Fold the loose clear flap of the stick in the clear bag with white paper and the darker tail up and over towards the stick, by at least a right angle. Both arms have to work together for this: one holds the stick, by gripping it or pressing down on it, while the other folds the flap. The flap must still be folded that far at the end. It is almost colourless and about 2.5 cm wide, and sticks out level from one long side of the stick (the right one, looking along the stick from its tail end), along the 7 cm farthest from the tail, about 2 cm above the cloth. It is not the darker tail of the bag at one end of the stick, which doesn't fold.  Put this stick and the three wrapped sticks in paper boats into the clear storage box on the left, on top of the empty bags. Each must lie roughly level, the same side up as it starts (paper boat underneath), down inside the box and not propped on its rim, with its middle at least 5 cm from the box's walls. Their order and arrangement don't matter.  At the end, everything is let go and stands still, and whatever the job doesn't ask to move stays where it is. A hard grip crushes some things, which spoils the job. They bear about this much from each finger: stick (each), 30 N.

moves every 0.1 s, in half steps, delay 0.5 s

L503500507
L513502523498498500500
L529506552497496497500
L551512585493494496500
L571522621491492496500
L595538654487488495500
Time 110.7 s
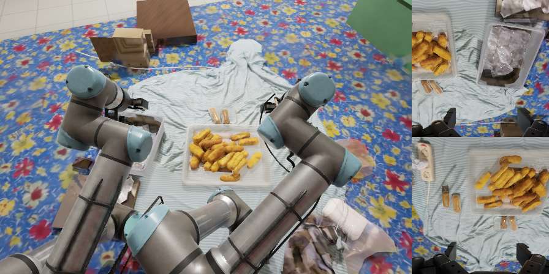C557 R566659379503587550400502502087 L434658382502587549400500503088

L619558682485486495500
L640584706483484494500
L615572663487486495500
L629596672487486495500
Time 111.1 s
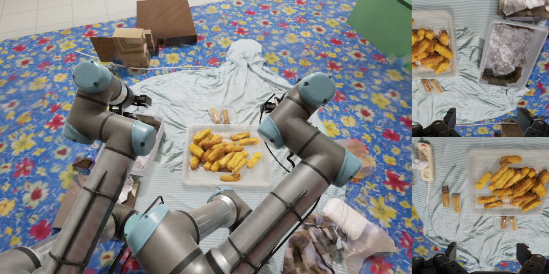C557 R566659379503587550400502502087 L437659387502588547400501502088

L644624680484484497500
L618604643488488497500
L637636658486486497500
L652668661484484498500
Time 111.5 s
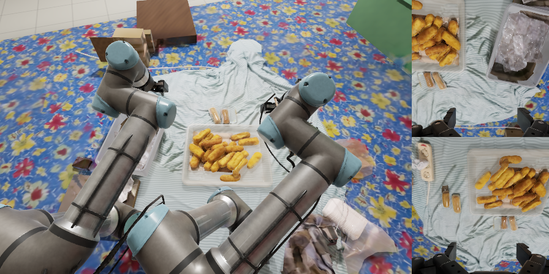C557 R566659379503587550400502502087 L450665407501591542400503496088

L625642628488486499500
L640674634486484499500
L649704630485484501500
L619666600490486500500
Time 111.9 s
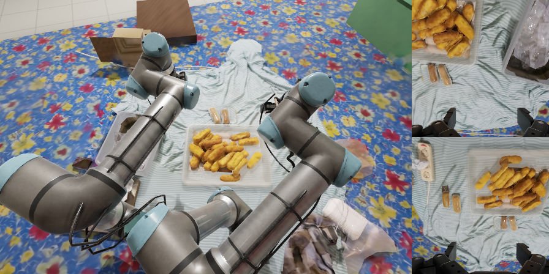C557 R566659379503587550400502502087 L466678427500593536401504490088

L628694598489486502500
L627712590489486502500
L602670568492488500500
L603686562491488502500
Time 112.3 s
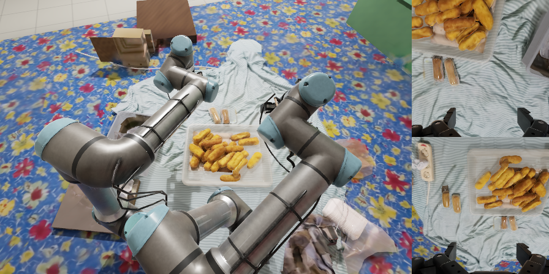C557 R566659379503587550400502502087 L482696445499595531401504484088

L597686552491488502500
L592686545491488502500
L580670534491490502500
L560634524494492501500
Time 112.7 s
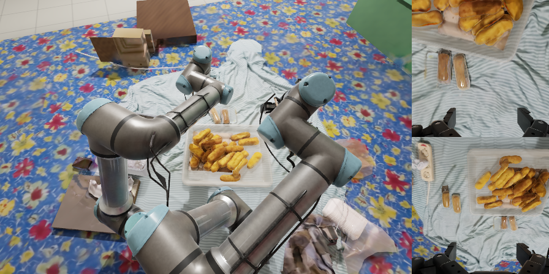C557 R566659379503587550400502502087 L497719457497597526403503477088

L540590515496494501500
L523554507
L513528505
L508514502
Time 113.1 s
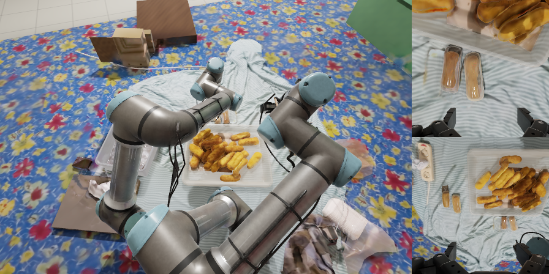C557 R566659379503587550400502502087 L509741464495597522404501473088

L504506501
L504502501
hold
hold
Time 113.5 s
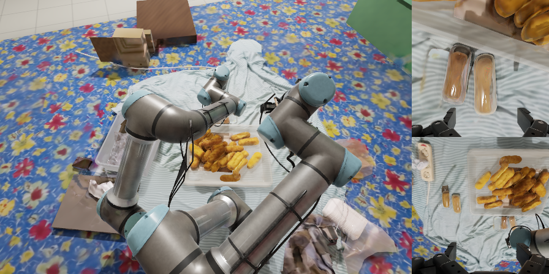C557 R566659379503587550400502502087 L515754466494598520405500470088

hold
hold
hold
L497512497500500500461
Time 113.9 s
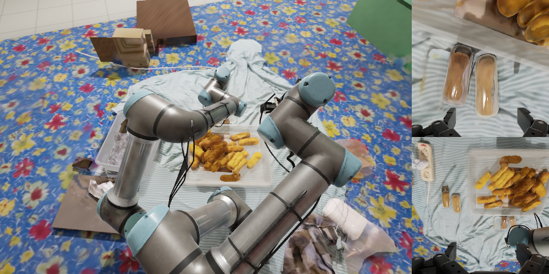C557 R566659379503587550400502502087 L515755466493598520405500469088

L495522493500500500461
L494534488500498500461
L493542484
L493546484500496500478
L495536487500498500495
L496538491
L497540493
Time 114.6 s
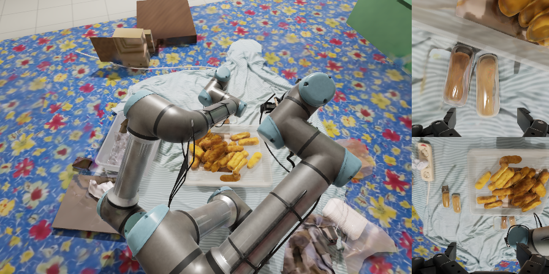C557 R566659379503587550400502502087 L516756466494598520405500469079

L497544495
L498548498
L498550498
L498552498
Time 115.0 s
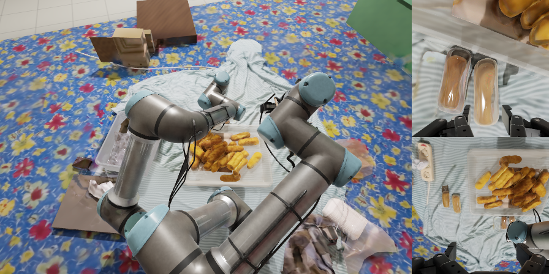C557 R566659379503587550400502502087 L515761464494598520405500468049

L498552498
L498540498
L498528500500500500489
L498516500500500500489
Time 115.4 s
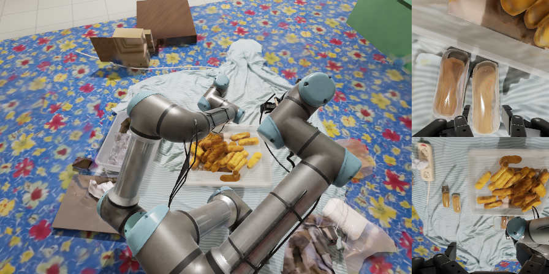C557 R566659379503587550400502502087 L515766464494598520405500468049

L498510500500500500489
L498506498
L498504498
L498504498
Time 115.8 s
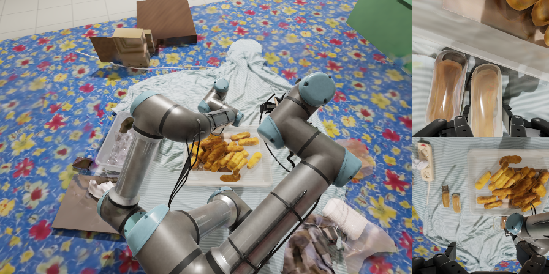C557 R566659379503587550400502502087 L515771464494598520405500468049

L498502498
hold
hold
hold
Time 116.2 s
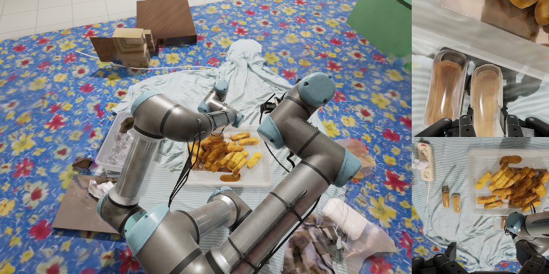C557 R566659379503587550400502502087 L515772464494598520405500468039

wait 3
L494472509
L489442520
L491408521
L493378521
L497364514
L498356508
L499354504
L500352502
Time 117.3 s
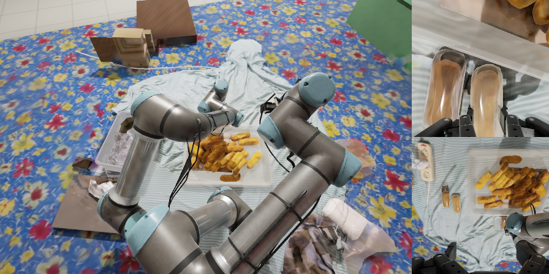C557 R566659379503587550400502502087 L514771464493598520405500468039

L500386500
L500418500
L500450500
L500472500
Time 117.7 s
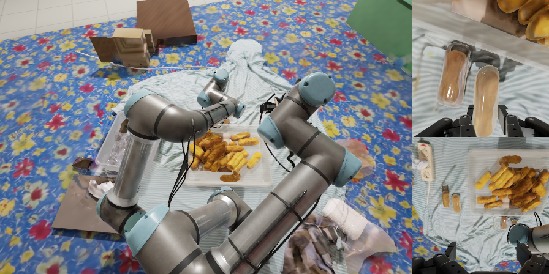C557 R566659379503587550400502502087 L514756466493598520405500468038

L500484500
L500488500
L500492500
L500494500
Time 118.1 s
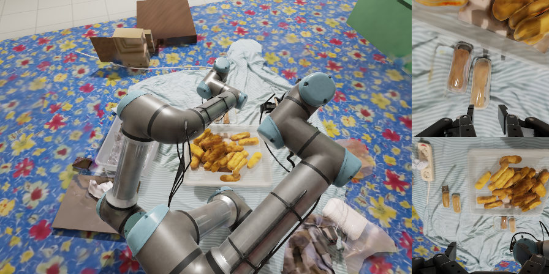C557 R566659379503587550400502502087 L514743466493598520405500468038

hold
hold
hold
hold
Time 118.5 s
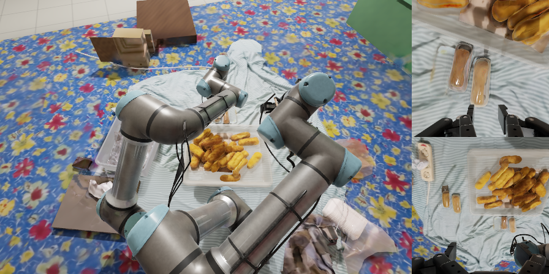C557 R566659379503587550400502502087 L514740466493598520405500468038

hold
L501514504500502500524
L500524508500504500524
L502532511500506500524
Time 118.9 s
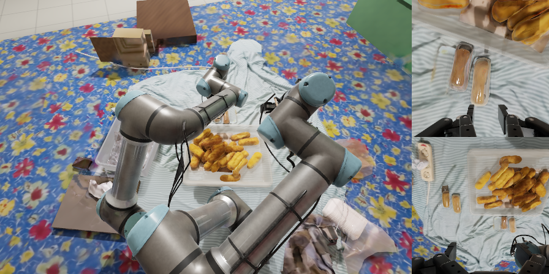C557 R566659379503587550400502502087 L514739466494598520405500468038

L502538511500506502523
L502538511500506502508
L502536509500506502500
L500530508
L500528508500506500500
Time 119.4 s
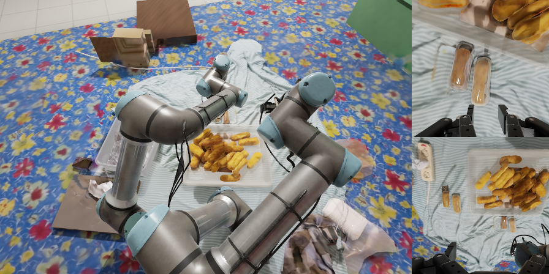C557 R566659379503587550400502502087 L514740467494598520405500469047

L500526508
L500524508
L501524506498504500500
L501522504
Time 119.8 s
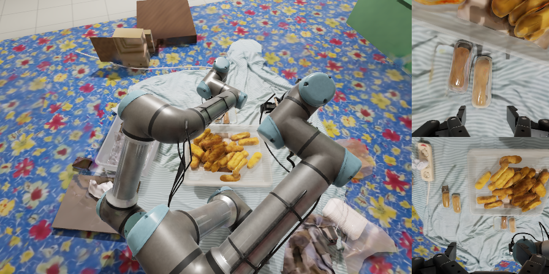C557 R566659379503587550400502502087 L514744468494598520404500471062

L501520504500504500500
L501518504
L501516504
L502518502500504500500
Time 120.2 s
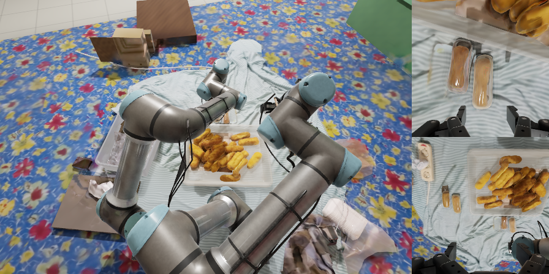C557 R566659379503587550400502502087 L514747469494598520404500473062

L500516502
L500516502
L500514502
L500514502
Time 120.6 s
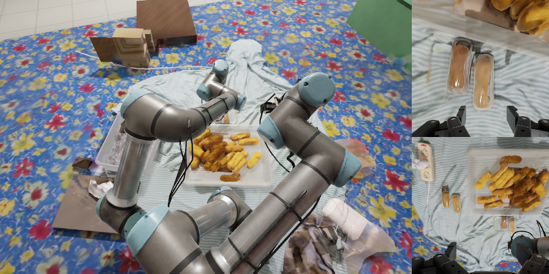C557 R566659379503587550400502502087 L514749470495598521403500475062

L500514502
L500514502498502502500
L500512502
L502512502
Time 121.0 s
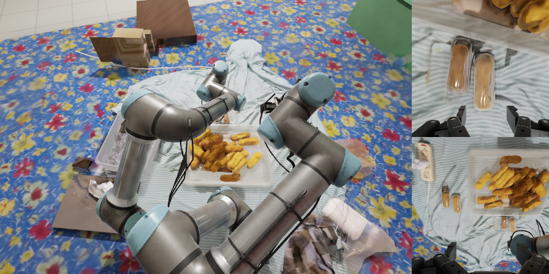C557 R566659379503587550400502502087 L515750470495598521403501476062

L500512502
L502512502
L500512502500502500500
L500510502
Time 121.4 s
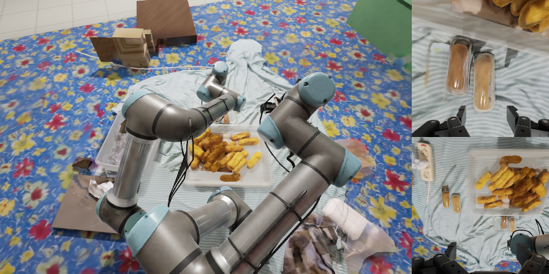C557 R566659379503587550400502502087 L514751471495598521403500476062

L500508500
L500508500
L500508498
L500506498
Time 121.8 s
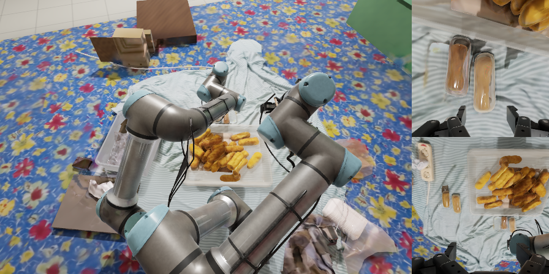C557 R566659379503587550400502502087 L515752471495598520403500477062

L500506498
L500504498
hold
hold
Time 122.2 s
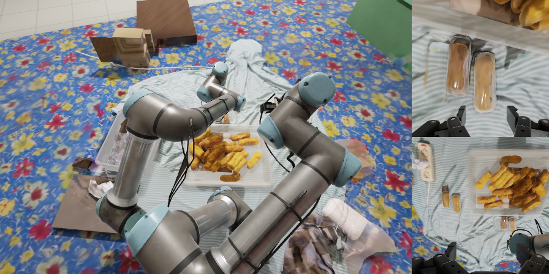C557 R566659379503587550400502502087 L515752471496598520403500478062

hold
hold
hold
L500510498500500500486
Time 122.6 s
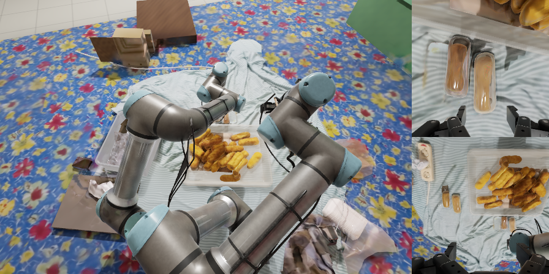C557 R566659379503587550400502502087 L515753471495598520403500478062

L499522496500500500486
L499534494500500500486
L498542491
L498546489
L498546489
L500544490
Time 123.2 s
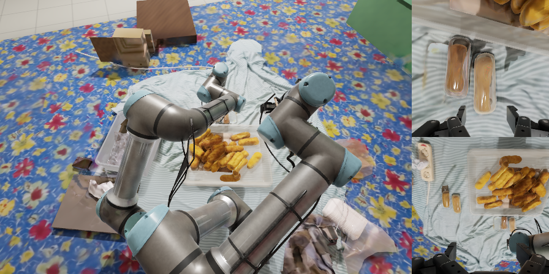C557 R566659379503587550400502502087 L515754471495598520402500478062

L500534492
L499532494
L500530498
L500530498
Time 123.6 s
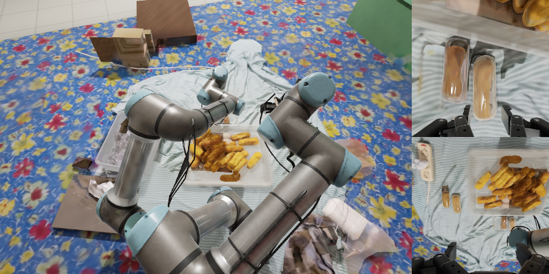C557 R566659379503587550400502502087 L515758470495598520402500478048

L500530500
L500528500
L500526500
L500522500
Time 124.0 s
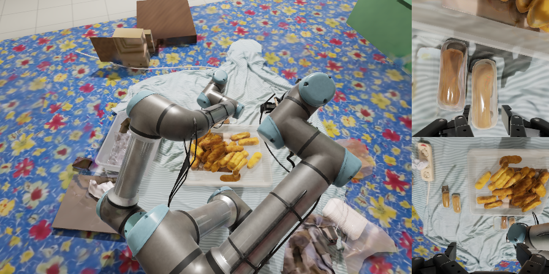C557 R566659379503587550400502502087 L515763469495598520402500478048

L498520500
L498518500
L498516502
L500516502
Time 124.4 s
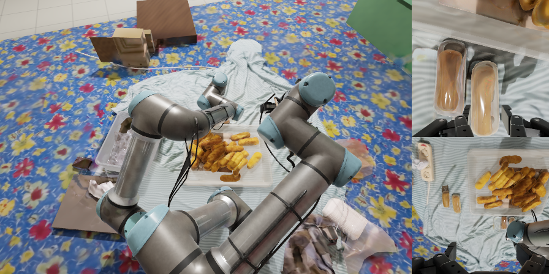C557 R566659379503587550400502502087 L515766469495598520402500478048

L500514502
L500512502
L498510502
L498510500
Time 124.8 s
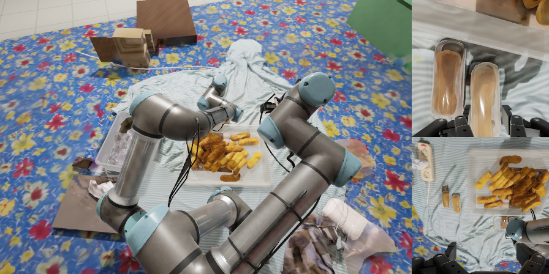C557 R566659379503587550400502502087 L515769468495598520402500478048

L498510500
L498510500
L498508502
L500508502
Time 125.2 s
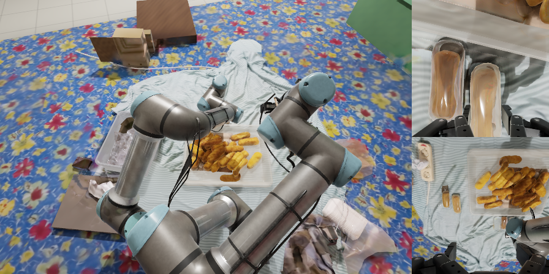C557 R566659379503587550400502502087 L515770469495598520402500478048

L500508502
L500508502
L500508502
L500508502
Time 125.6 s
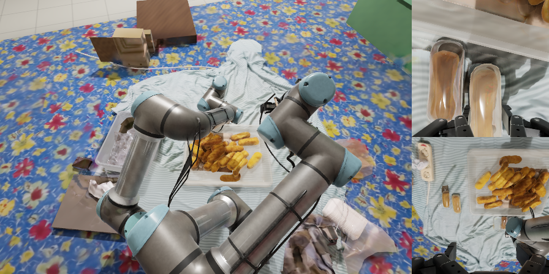C557 R566659379503587550400502502087 L515772468495598520402500478048

L500506502
L500504502500500500489
L498504502500500500489
L498502502500500500489
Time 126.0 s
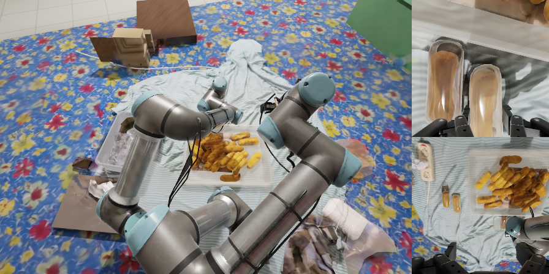C557 R566659379503587550400502502087 L515773468495598520402500478048

hold
hold
hold
hold
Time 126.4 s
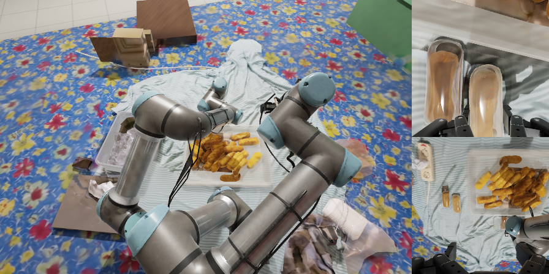C557 R566659379503587550400502502087 L515774469495598520402500478048

hold
hold
hold
hold
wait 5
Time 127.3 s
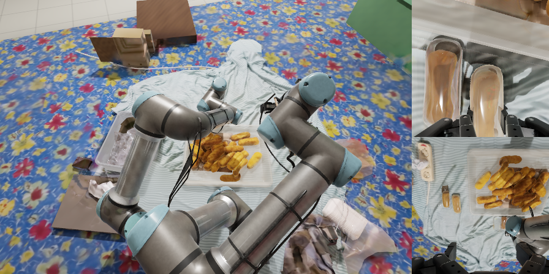C557 R566659379503587550400502502087 L514774469495598520402500478038

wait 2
L502458498
L502416498
L502370500
L502336502
L502320502
L500356500
L500352500
L500394500
L500424500
L502452500
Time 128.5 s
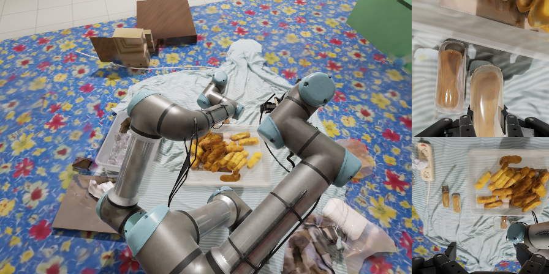C557 R566659379503587550400502502087 L514761469495598520402499478038

L502474500
L502486502
L502496502
hold
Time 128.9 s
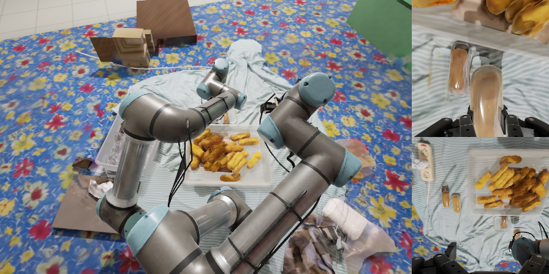C557 R566659379503587550400502502087 L514745469495598520402500478038

L500508500
L500508500
L500508500
L498510498
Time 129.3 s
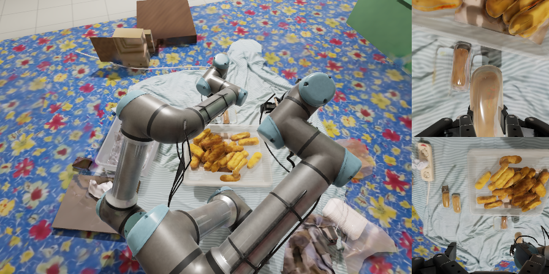C557 R566659379503587550400502502087 L515740469495598520402500478038

L498508498
L498506498
hold
hold
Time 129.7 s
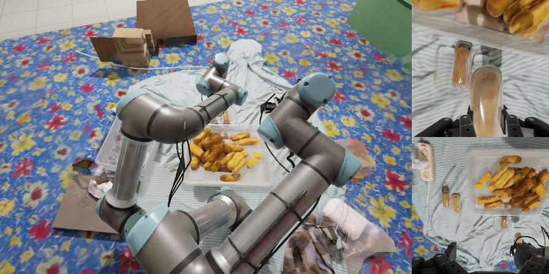C557 R566659379503587550400502502087 L515739469496598520402500478038

hold
hold
hold
L482496498500496500500
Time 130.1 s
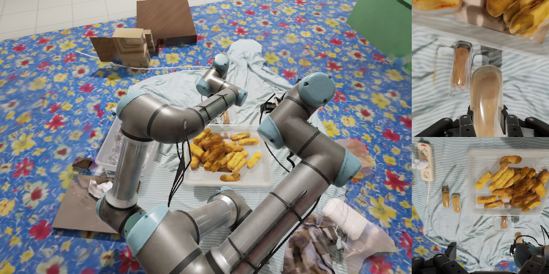C557 R566659379503587550400502502087 L515740469495598520402500478038

L431490489500482500500
L356482468500462500500
L268472440500440498500
L295476444500448498500
L240474409500432498500
L304482425500448500500
L248484382500430500500
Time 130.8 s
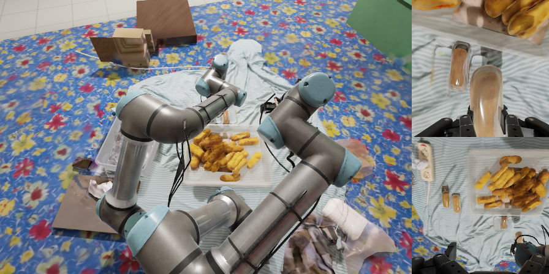C557 R566659379503587550400502502087 L512741468495598519403500476038

L306488405500446500500
L252492354500428500500
L311494384500444500500
L267502331500428500500
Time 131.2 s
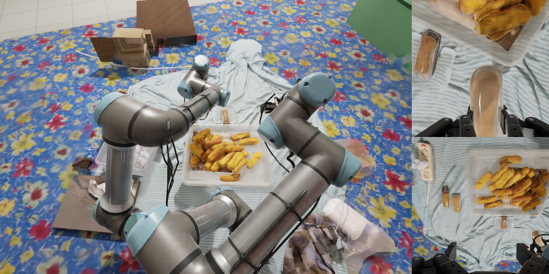C557 R566659379503587550400502502087 L486738461491598518411500454038

L325502366502444500500
L295510319502430500500
L347508359502448500500
L329516320502436500500
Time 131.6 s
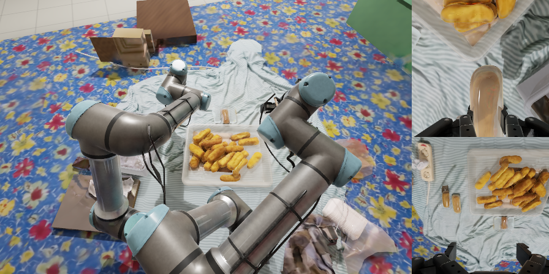C557 R566659379503587550400502502087 L459736448486598514426499433038

L332524300502434500500
L366520337502446500500
L382522340502448500500
L413518374502460500500
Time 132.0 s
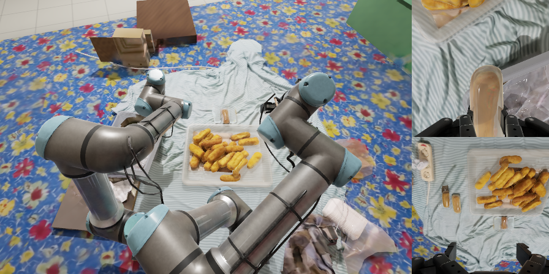C557 R566659379503587550400502502087 L435737430483598510446499416038

L440514411502472500500
L463508445500482500500
L480504471500490500500
L490502488
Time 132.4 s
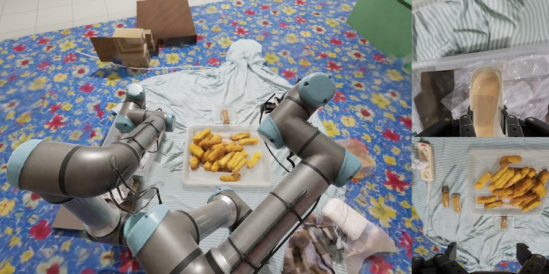C557 R566659379503587550400502502087 L415739408481598506469500405038

L495500493
L497500497
hold
hold
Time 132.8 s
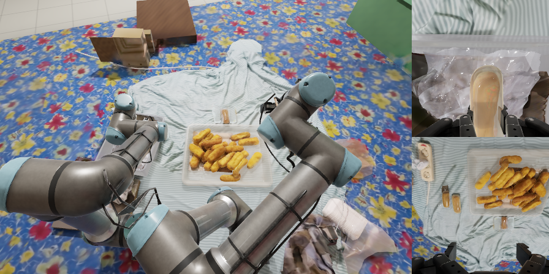C557 R566659379503587550400502502087 L407741396480598504482500402038

hold
hold
hold
L502512502
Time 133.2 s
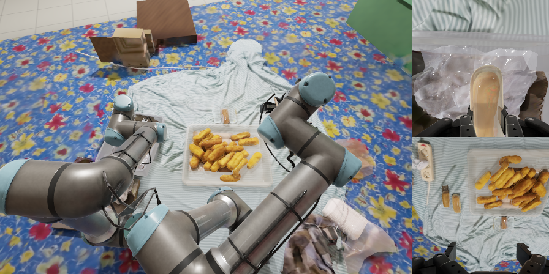C557 R566659379503587550400502502087 L406741395480598503484500401038

L502524502
L502536500
L502544500
L502548500
L502544500
L502544500
L500546500
L500548500
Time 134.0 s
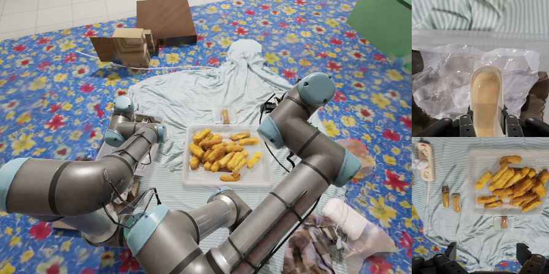C557 R566659379503587550400502502087 L406743395480598503484500401038

L500550500
L500550500
L500546500
L500534498500500500506
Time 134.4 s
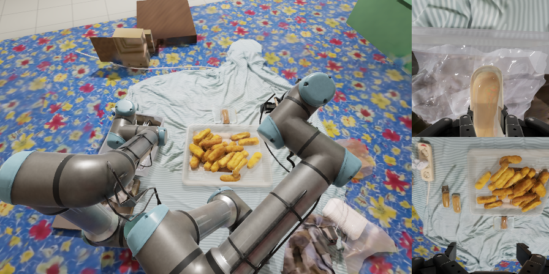C557 R566659379503587550400502502087 L406749395480598503484500401038

L500522498500500500506
L500514498500500500506
L500508500500500500506
L500504500
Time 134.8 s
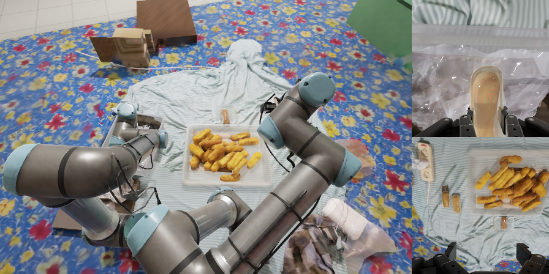C557 R566659379503587550400502502087 L406754395480598503484500401038

hold
hold
hold
hold
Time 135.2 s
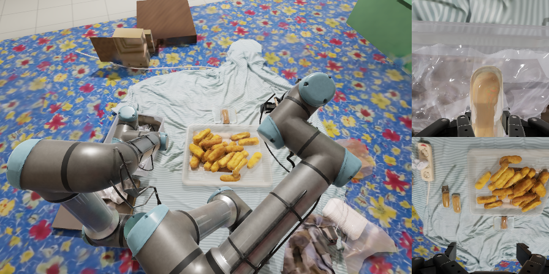C557 R566659379503587550400502502087 L406757395480598504484500401044

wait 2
L500456500
L502414500
L502372502500500500518
L502346500500500500518
L502376500500500500518
L500412500500500500518
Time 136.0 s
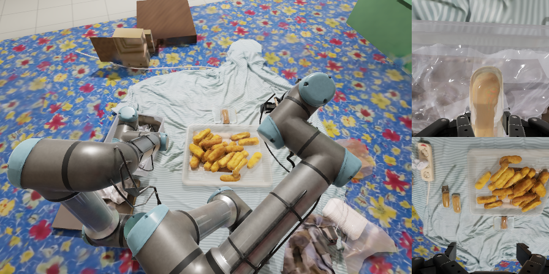C557 R566659379503587550400502502087 L406758395480598503484500401044

L500448500
L500474500
L500486500
L500492502
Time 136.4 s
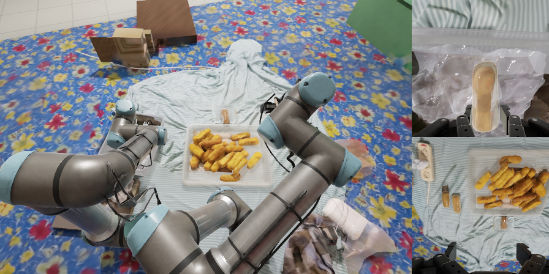C557 R566659379503587550400502502087 L406745395480598503484500401052

L500496502
hold
hold
hold
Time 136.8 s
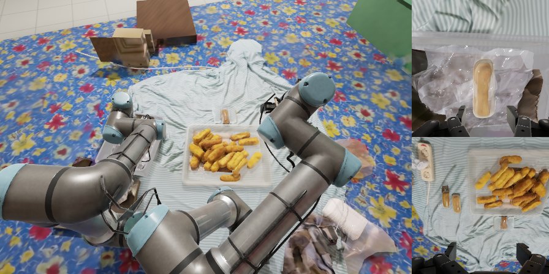C557 R566659379503587550400502502087 L406737395480598503484500401062

hold
L511500515500506500500
L540498558500520500500
L592494621500542500500
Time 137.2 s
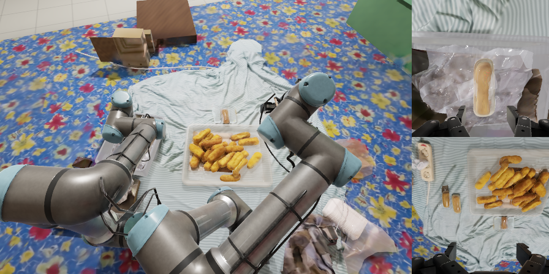C557 R566659379503587550400502502087 L406736395480598503484500401062

L656494691500566498500
L641496667500558498500
L702502707498576498500
L660504655498558500500
L728514690498578500500
L683514643500560500500
L760528673500580500500
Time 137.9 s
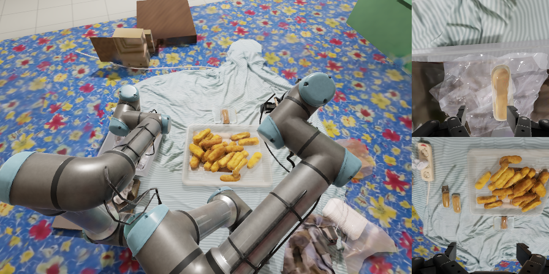C557 R566659379503587550400502502087 L415735408481598506470500405062

L707526628500562500500
L783542647500580500500
L722536607500562500500
L788554614500578500500
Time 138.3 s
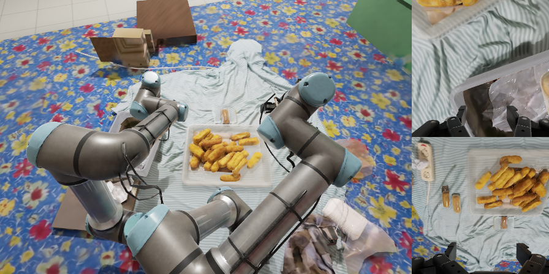C557 R566659379503587550400502502087 L437736430484598511444500417062

L724544581500560500500
L774558578500572500500
L710546551500554500500
L740558546502560500500
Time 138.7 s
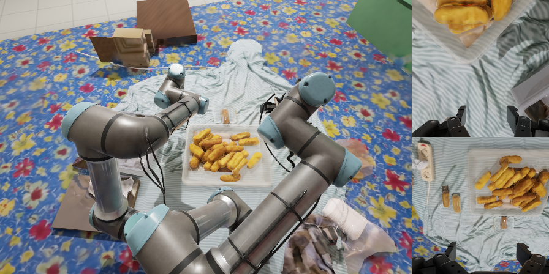C557 R566659379503587550400502502087 L464739448487598515423500437062

L737560533502558500500
L708554522502550500500
L651542511500538500500
L595528505500524500500
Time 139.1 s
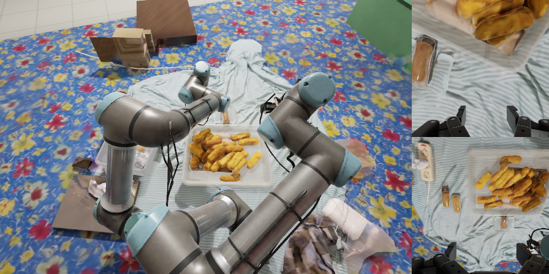C557 R566659379503587550400502502087 L494744460492598518408500461062

L551516501500512500500
L525508499500506500500
L513506499
L507504497
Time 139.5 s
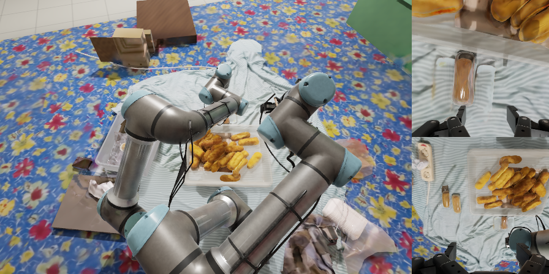C557 R566659379503587550400502502087 L521751465497598520401500484062

L504502499
hold
hold
hold
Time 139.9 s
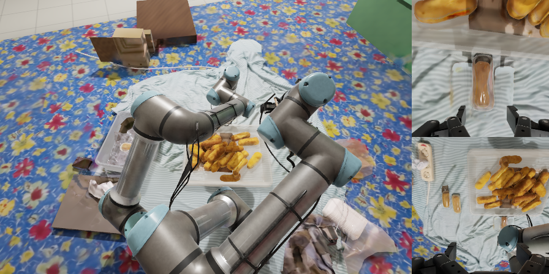C557 R566659379503587550400502502087 L530753465498598521400500491062

hold
hold
L497512495
L498522491
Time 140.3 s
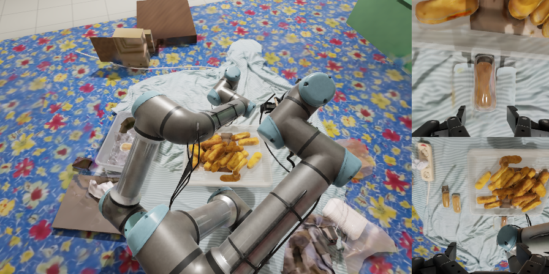C557 R566659379503587550400502502087 L531753465499598521400500491062

L498534489500498500500
L501542486
L501546486
L502548484500496500500
L501548486
L501548488
L500550492
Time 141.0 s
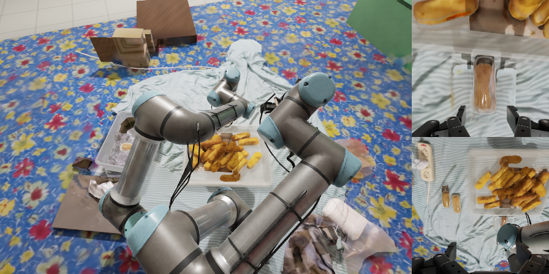C557 R566659379503587550400502502087 L531755464498598521400500491062

L499550496
L498550498
L498550500
L500552500
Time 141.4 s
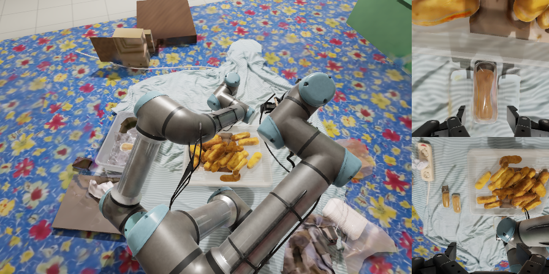C557 R566659379503587550400502502087 L531761463498598521400500490062

L500552500
L500540500
L500528500500500502476
L498516500500500502476
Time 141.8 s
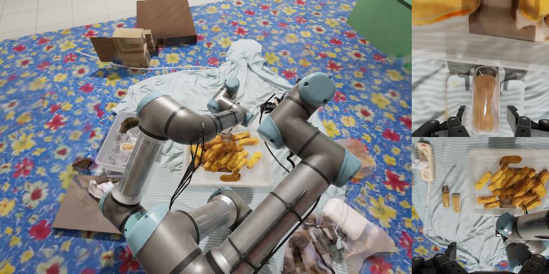C557 R566659379503587550400502502087 L531766462498598521401500489062

L498508500500500500476
hold
L500502500500500500492
hold
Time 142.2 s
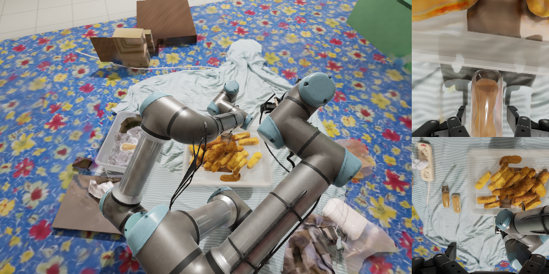C557 R566659379503587550400502502087 L531772462498598521401500489062

hold
hold
hold
hold
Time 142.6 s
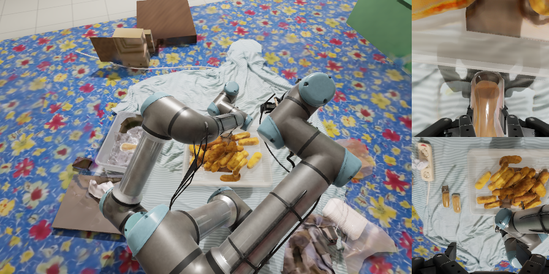C557 R566659379503587550400502502087 L531773462498598520401500489039

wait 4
R500476500500500500460 L499470512
R500452500500500500460 L497440524
R500430500500500500460 L499406524
R500414500 L499376522
R500408500500500500460 L501360515
R500404500500500500460 L502352509
R500402500500500500460 L501350506
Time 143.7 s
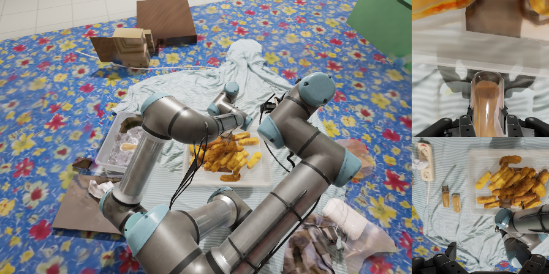C557 R566658379503587550400502502087 L531773462497598520401500489039

R500402500500500500460 L501348504
R500424500500500500466 L501382504
R500448500500500500481 L502416502
R500470500500500500492 L502448502
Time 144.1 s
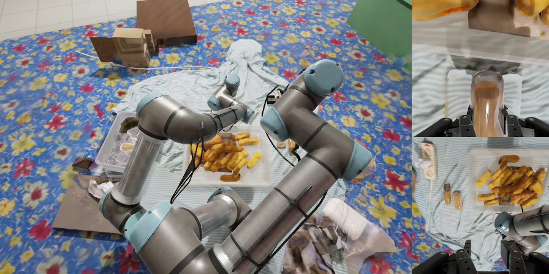C557 R566649379503587550400502502047 L530761464497598520401499489039

R500486500500500500493 L502470502
R500494500 L502482502
L502486502
L502490502
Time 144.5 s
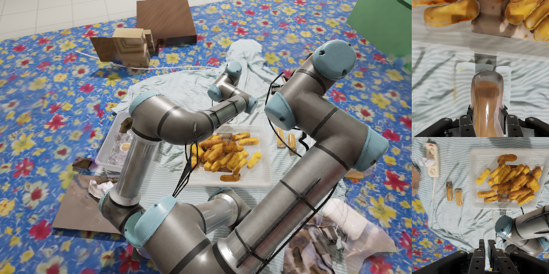C557 R566638379503587550400502502008 L530745465497598520401499489038

L502494502
hold
hold
hold
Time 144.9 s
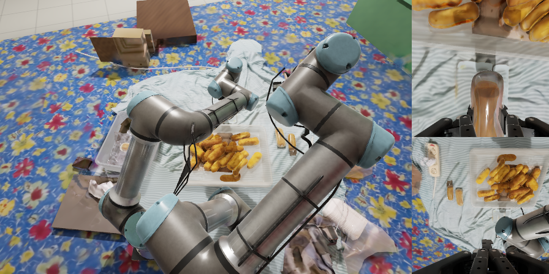C557 R566635379503587550400502502000 L530741465497598520401499489038

hold
L467502503500492500500
L379498508500468500500
L253496504498436500500
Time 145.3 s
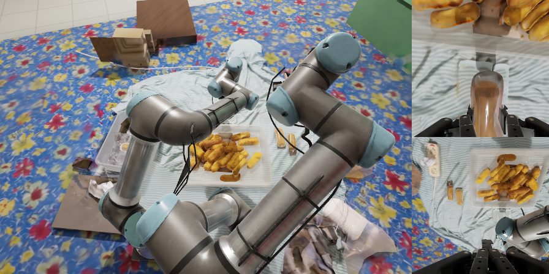C557 R566635379503587550400502502000 L530740465498598520401500489038

L268496501498440500500
L163496478498410500500
L235498475498430500500
L300498476500446500500
L220500439500424500500
L280500447500440500500
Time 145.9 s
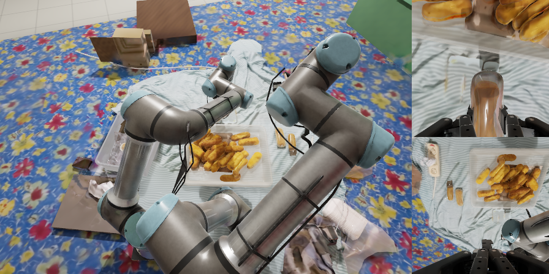C557 R566635379503587550400502502000 L518740466496598520402500478038

L173504394500406502500
L242504409500424502500
L304504425500442502500
L256508380500424502500
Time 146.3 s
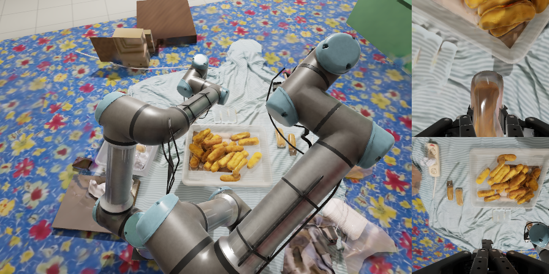C557 R566635379503587550400502502000 L486739464491598517413500450038

L313506403500442500500
L259510352500420502500
L316510381500438500500
L307512356500432502500
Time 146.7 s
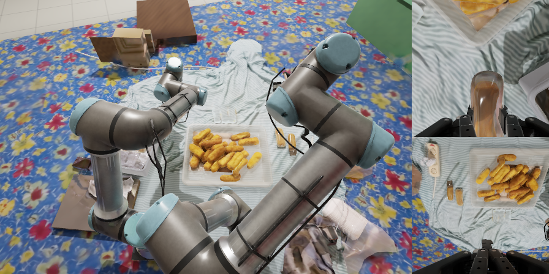C557 R566635379503587550400502502000 L453739455485598514433500426038

L340512372500442502500
L385510402500456502500
L427506434500472502500
L459504462500484500500
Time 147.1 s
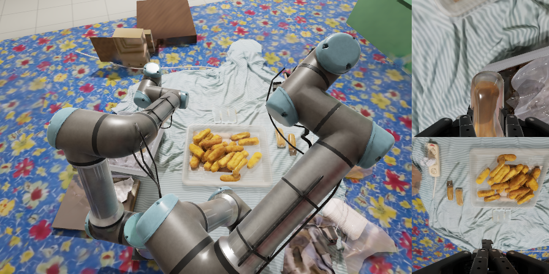C557 R566635379503587550400502502000 L428739443482598509456500410038

L480504481500492500500
L490502490
L495502495
L499502496
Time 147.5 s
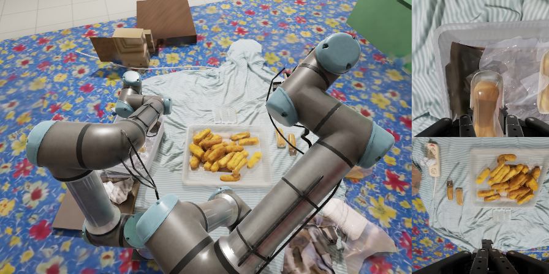C557 R566635379503587550400502502000 L408741428480598504479500402038

hold
hold
hold
hold
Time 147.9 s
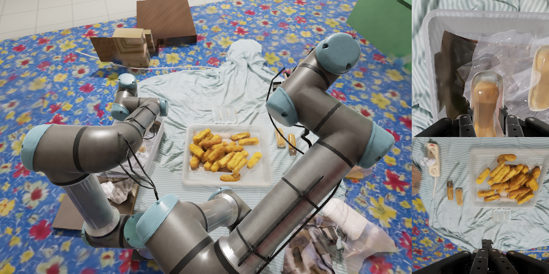C557 R566635379503587550400502502000 L404741425480598504484500401038

hold
L502512502
L502524502
L500536502
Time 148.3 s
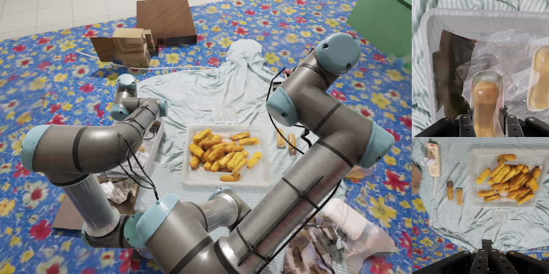C557 R566635379503587550400502502000 L404741424480598503484500401038

L500546500
L500548500
L500546500
L500546498
L500546498
L500548498
L500550500
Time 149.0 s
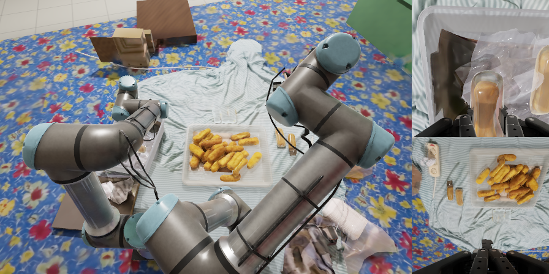C557 R566635379503587550400502502000 L404744425480598504484500401038

L500552500
L498546500
L498536500500500500506
L498524498500500500506
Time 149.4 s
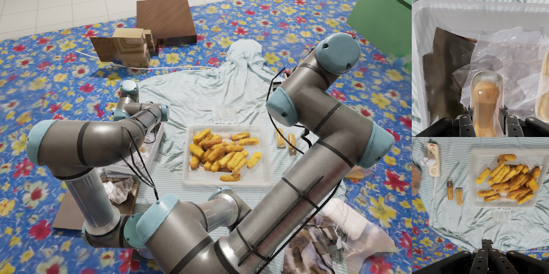C557 R566635379503587550400502502000 L404750425480598504484500401038

L498514498500500500506
L498508498500500500506
L498504500
L500504500
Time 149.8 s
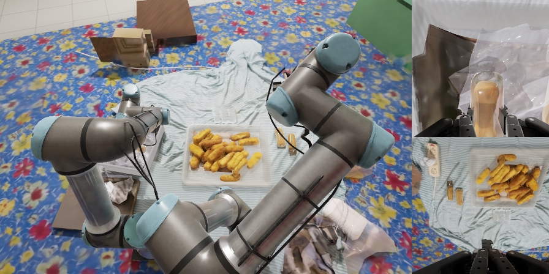C557 R566635379503587550400502502000 L404755425480598504484500401038

hold
hold
hold
hold
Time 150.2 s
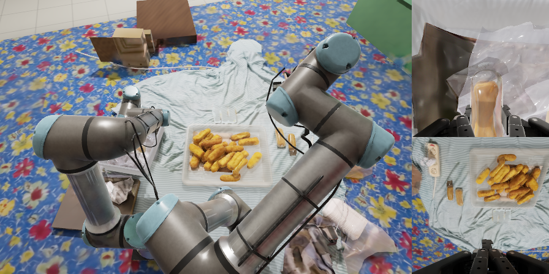C557 R566635379503587550400502502000 L404757425480598504484501401044

hold
L500456500
L500412500
L500372500500500500522
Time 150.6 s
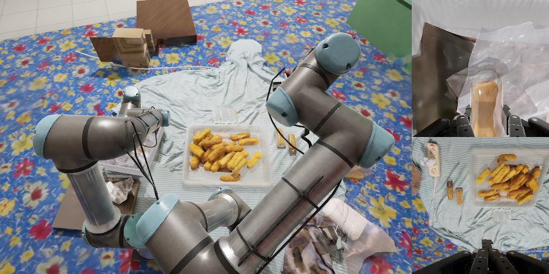C557 R566635379503587550400502502000 L404758424480598504484500401044

L500344502500500500522
L500374500500500500522
L500410500500500500521
L500446500500500500505
L500472500
L500484500
L500492500
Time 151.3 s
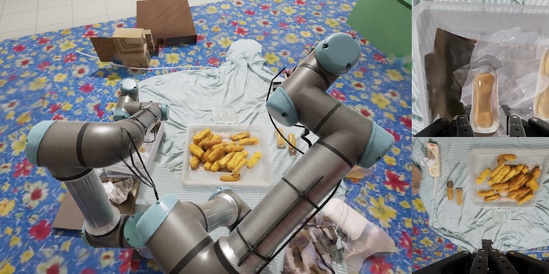C557 R566635379503587550400502502000 L404745425480598503484500401053

hold
hold
hold
L500504500
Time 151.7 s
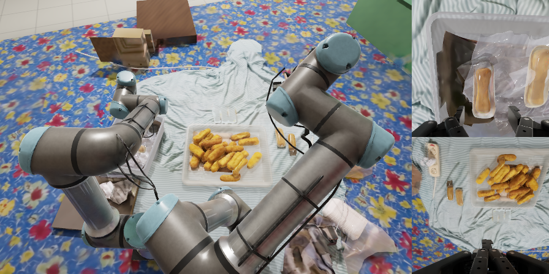C557 R566635379503587550400502502000 L404737424480598503484500401066

L500504500
L500504500
L500504500
L500504500
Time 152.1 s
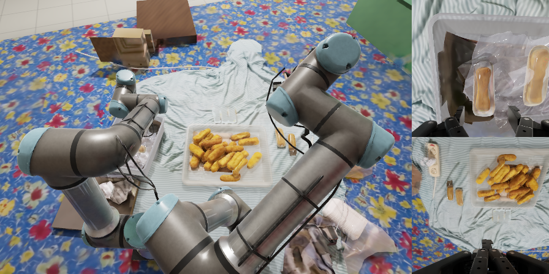C557 R566635379503587550400502502000 L404736424480598503484500401066

hold
hold
hold
hold
hold
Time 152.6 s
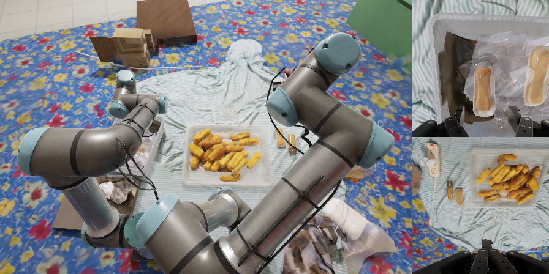C557 R566635379503587550400502502000 L404736425480598504484500401066

L512498511500504500500
L552498544500514500500
L615496591500530500500
L698498641500550500500
L679498624500544500500
L752502649500558500500
L699502610500546500500
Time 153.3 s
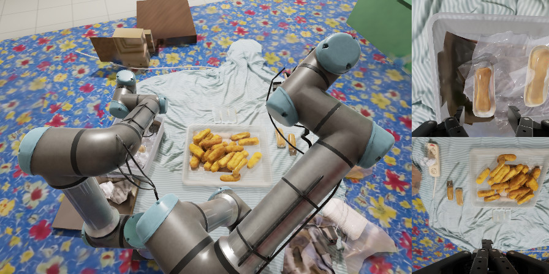C557 R566635379503587550400502502000 L405737425480598503483500401066

L785508627500562500500
L727506594500548500500
L827514604500566500500
L760512575500550500500
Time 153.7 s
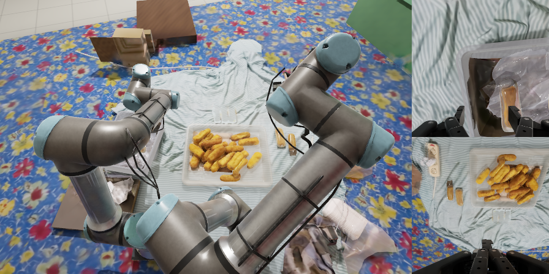C557 R566635379503587550400502502000 L422736438480598506468500405066

L700510551500538500500
L785518543500554500500
L727514528500542500500
L851526517500564500500
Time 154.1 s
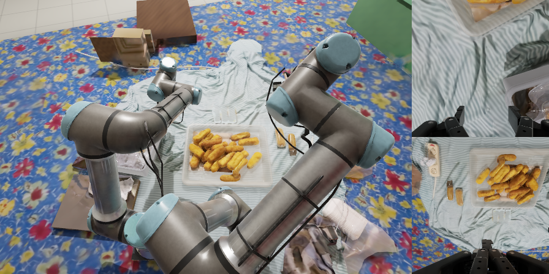C557 R566635379503587550400502502000 L451737453482598510448500415066

L784522506500552500500
L717518500500540500500
L797528472500554500500
L734522472500542500500
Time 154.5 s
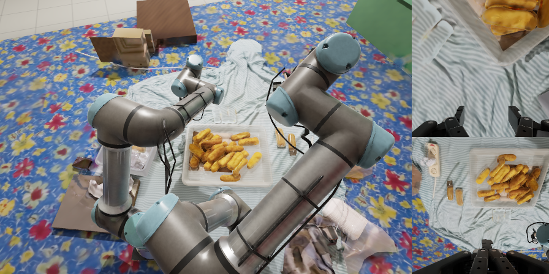C557 R566635379503587550400502502000 L481739461485598514432500427066

L839534434500562498500
L767528441500548498500
L702522449500536500500
L755530414500546500500
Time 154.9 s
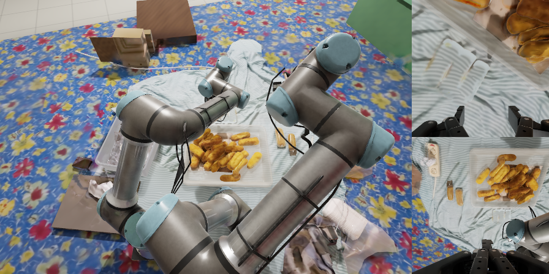C557 R566635379503587550400502502000 L515741462488598517417500444066

L696524429500536500500
L763534389500550500500
L705528409500540500500
L732534380500546500500
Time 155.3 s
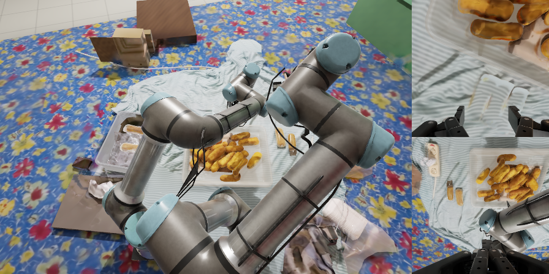C557 R566635379503587550400502502000 L549745457492598519407500462066

L723534372500544500500
L673526395500534500500
L637522412500528500500
L584514443500516500500
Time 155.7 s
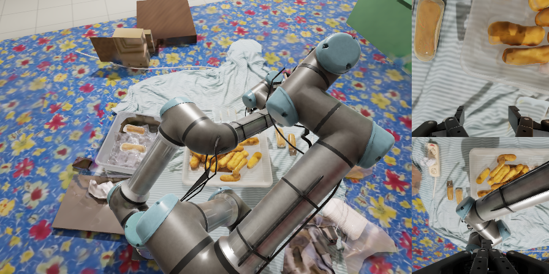C557 R566635379503587550400502502000 L575748448495598520402500478066

L551508466500510500500
L529504482
L514502491
L508500494
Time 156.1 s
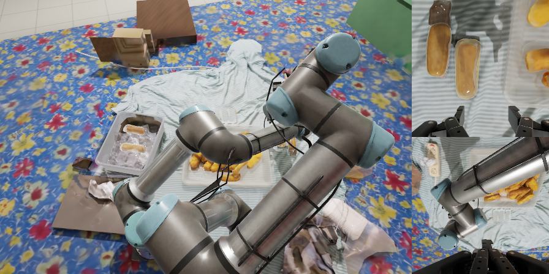C557 R566635379503587550400502502000 L601752435499598520400500496066

L505500497
hold
hold
hold
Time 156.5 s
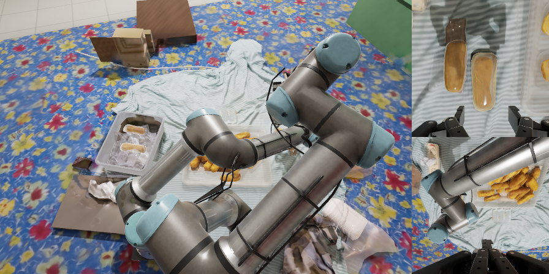C557 R566635379503587550400502502000 L608753430500598520400500501066

hold
hold
L498512498500500500486
L497524493500498500486
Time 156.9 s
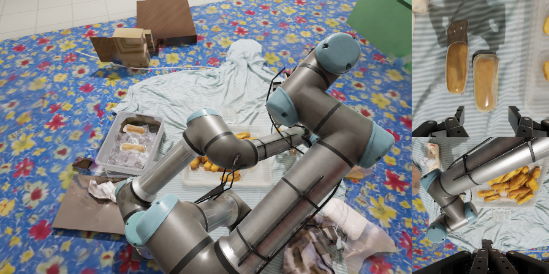C557 R566635379503587550400502502000 L609753429500598520400500502066

L496534491500498500486
L494544488
L495546487
L495548487500496500500
L495548487
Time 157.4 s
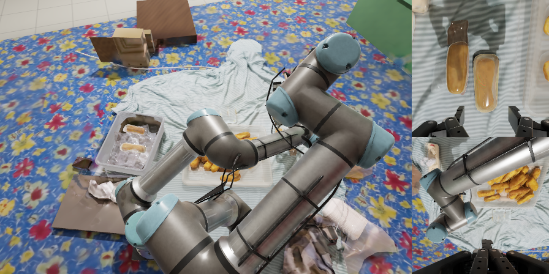C557 R566635379503587550400502502000 L609753429500598520400500502066

L496538489
L497538493
L497540495
L498544498
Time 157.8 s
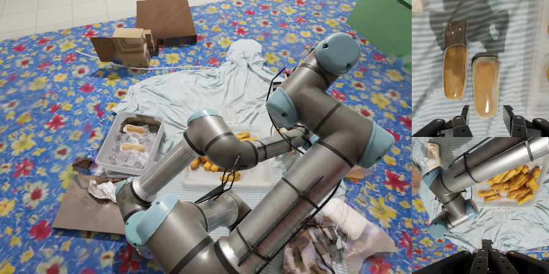C557 R566635379503587550400502502000 L609758428500598520400500501052

L498548500
L498550500
L498550500
L498550500
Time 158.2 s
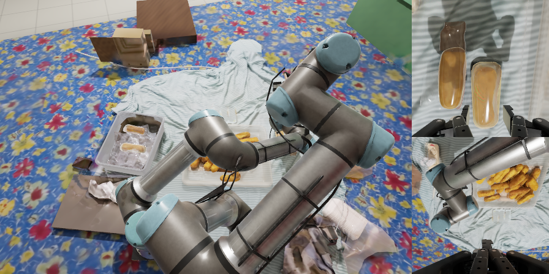C557 R566635379503587550400502502000 L609763426500598520400500500052

L498540502
L498528502502500500488
L498516502502500500488
L498510500502500500488
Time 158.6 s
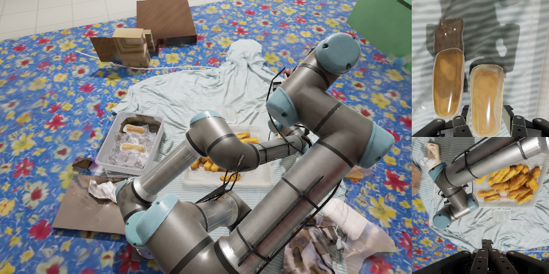C557 R566635379503587550400502502000 L608768426500598520400500500052

L500504500
hold
hold
hold
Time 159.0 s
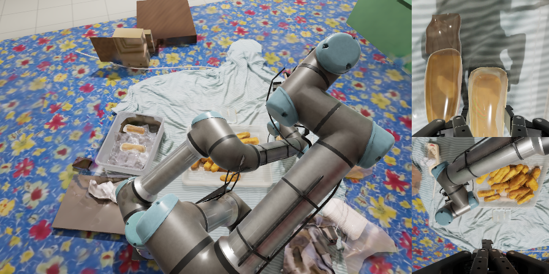C557 R566635379503587550400502502000 L608773426500598520400500500052

hold
hold
hold
hold
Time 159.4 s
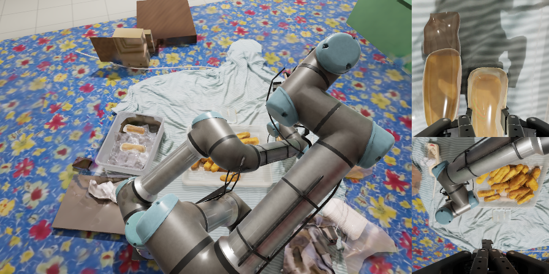C557 R566635379503587550400502502000 L608774426500598521400500500041

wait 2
L498460500
L498418500
L498372500
L502334502
L502314502
L502352502
L502348500
L500388500
L500420500
L500448500
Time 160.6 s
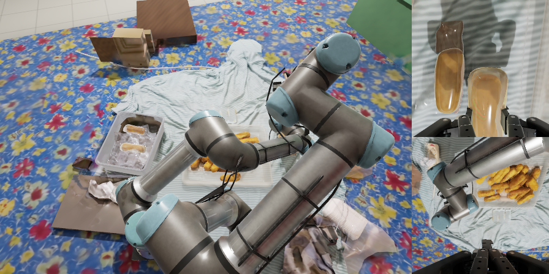C557 R566635379503587550400502502000 L608762426499598521400499500041

L500470500
L502480500
L502486500
L502492500
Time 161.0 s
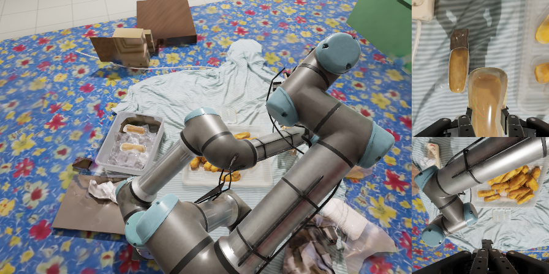C557 R566635379503587550400502502000 L608745426499598521400499500041

L500498500
hold
L500504500
L500506500
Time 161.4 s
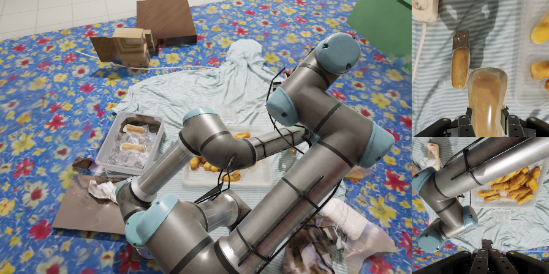C557 R566635379503587550400502502000 L608741426499598521400499500041

L500506500
L500506500
L498506500
L498504500
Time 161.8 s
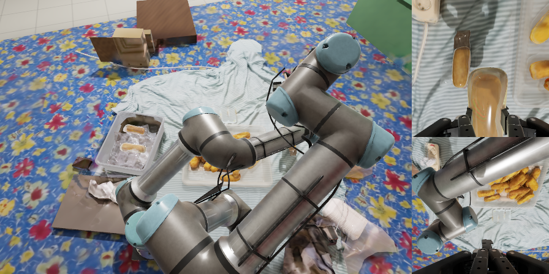C557 R566635379503587550400502502000 L608740426500598521400500500041

L498504500
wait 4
L488498508500498500500
L455492527500492500500
L401482556500482500500
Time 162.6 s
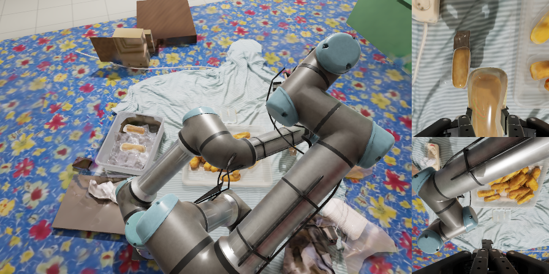C557 R566635379503587550400502502000 L608740426500598521400500500041

L335468588500470498500
L260458612500458498500
L295464593500464498500
L238460597500454498500
L300470568500466500500
L234466570500456500500
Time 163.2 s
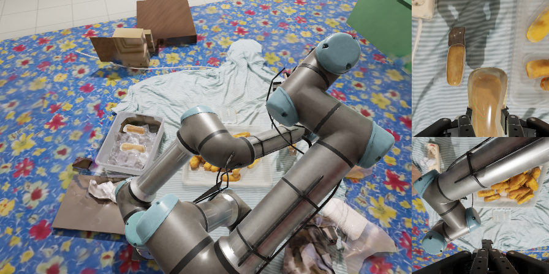C557 R566635379503587550400502502000 L603740429499598521400499497041

L292472550500466500500
L213470546500452500500
L276476532500462498500
L197474518500450498500
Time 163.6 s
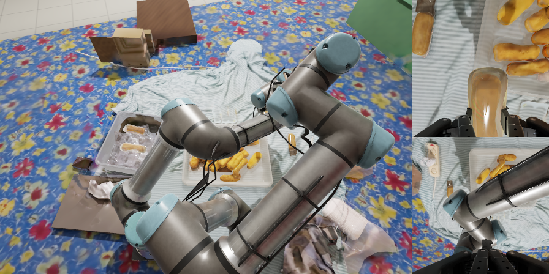C557 R566635379503587550400502502000 L576736441496598520402500481041

L262480508500460498500
L186480485500448500500
L258486481500460500500
L187488450502448500500
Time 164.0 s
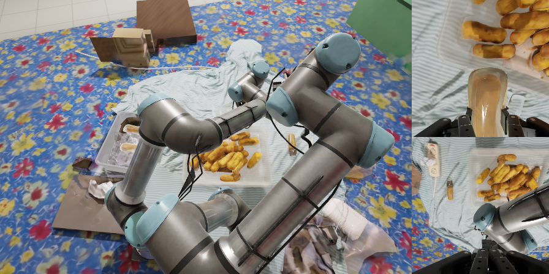C557 R566635379503587550400502502000 L548733448492598519406499465041

L260492454502460500500
L197498416502446500500
L270498428502458500500
L216506385502446500500
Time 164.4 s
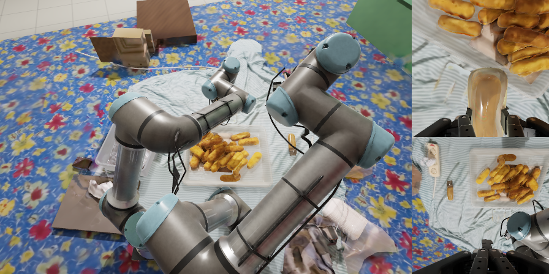C557 R566635379503587550400502502000 L515731450489598517415499448041

L285504407500460500500
L244514363500448500500
L307512391500460498500
L276520347502452500500
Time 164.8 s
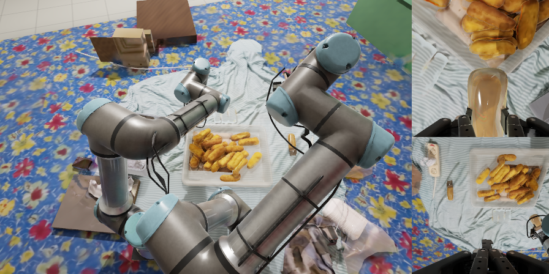C557 R566635379503587550400502502000 L482730444486598515427499432041

L334516381502464500500
L310526341502456500500
L306532315502450500500
L344528346502460500500
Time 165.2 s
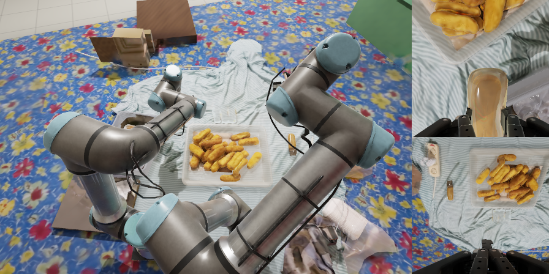C557 R566635379503587550400502502000 L452731431483598511441499419041

L351532331500458500500
L371534336500460500500
L387532346500464500500
L413526374502470500500
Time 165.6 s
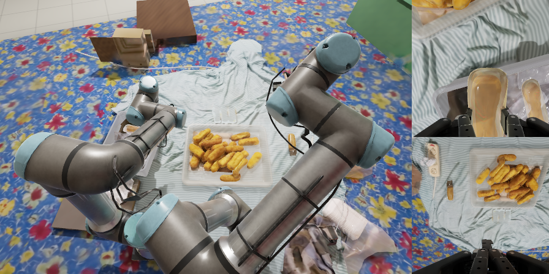C557 R566635379503587550400502502000 L428734415481598509456499410041

L443518416502480500500
L468510450502488500500
L483504474502494500500
L492500488
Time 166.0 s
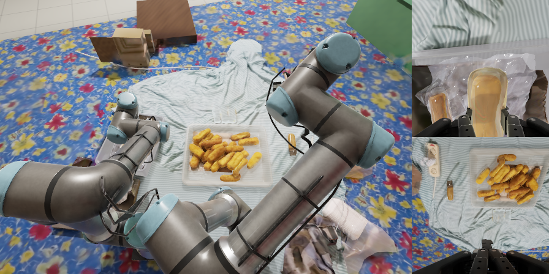C557 R566635379503587550400502502000 L409738395480598505473499404041

L495500495
hold
hold
hold
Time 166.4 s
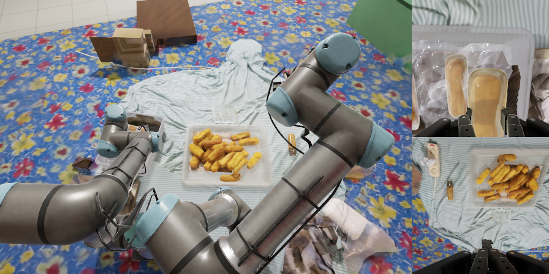C557 R566635379503587550400502502000 L401741383479598503483500402041

hold
hold
hold
L502512500
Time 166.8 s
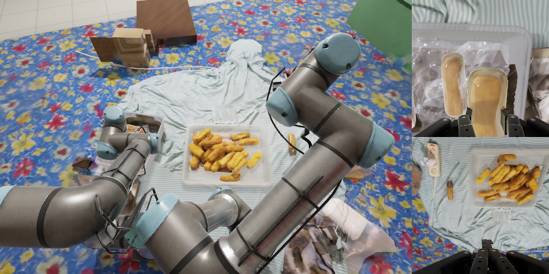C557 R566635379503587550400502502000 L400741381479598504483500401041

L502524500
L502536500
L502544500
L502548500
L500544500
L500544500
L500546500
L500548500
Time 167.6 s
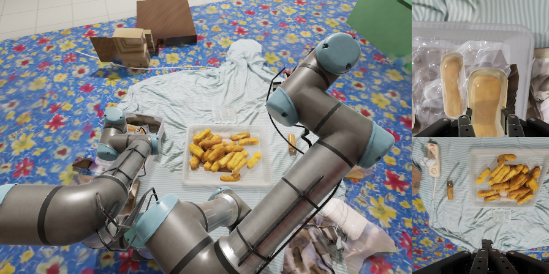C557 R566635379503587550400502502000 L400743381479598504484501401041

L500550498
L500550498
L500546498
L500534498498500500507
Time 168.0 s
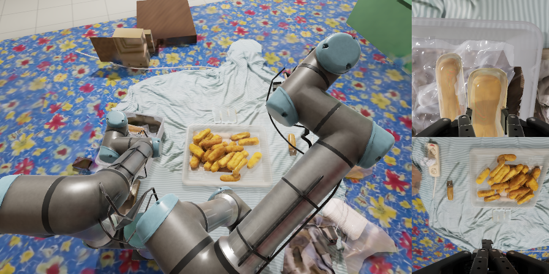C557 R566635379503587550400502502000 L400748382479598504484501401041

L500522498498500500507
L500514500498500500507
L500508500498500500507
L500504500
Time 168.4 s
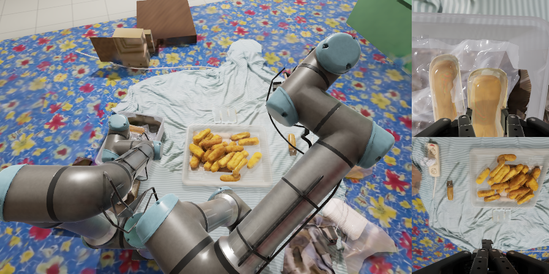C557 R566635379503587550400502502000 L400754382479598504484501401041

hold
hold
hold
hold
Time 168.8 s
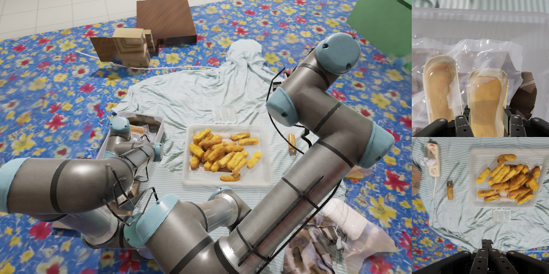C557 R566635379503587550400502502000 L400757382479598504484500401047

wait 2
L500456500
L500414500
L500374500502500500514
L500348500502500500514
L500378498502500500514
L500414498500500500514
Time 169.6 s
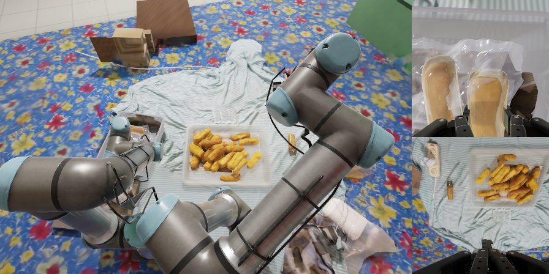C557 R566635379503587550400502502000 L400758382479598503484499401048

L500450498
L500474498
L500488500
L500494500
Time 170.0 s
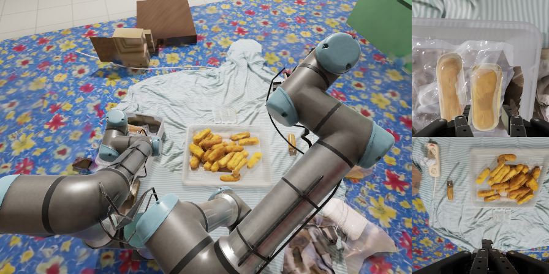C557 R566635379503587550400502502000 L400745382479598503484500401055

hold
hold
hold
hold
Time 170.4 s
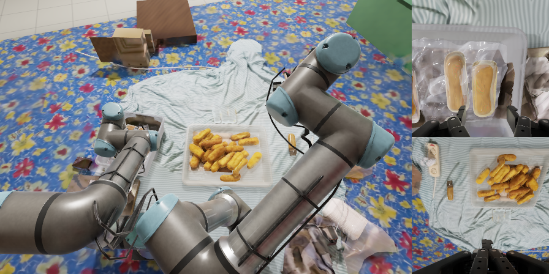C557 R566635379503587550400502502000 L400737381479598503484500401062

hold
L506500510500502500500
L524494538500508500500
L556486580500520500500
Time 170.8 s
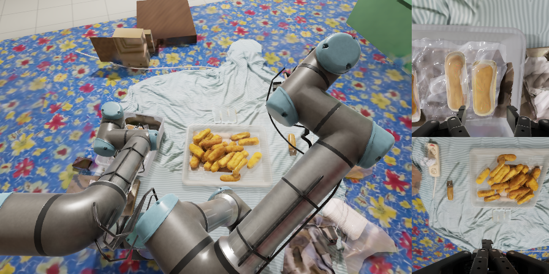C557 R566635379503587550400502502000 L400736382479598503484500401062

L595476632500532500500
L646468680500546500500
L628474654500540500500
L675472681500548500500
L730476701500558500500
L697482663500548500500
L761486681500560500500
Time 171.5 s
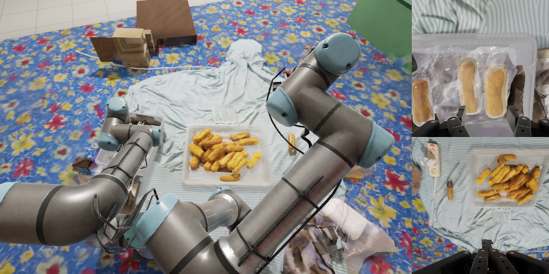C557 R566635379503587550400502502000 L406735390480598505477500403062

L702492631498544500500
L775496646498558500500
L716500606498544500500
L800508614500558500500
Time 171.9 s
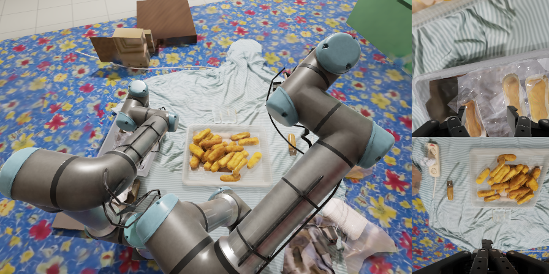C557 R566635379503587550400502502000 L426731412481598509458500409062

L736508582500544500500
L824518583500558500500
L754516557500546500500
L838530545500558500500
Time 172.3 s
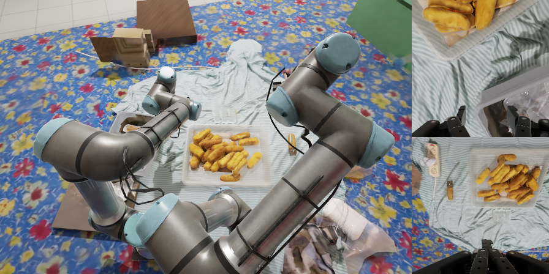C557 R566635379503587550400502502000 L454730431484598513439500421062

L763526526500546500500
L842540503500558500500
L764532494500544500500
L834548464500556500500
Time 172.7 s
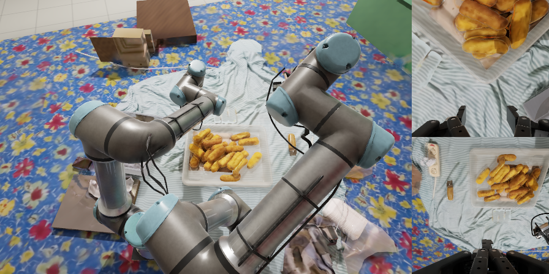C557 R566635379503587550400502502000 L486730443487598516424500436062

L756538465500544500500
L814552433500554502500
L739542441500540502500
L787556407500550502500
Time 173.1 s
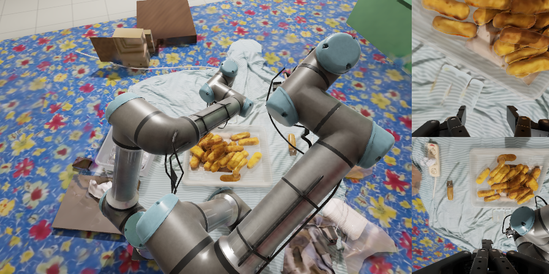C557 R566635379503587550400502502000 L522733448491598519411500454062

L716544423500538500500
L752556392500544500500
L687544415498534500500
L709552389500538500500
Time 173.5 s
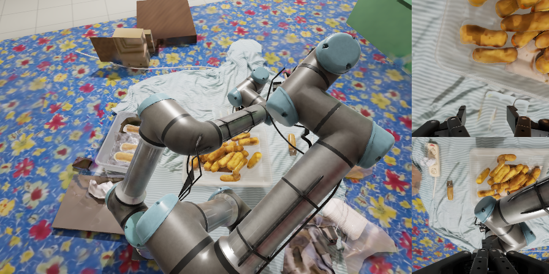C557 R566635379503587550400502502000 L558738444495598520404500473062

L708554376500538502500
L699554372500538502500
L660546390500530502500
L608532422500522500500
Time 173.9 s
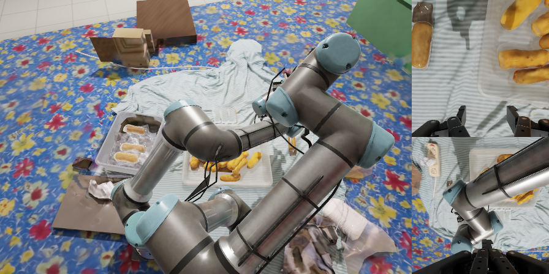C557 R566635379503587550400502502000 L587744434498598521400500490062

L562520452500512500500
L532512474500506500500
L515508487
L508504494
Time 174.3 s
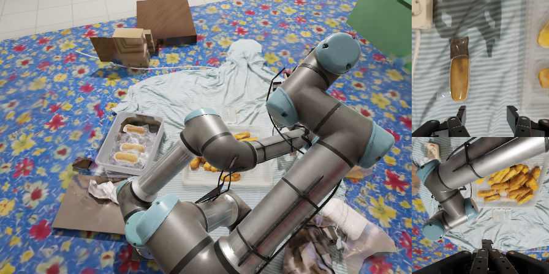C557 R566635379503587550400502502000 L612750421501598521400500506062

L503504497
hold
hold
hold
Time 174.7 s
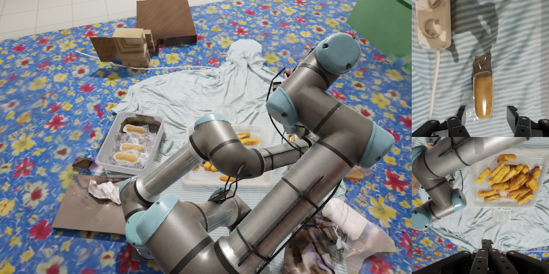C557 R566635379503587550400502502000 L622753413503598521401500513062

hold
hold
L498510498
L498522491
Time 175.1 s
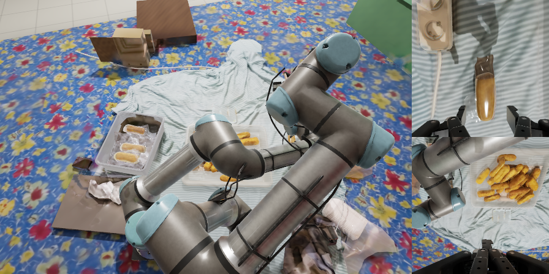C557 R566635379503587550400502502000 L623753413503598521401500513062

L497532487
L496540483
L494544480500498500500
L494546480
L494546480
L496540483500496500500
L496540489
L497542493
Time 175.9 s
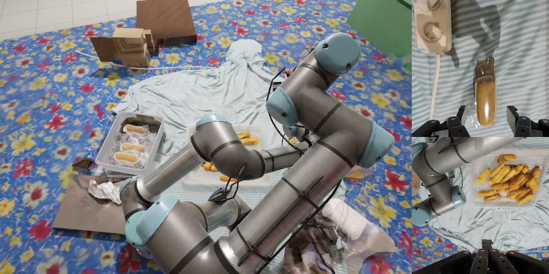C557 R566635379503587550400502502000 L623756411503598521401500513062

L497546495
L498548498
L498550498
L498550500
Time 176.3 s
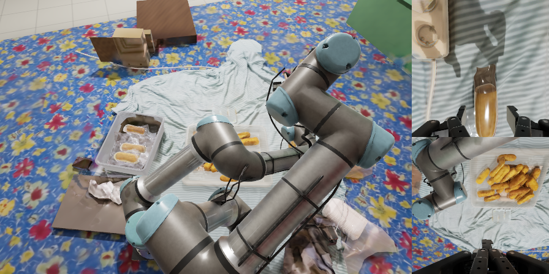C557 R566635379503587550400502502000 L622761409503598521401500512062

L498550500
L498540500
L498528500500500502475
L498516500500500502475
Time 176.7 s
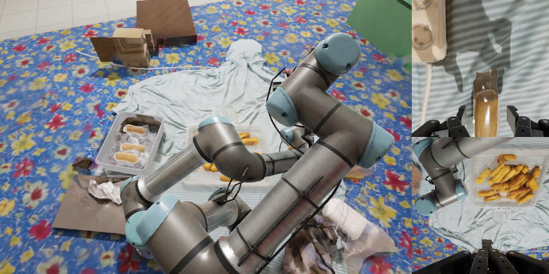C557 R566635379503587550400502502000 L622767409503598521401500511062

L498508500500500502475
hold
L500502500500500500492
hold
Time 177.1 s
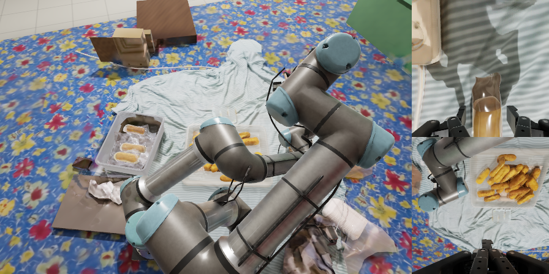C557 R566635379503587550400502502000 L622772408503598521401500511062

hold
hold
hold
hold
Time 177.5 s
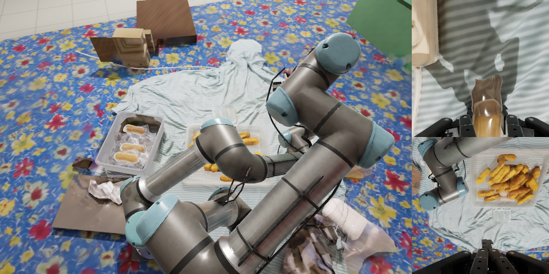C557 R566635379503587550400502502000 L622774408502598521401500511038

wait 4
L500458500
L500416500
L500370500
L502332500
L502316500
L502352500
L502348500
L500390500
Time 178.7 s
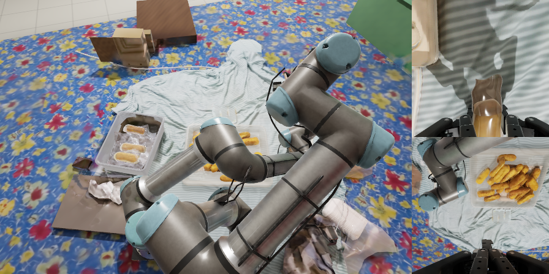C557 R566635379503587550400502502000 L621771408502598521401499511038

L500420500
L500450500
L502470500
L502482500
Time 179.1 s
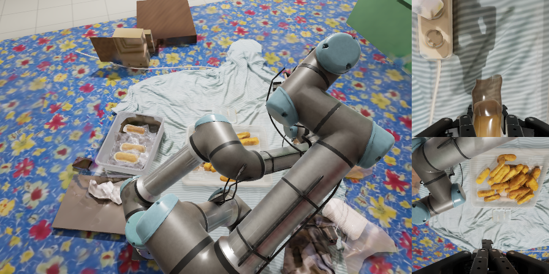C557 R566635379503587550400502502000 L622752408502598521401499511038

L502488500
L502494500
hold
hold
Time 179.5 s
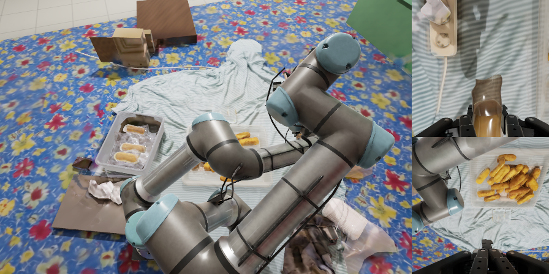C557 R566635379503587550400502502000 L622742408502598521401499511038

L500504500
L500504500
L500504500
L500504500
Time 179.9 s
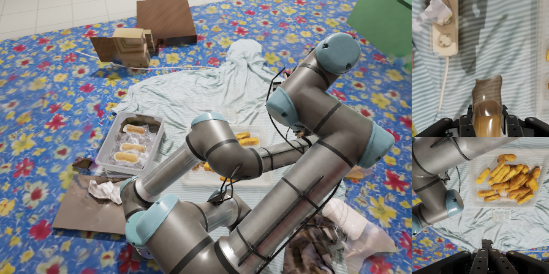C557 R566635379503587550400502502000 L622740408502598521401500511038

L498504500
L498504500
L498504500
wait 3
L494500507
L476500523500504500500
L447498552498510502500
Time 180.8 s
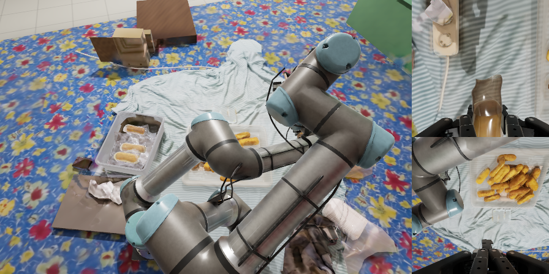C557 R566635379503587550400502502000 L622740408502598521401500511038

L412494583498516502500
L374486613496520501500
L336484637496526501500
L302482652496530499500
L340484620498524500500
L317484623498526500500
L296484624498530500500
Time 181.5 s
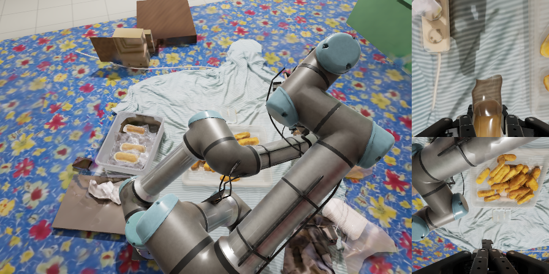C557 R566635379503587550400502502000 L616741414502598520401499514038

L262482631498534498500
L305484602498528498500
L290484596500528498500
L281484588503530497500
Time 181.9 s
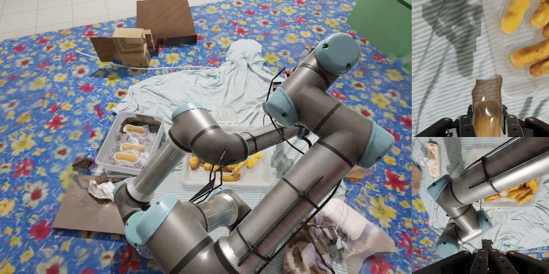C557 R566635379503587550400502502000 L596740430504598518403499525038

L264486582503532497500
L256486574505532497500
L267486561505532497500
L291486547505528497500
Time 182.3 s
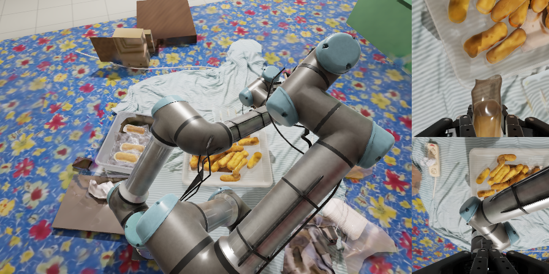C557 R566635379503587550400502502000 L571738445506599516407500537038

L327488533504524499500
L372490523504516499500
L417492512504510499500
L453494508502506498500
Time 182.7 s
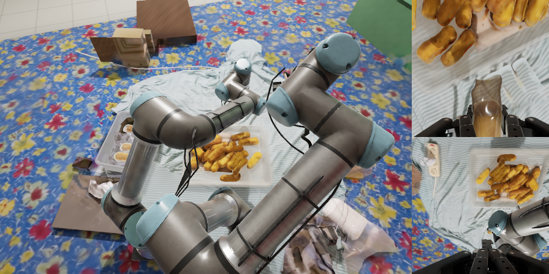C557 R566635379503587550400502502000 L544737455509598516412501548038

L477494503
L489494502
L496494501
L498494502
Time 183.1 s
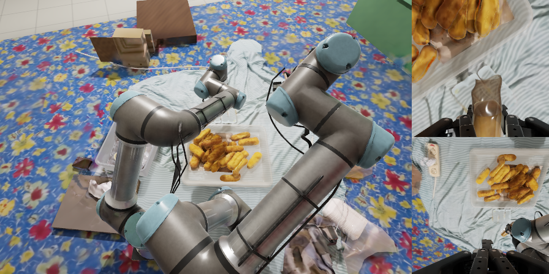C557 R566635379503587550400502502000 L522737459511598516418500557038

L500494502
L500496500
hold
hold
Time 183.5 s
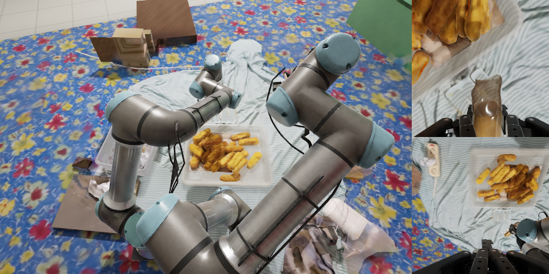C557 R566635379503587550400502502000 L518736460512598516419500558038

R506504512500498500500
R517516545502490502500
R532540595503478503500
R544572653507464506500
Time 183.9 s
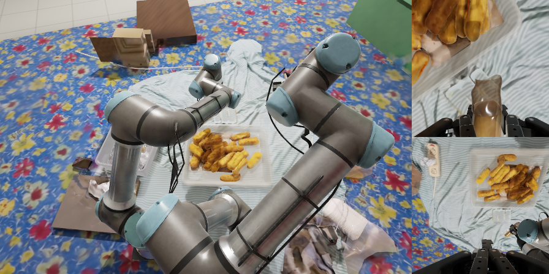C557 R566635379503587550400502502000 L518736460512598517419500559038

R549614710510450508500
R538602677508456508500
R527638707512448509500
R510680732516440512500
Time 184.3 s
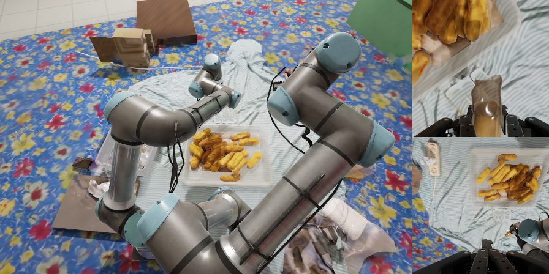C557 R567636381502587550400502501000 L518736460512598517419500559038

R501654689512452509500
R479698711516444512500
R477654651512458509500
R452700670516450510500
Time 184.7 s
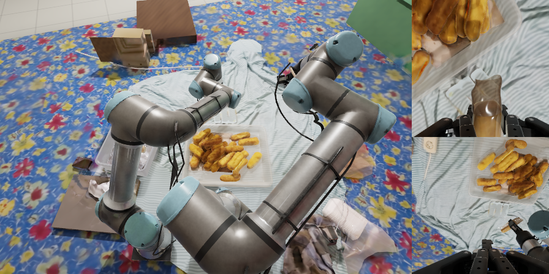C557 R573646401491585552401500484000 L518736460512598517419500558038

R458656624512462509500
R430706640516452510500
R401746642520446513500
R412706611516456510500
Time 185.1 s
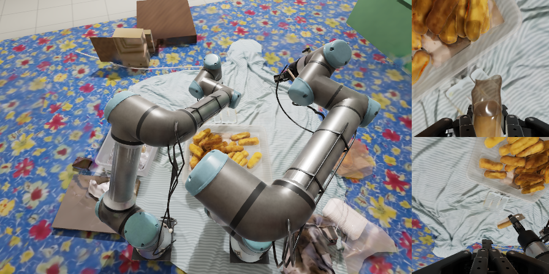C557 R574665426476581553407497462000 L518736460512598517419500558038

R389730602518452512500
R413668567512466509500
R397686557514464509500
R390688545516464512500
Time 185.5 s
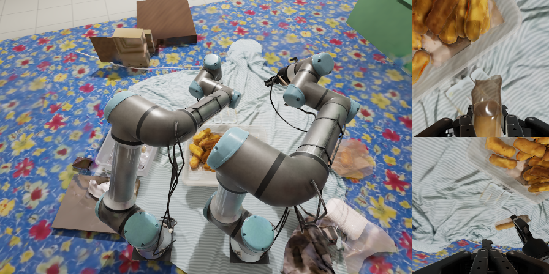C557 R568687444463577552416497446000 L518736460512598517419500558038

R390682535516464512500
R405650522512472509500
R434604512509480506500
R458562505505488503500
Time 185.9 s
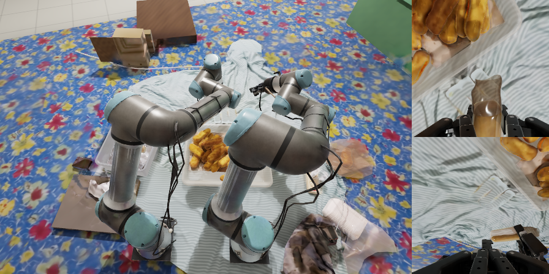C557 R557712457450571549428498431000 L518736460512598517419500558038

R477534501503494503500
R488518499
R494510499
R496504499
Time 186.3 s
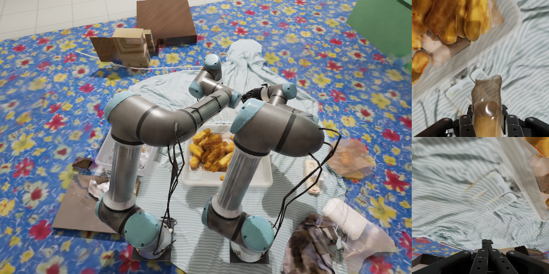C557 R545733462440566546438499421000 L518736460512598517419500558038

hold
hold
hold
hold
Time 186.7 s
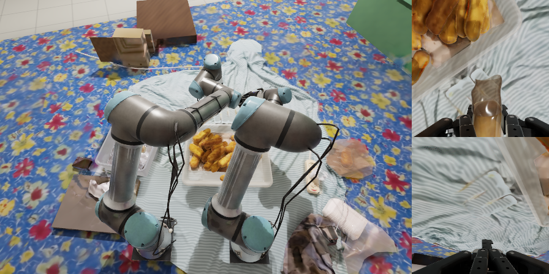C557 R541738462438564545441500419000 L518736460512598517419500558038

R492496506
R482496515
R473494521
R467494527
R474496523
R482486516
R490476510
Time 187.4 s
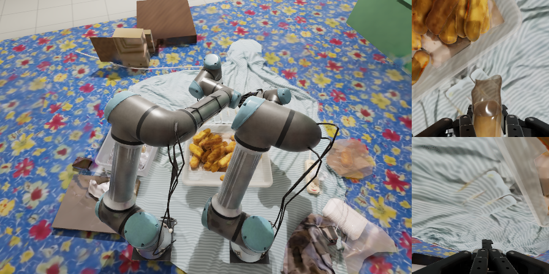C557 R540739462437564545442500419000 L518736460512598517419500558038

R496468507
R499462504
R499458506
R497458505
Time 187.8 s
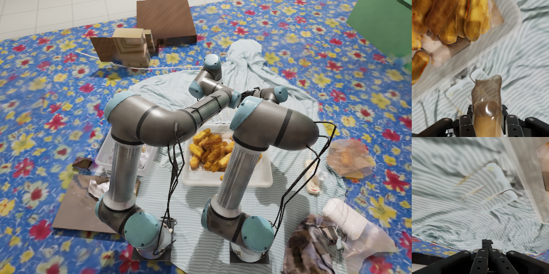C557 R537738465438564545442500419000 L518736460512598517419500558038

R492460508
R487462511
R480466516
R475470521
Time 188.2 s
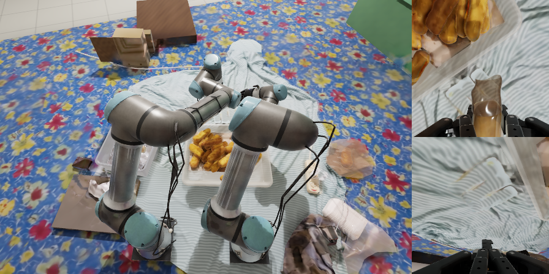C557 R536736465437564545442499419000 L518736460512598517419500558038

R472474524
R470476526
R475482521
R480490518
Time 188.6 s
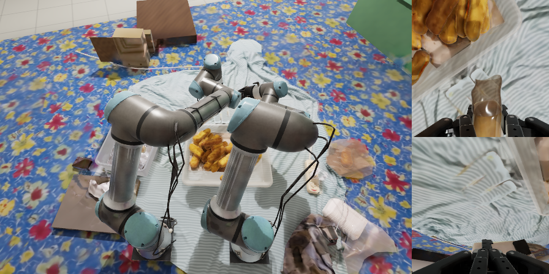C557 R535732466437564545442499419000 L518736460512598517419500558038

R499476504
R519458490
R533440479
R545424471
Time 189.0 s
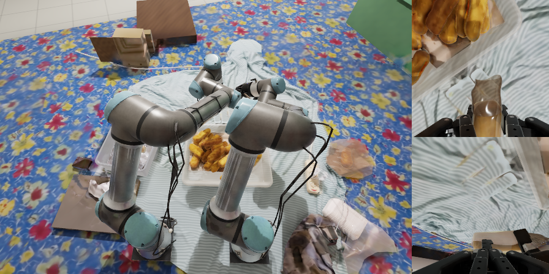C557 R532728469438564545442500419000 L518736460512598517419500558038

R538436476
R528454484
R517474489
R509486496
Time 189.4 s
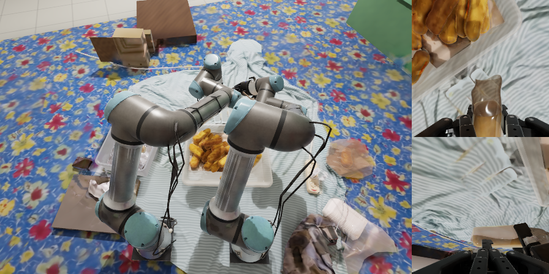C557 R530726469437564545442499419000 L518736460512598517419500558038

R507492497
R504494499
R502496500
hold
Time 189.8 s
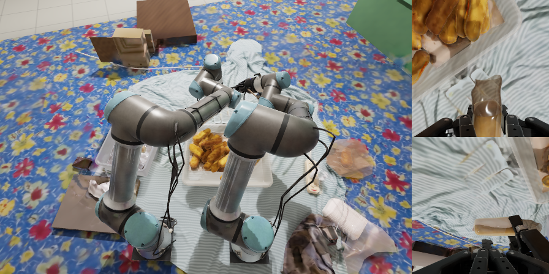C557 R535719466438564545442500419000 L518736460512598517419500558038

hold
hold
hold
L494500501500498500500
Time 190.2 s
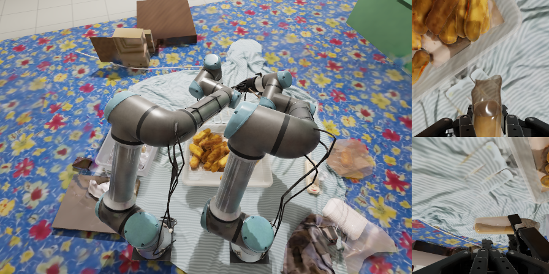C557 R536718466438564545442500419000 L518736460512598517419500558038

L480500500500490500500
L458500497498480502500
L430500493496466501500
L401498486496452501500
L371498479494438501500
L346500472494426501500
L324500461494414501500
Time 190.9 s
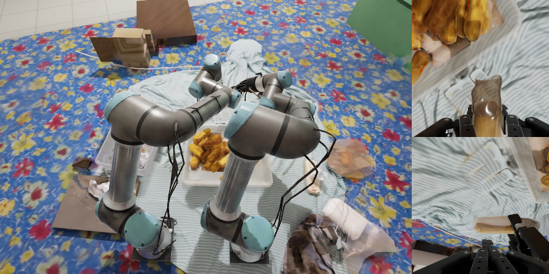C557 R536717466438564545441500419000 L517736460512598517418500557038

L306502450494406501500
L294504440494396501500
L285504427495390503500
L279506416495386503500
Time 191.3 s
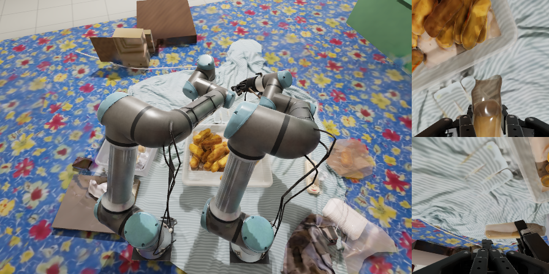C557 R536717466438564545441500419000 L506736459509598517409501542038

L278508403497382503500
L280510391499382504500
L287512382499382504500
L296514376501384504500
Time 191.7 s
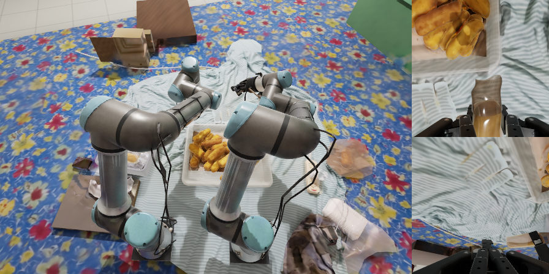C557 R536717466438564545441500419000 L484736453502599516400501505038

L309514373503388505500
L324516372503394505500
L341516376505400505500
L358514382505410507500
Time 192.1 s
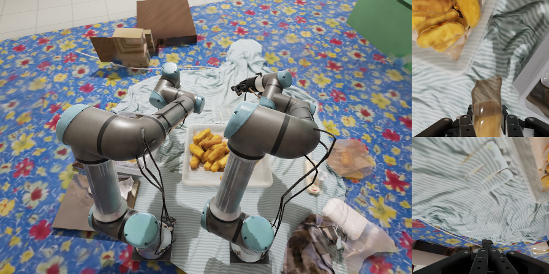C557 R536718466438564545441500419000 L457737443493599513410500457038

L379514391505420507500
L398512405505432505500
L421510421503444505500
L443508442503460503500
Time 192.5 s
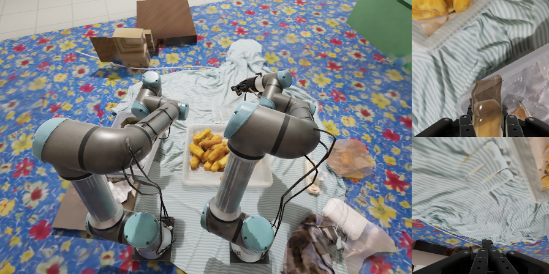C557 R536718466438564545442500419000 L434739428486599509439499421038

L465504463502474502500
L481502477502486502500
L490502488500492500500
L495500493
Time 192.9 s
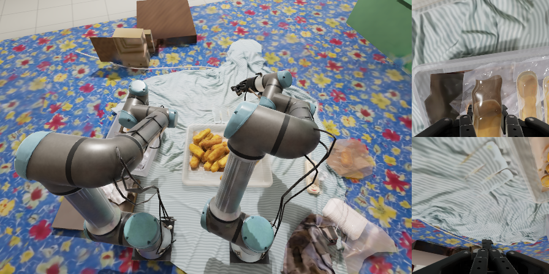C557 R536718466438564545442500419000 L418740415481598505470499405038

L497500497
hold
hold
hold
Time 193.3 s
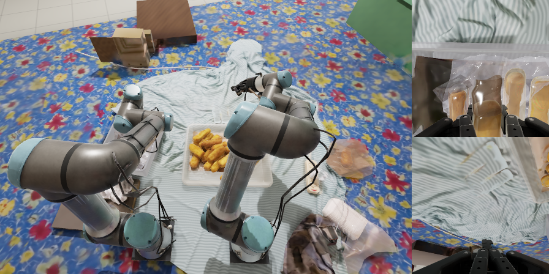C557 R536718466438564545442500419000 L413741409480598504483500402038

hold
hold
L500512500
L500524500
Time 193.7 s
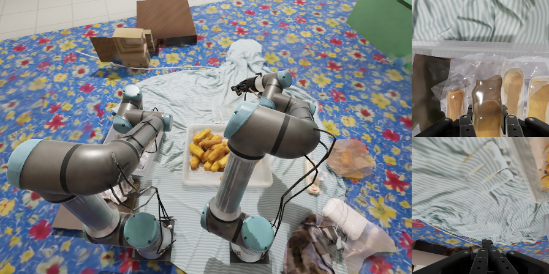C557 R536718466438564545442500419000 L412741409480598503484500401038

L500536500
L500546498
L500550498
L500546498
L500548498
L500548498
L500550498
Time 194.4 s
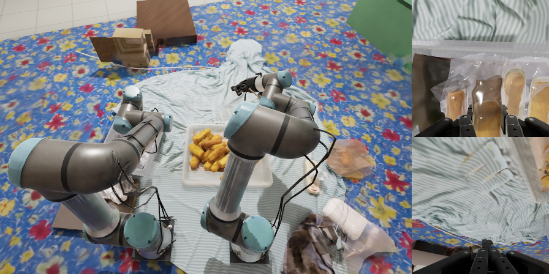C557 R536718466438564545442500419000 L412743409480598503484500401038

L500552498
L500552498
L500546498
L500534498500500502506
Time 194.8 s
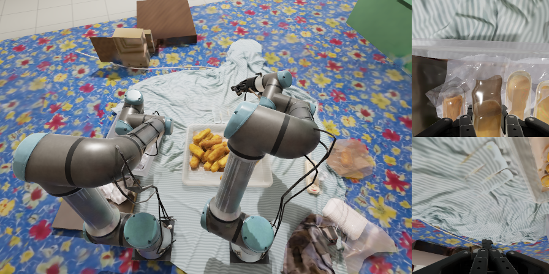C557 R536718466438564545442500419000 L412748409480598503484500401038

L500524498500500502506
L500514498500500502506
L500508498500502500506
L500506498
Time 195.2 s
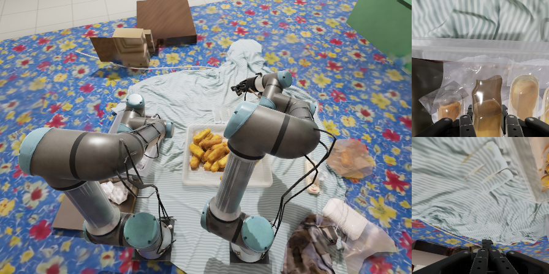C557 R536718466438564545442500419000 L412754409480598503484500401038

L500504498
L500504498
hold
hold
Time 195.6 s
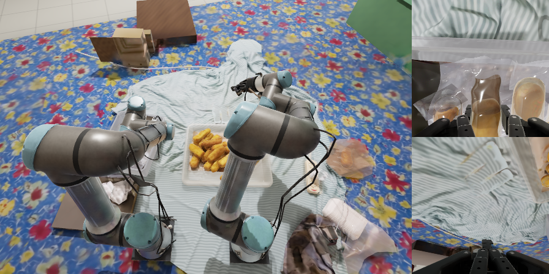C557 R536718466438564545442500419000 L412757409480598503484500401044

hold
hold
L500456500
L500412500
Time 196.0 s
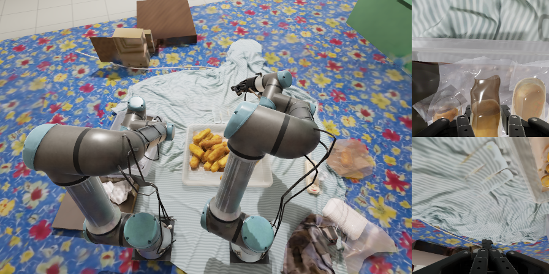C557 R536718466438564545442500419000 L413757409480598504483500401044

L500372502
L500346502
L500336502
L500330500
L500368500
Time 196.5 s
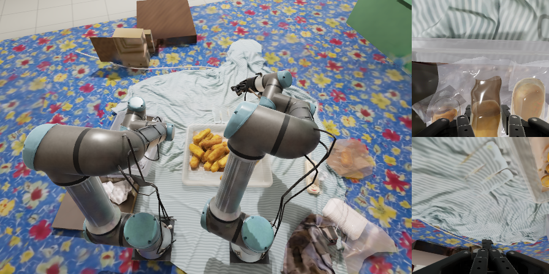C557 R536718466438564545442500419000 L413757408480598503483500401044

L500408500
L500446500
L500472500
L500484500
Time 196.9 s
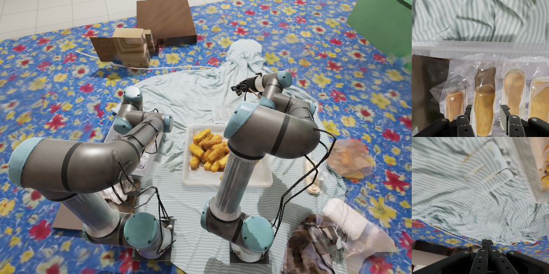C557 R536718466438564545442500419000 L412740409480598503483500401044

L500492500
hold
hold
hold
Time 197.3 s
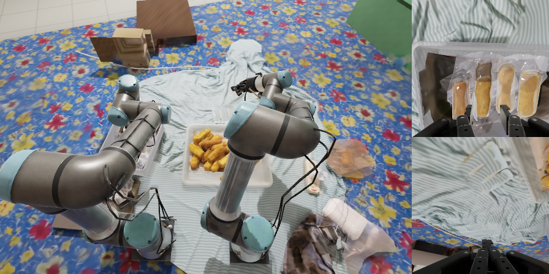C557 R536718466438564545442500419000 L412728409480598503483500401044

L500504500
L500504500
L500504500
L500504500
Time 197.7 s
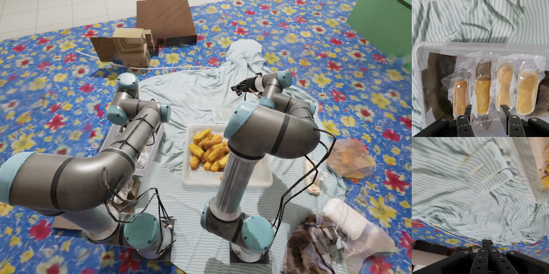C557 R536718466438564545442500419000 L412726409480598503483500401044

hold
hold
hold
hold
hold
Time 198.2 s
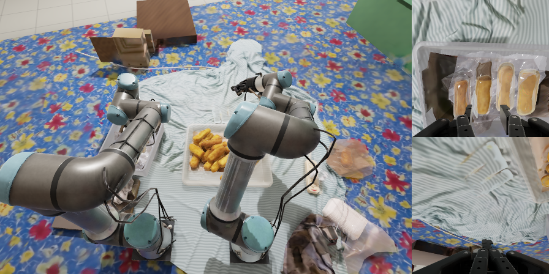C557 R536718466438564545442500419000 L412726409480598504483500401044

hold
hold
hold
hold
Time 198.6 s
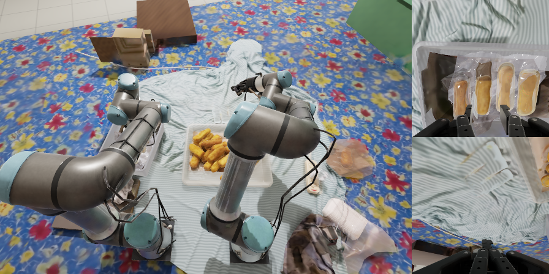C557 R536718466438564545442500419000 L412726409480598503483500401044

hold
hold
hold
hold
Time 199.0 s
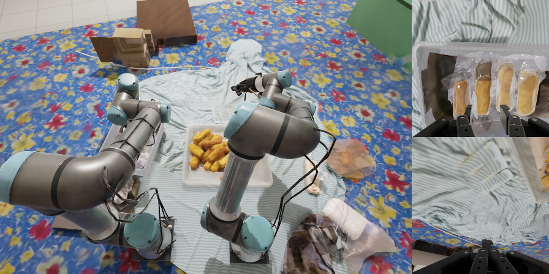C557 R536718466438564545442500419000 L412726409480598503483500401044

hold
hold
hold
hold
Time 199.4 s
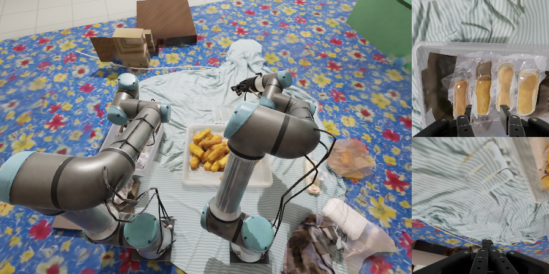C557 R536718466438564545442500419000 L412726409480598503483500401044

done
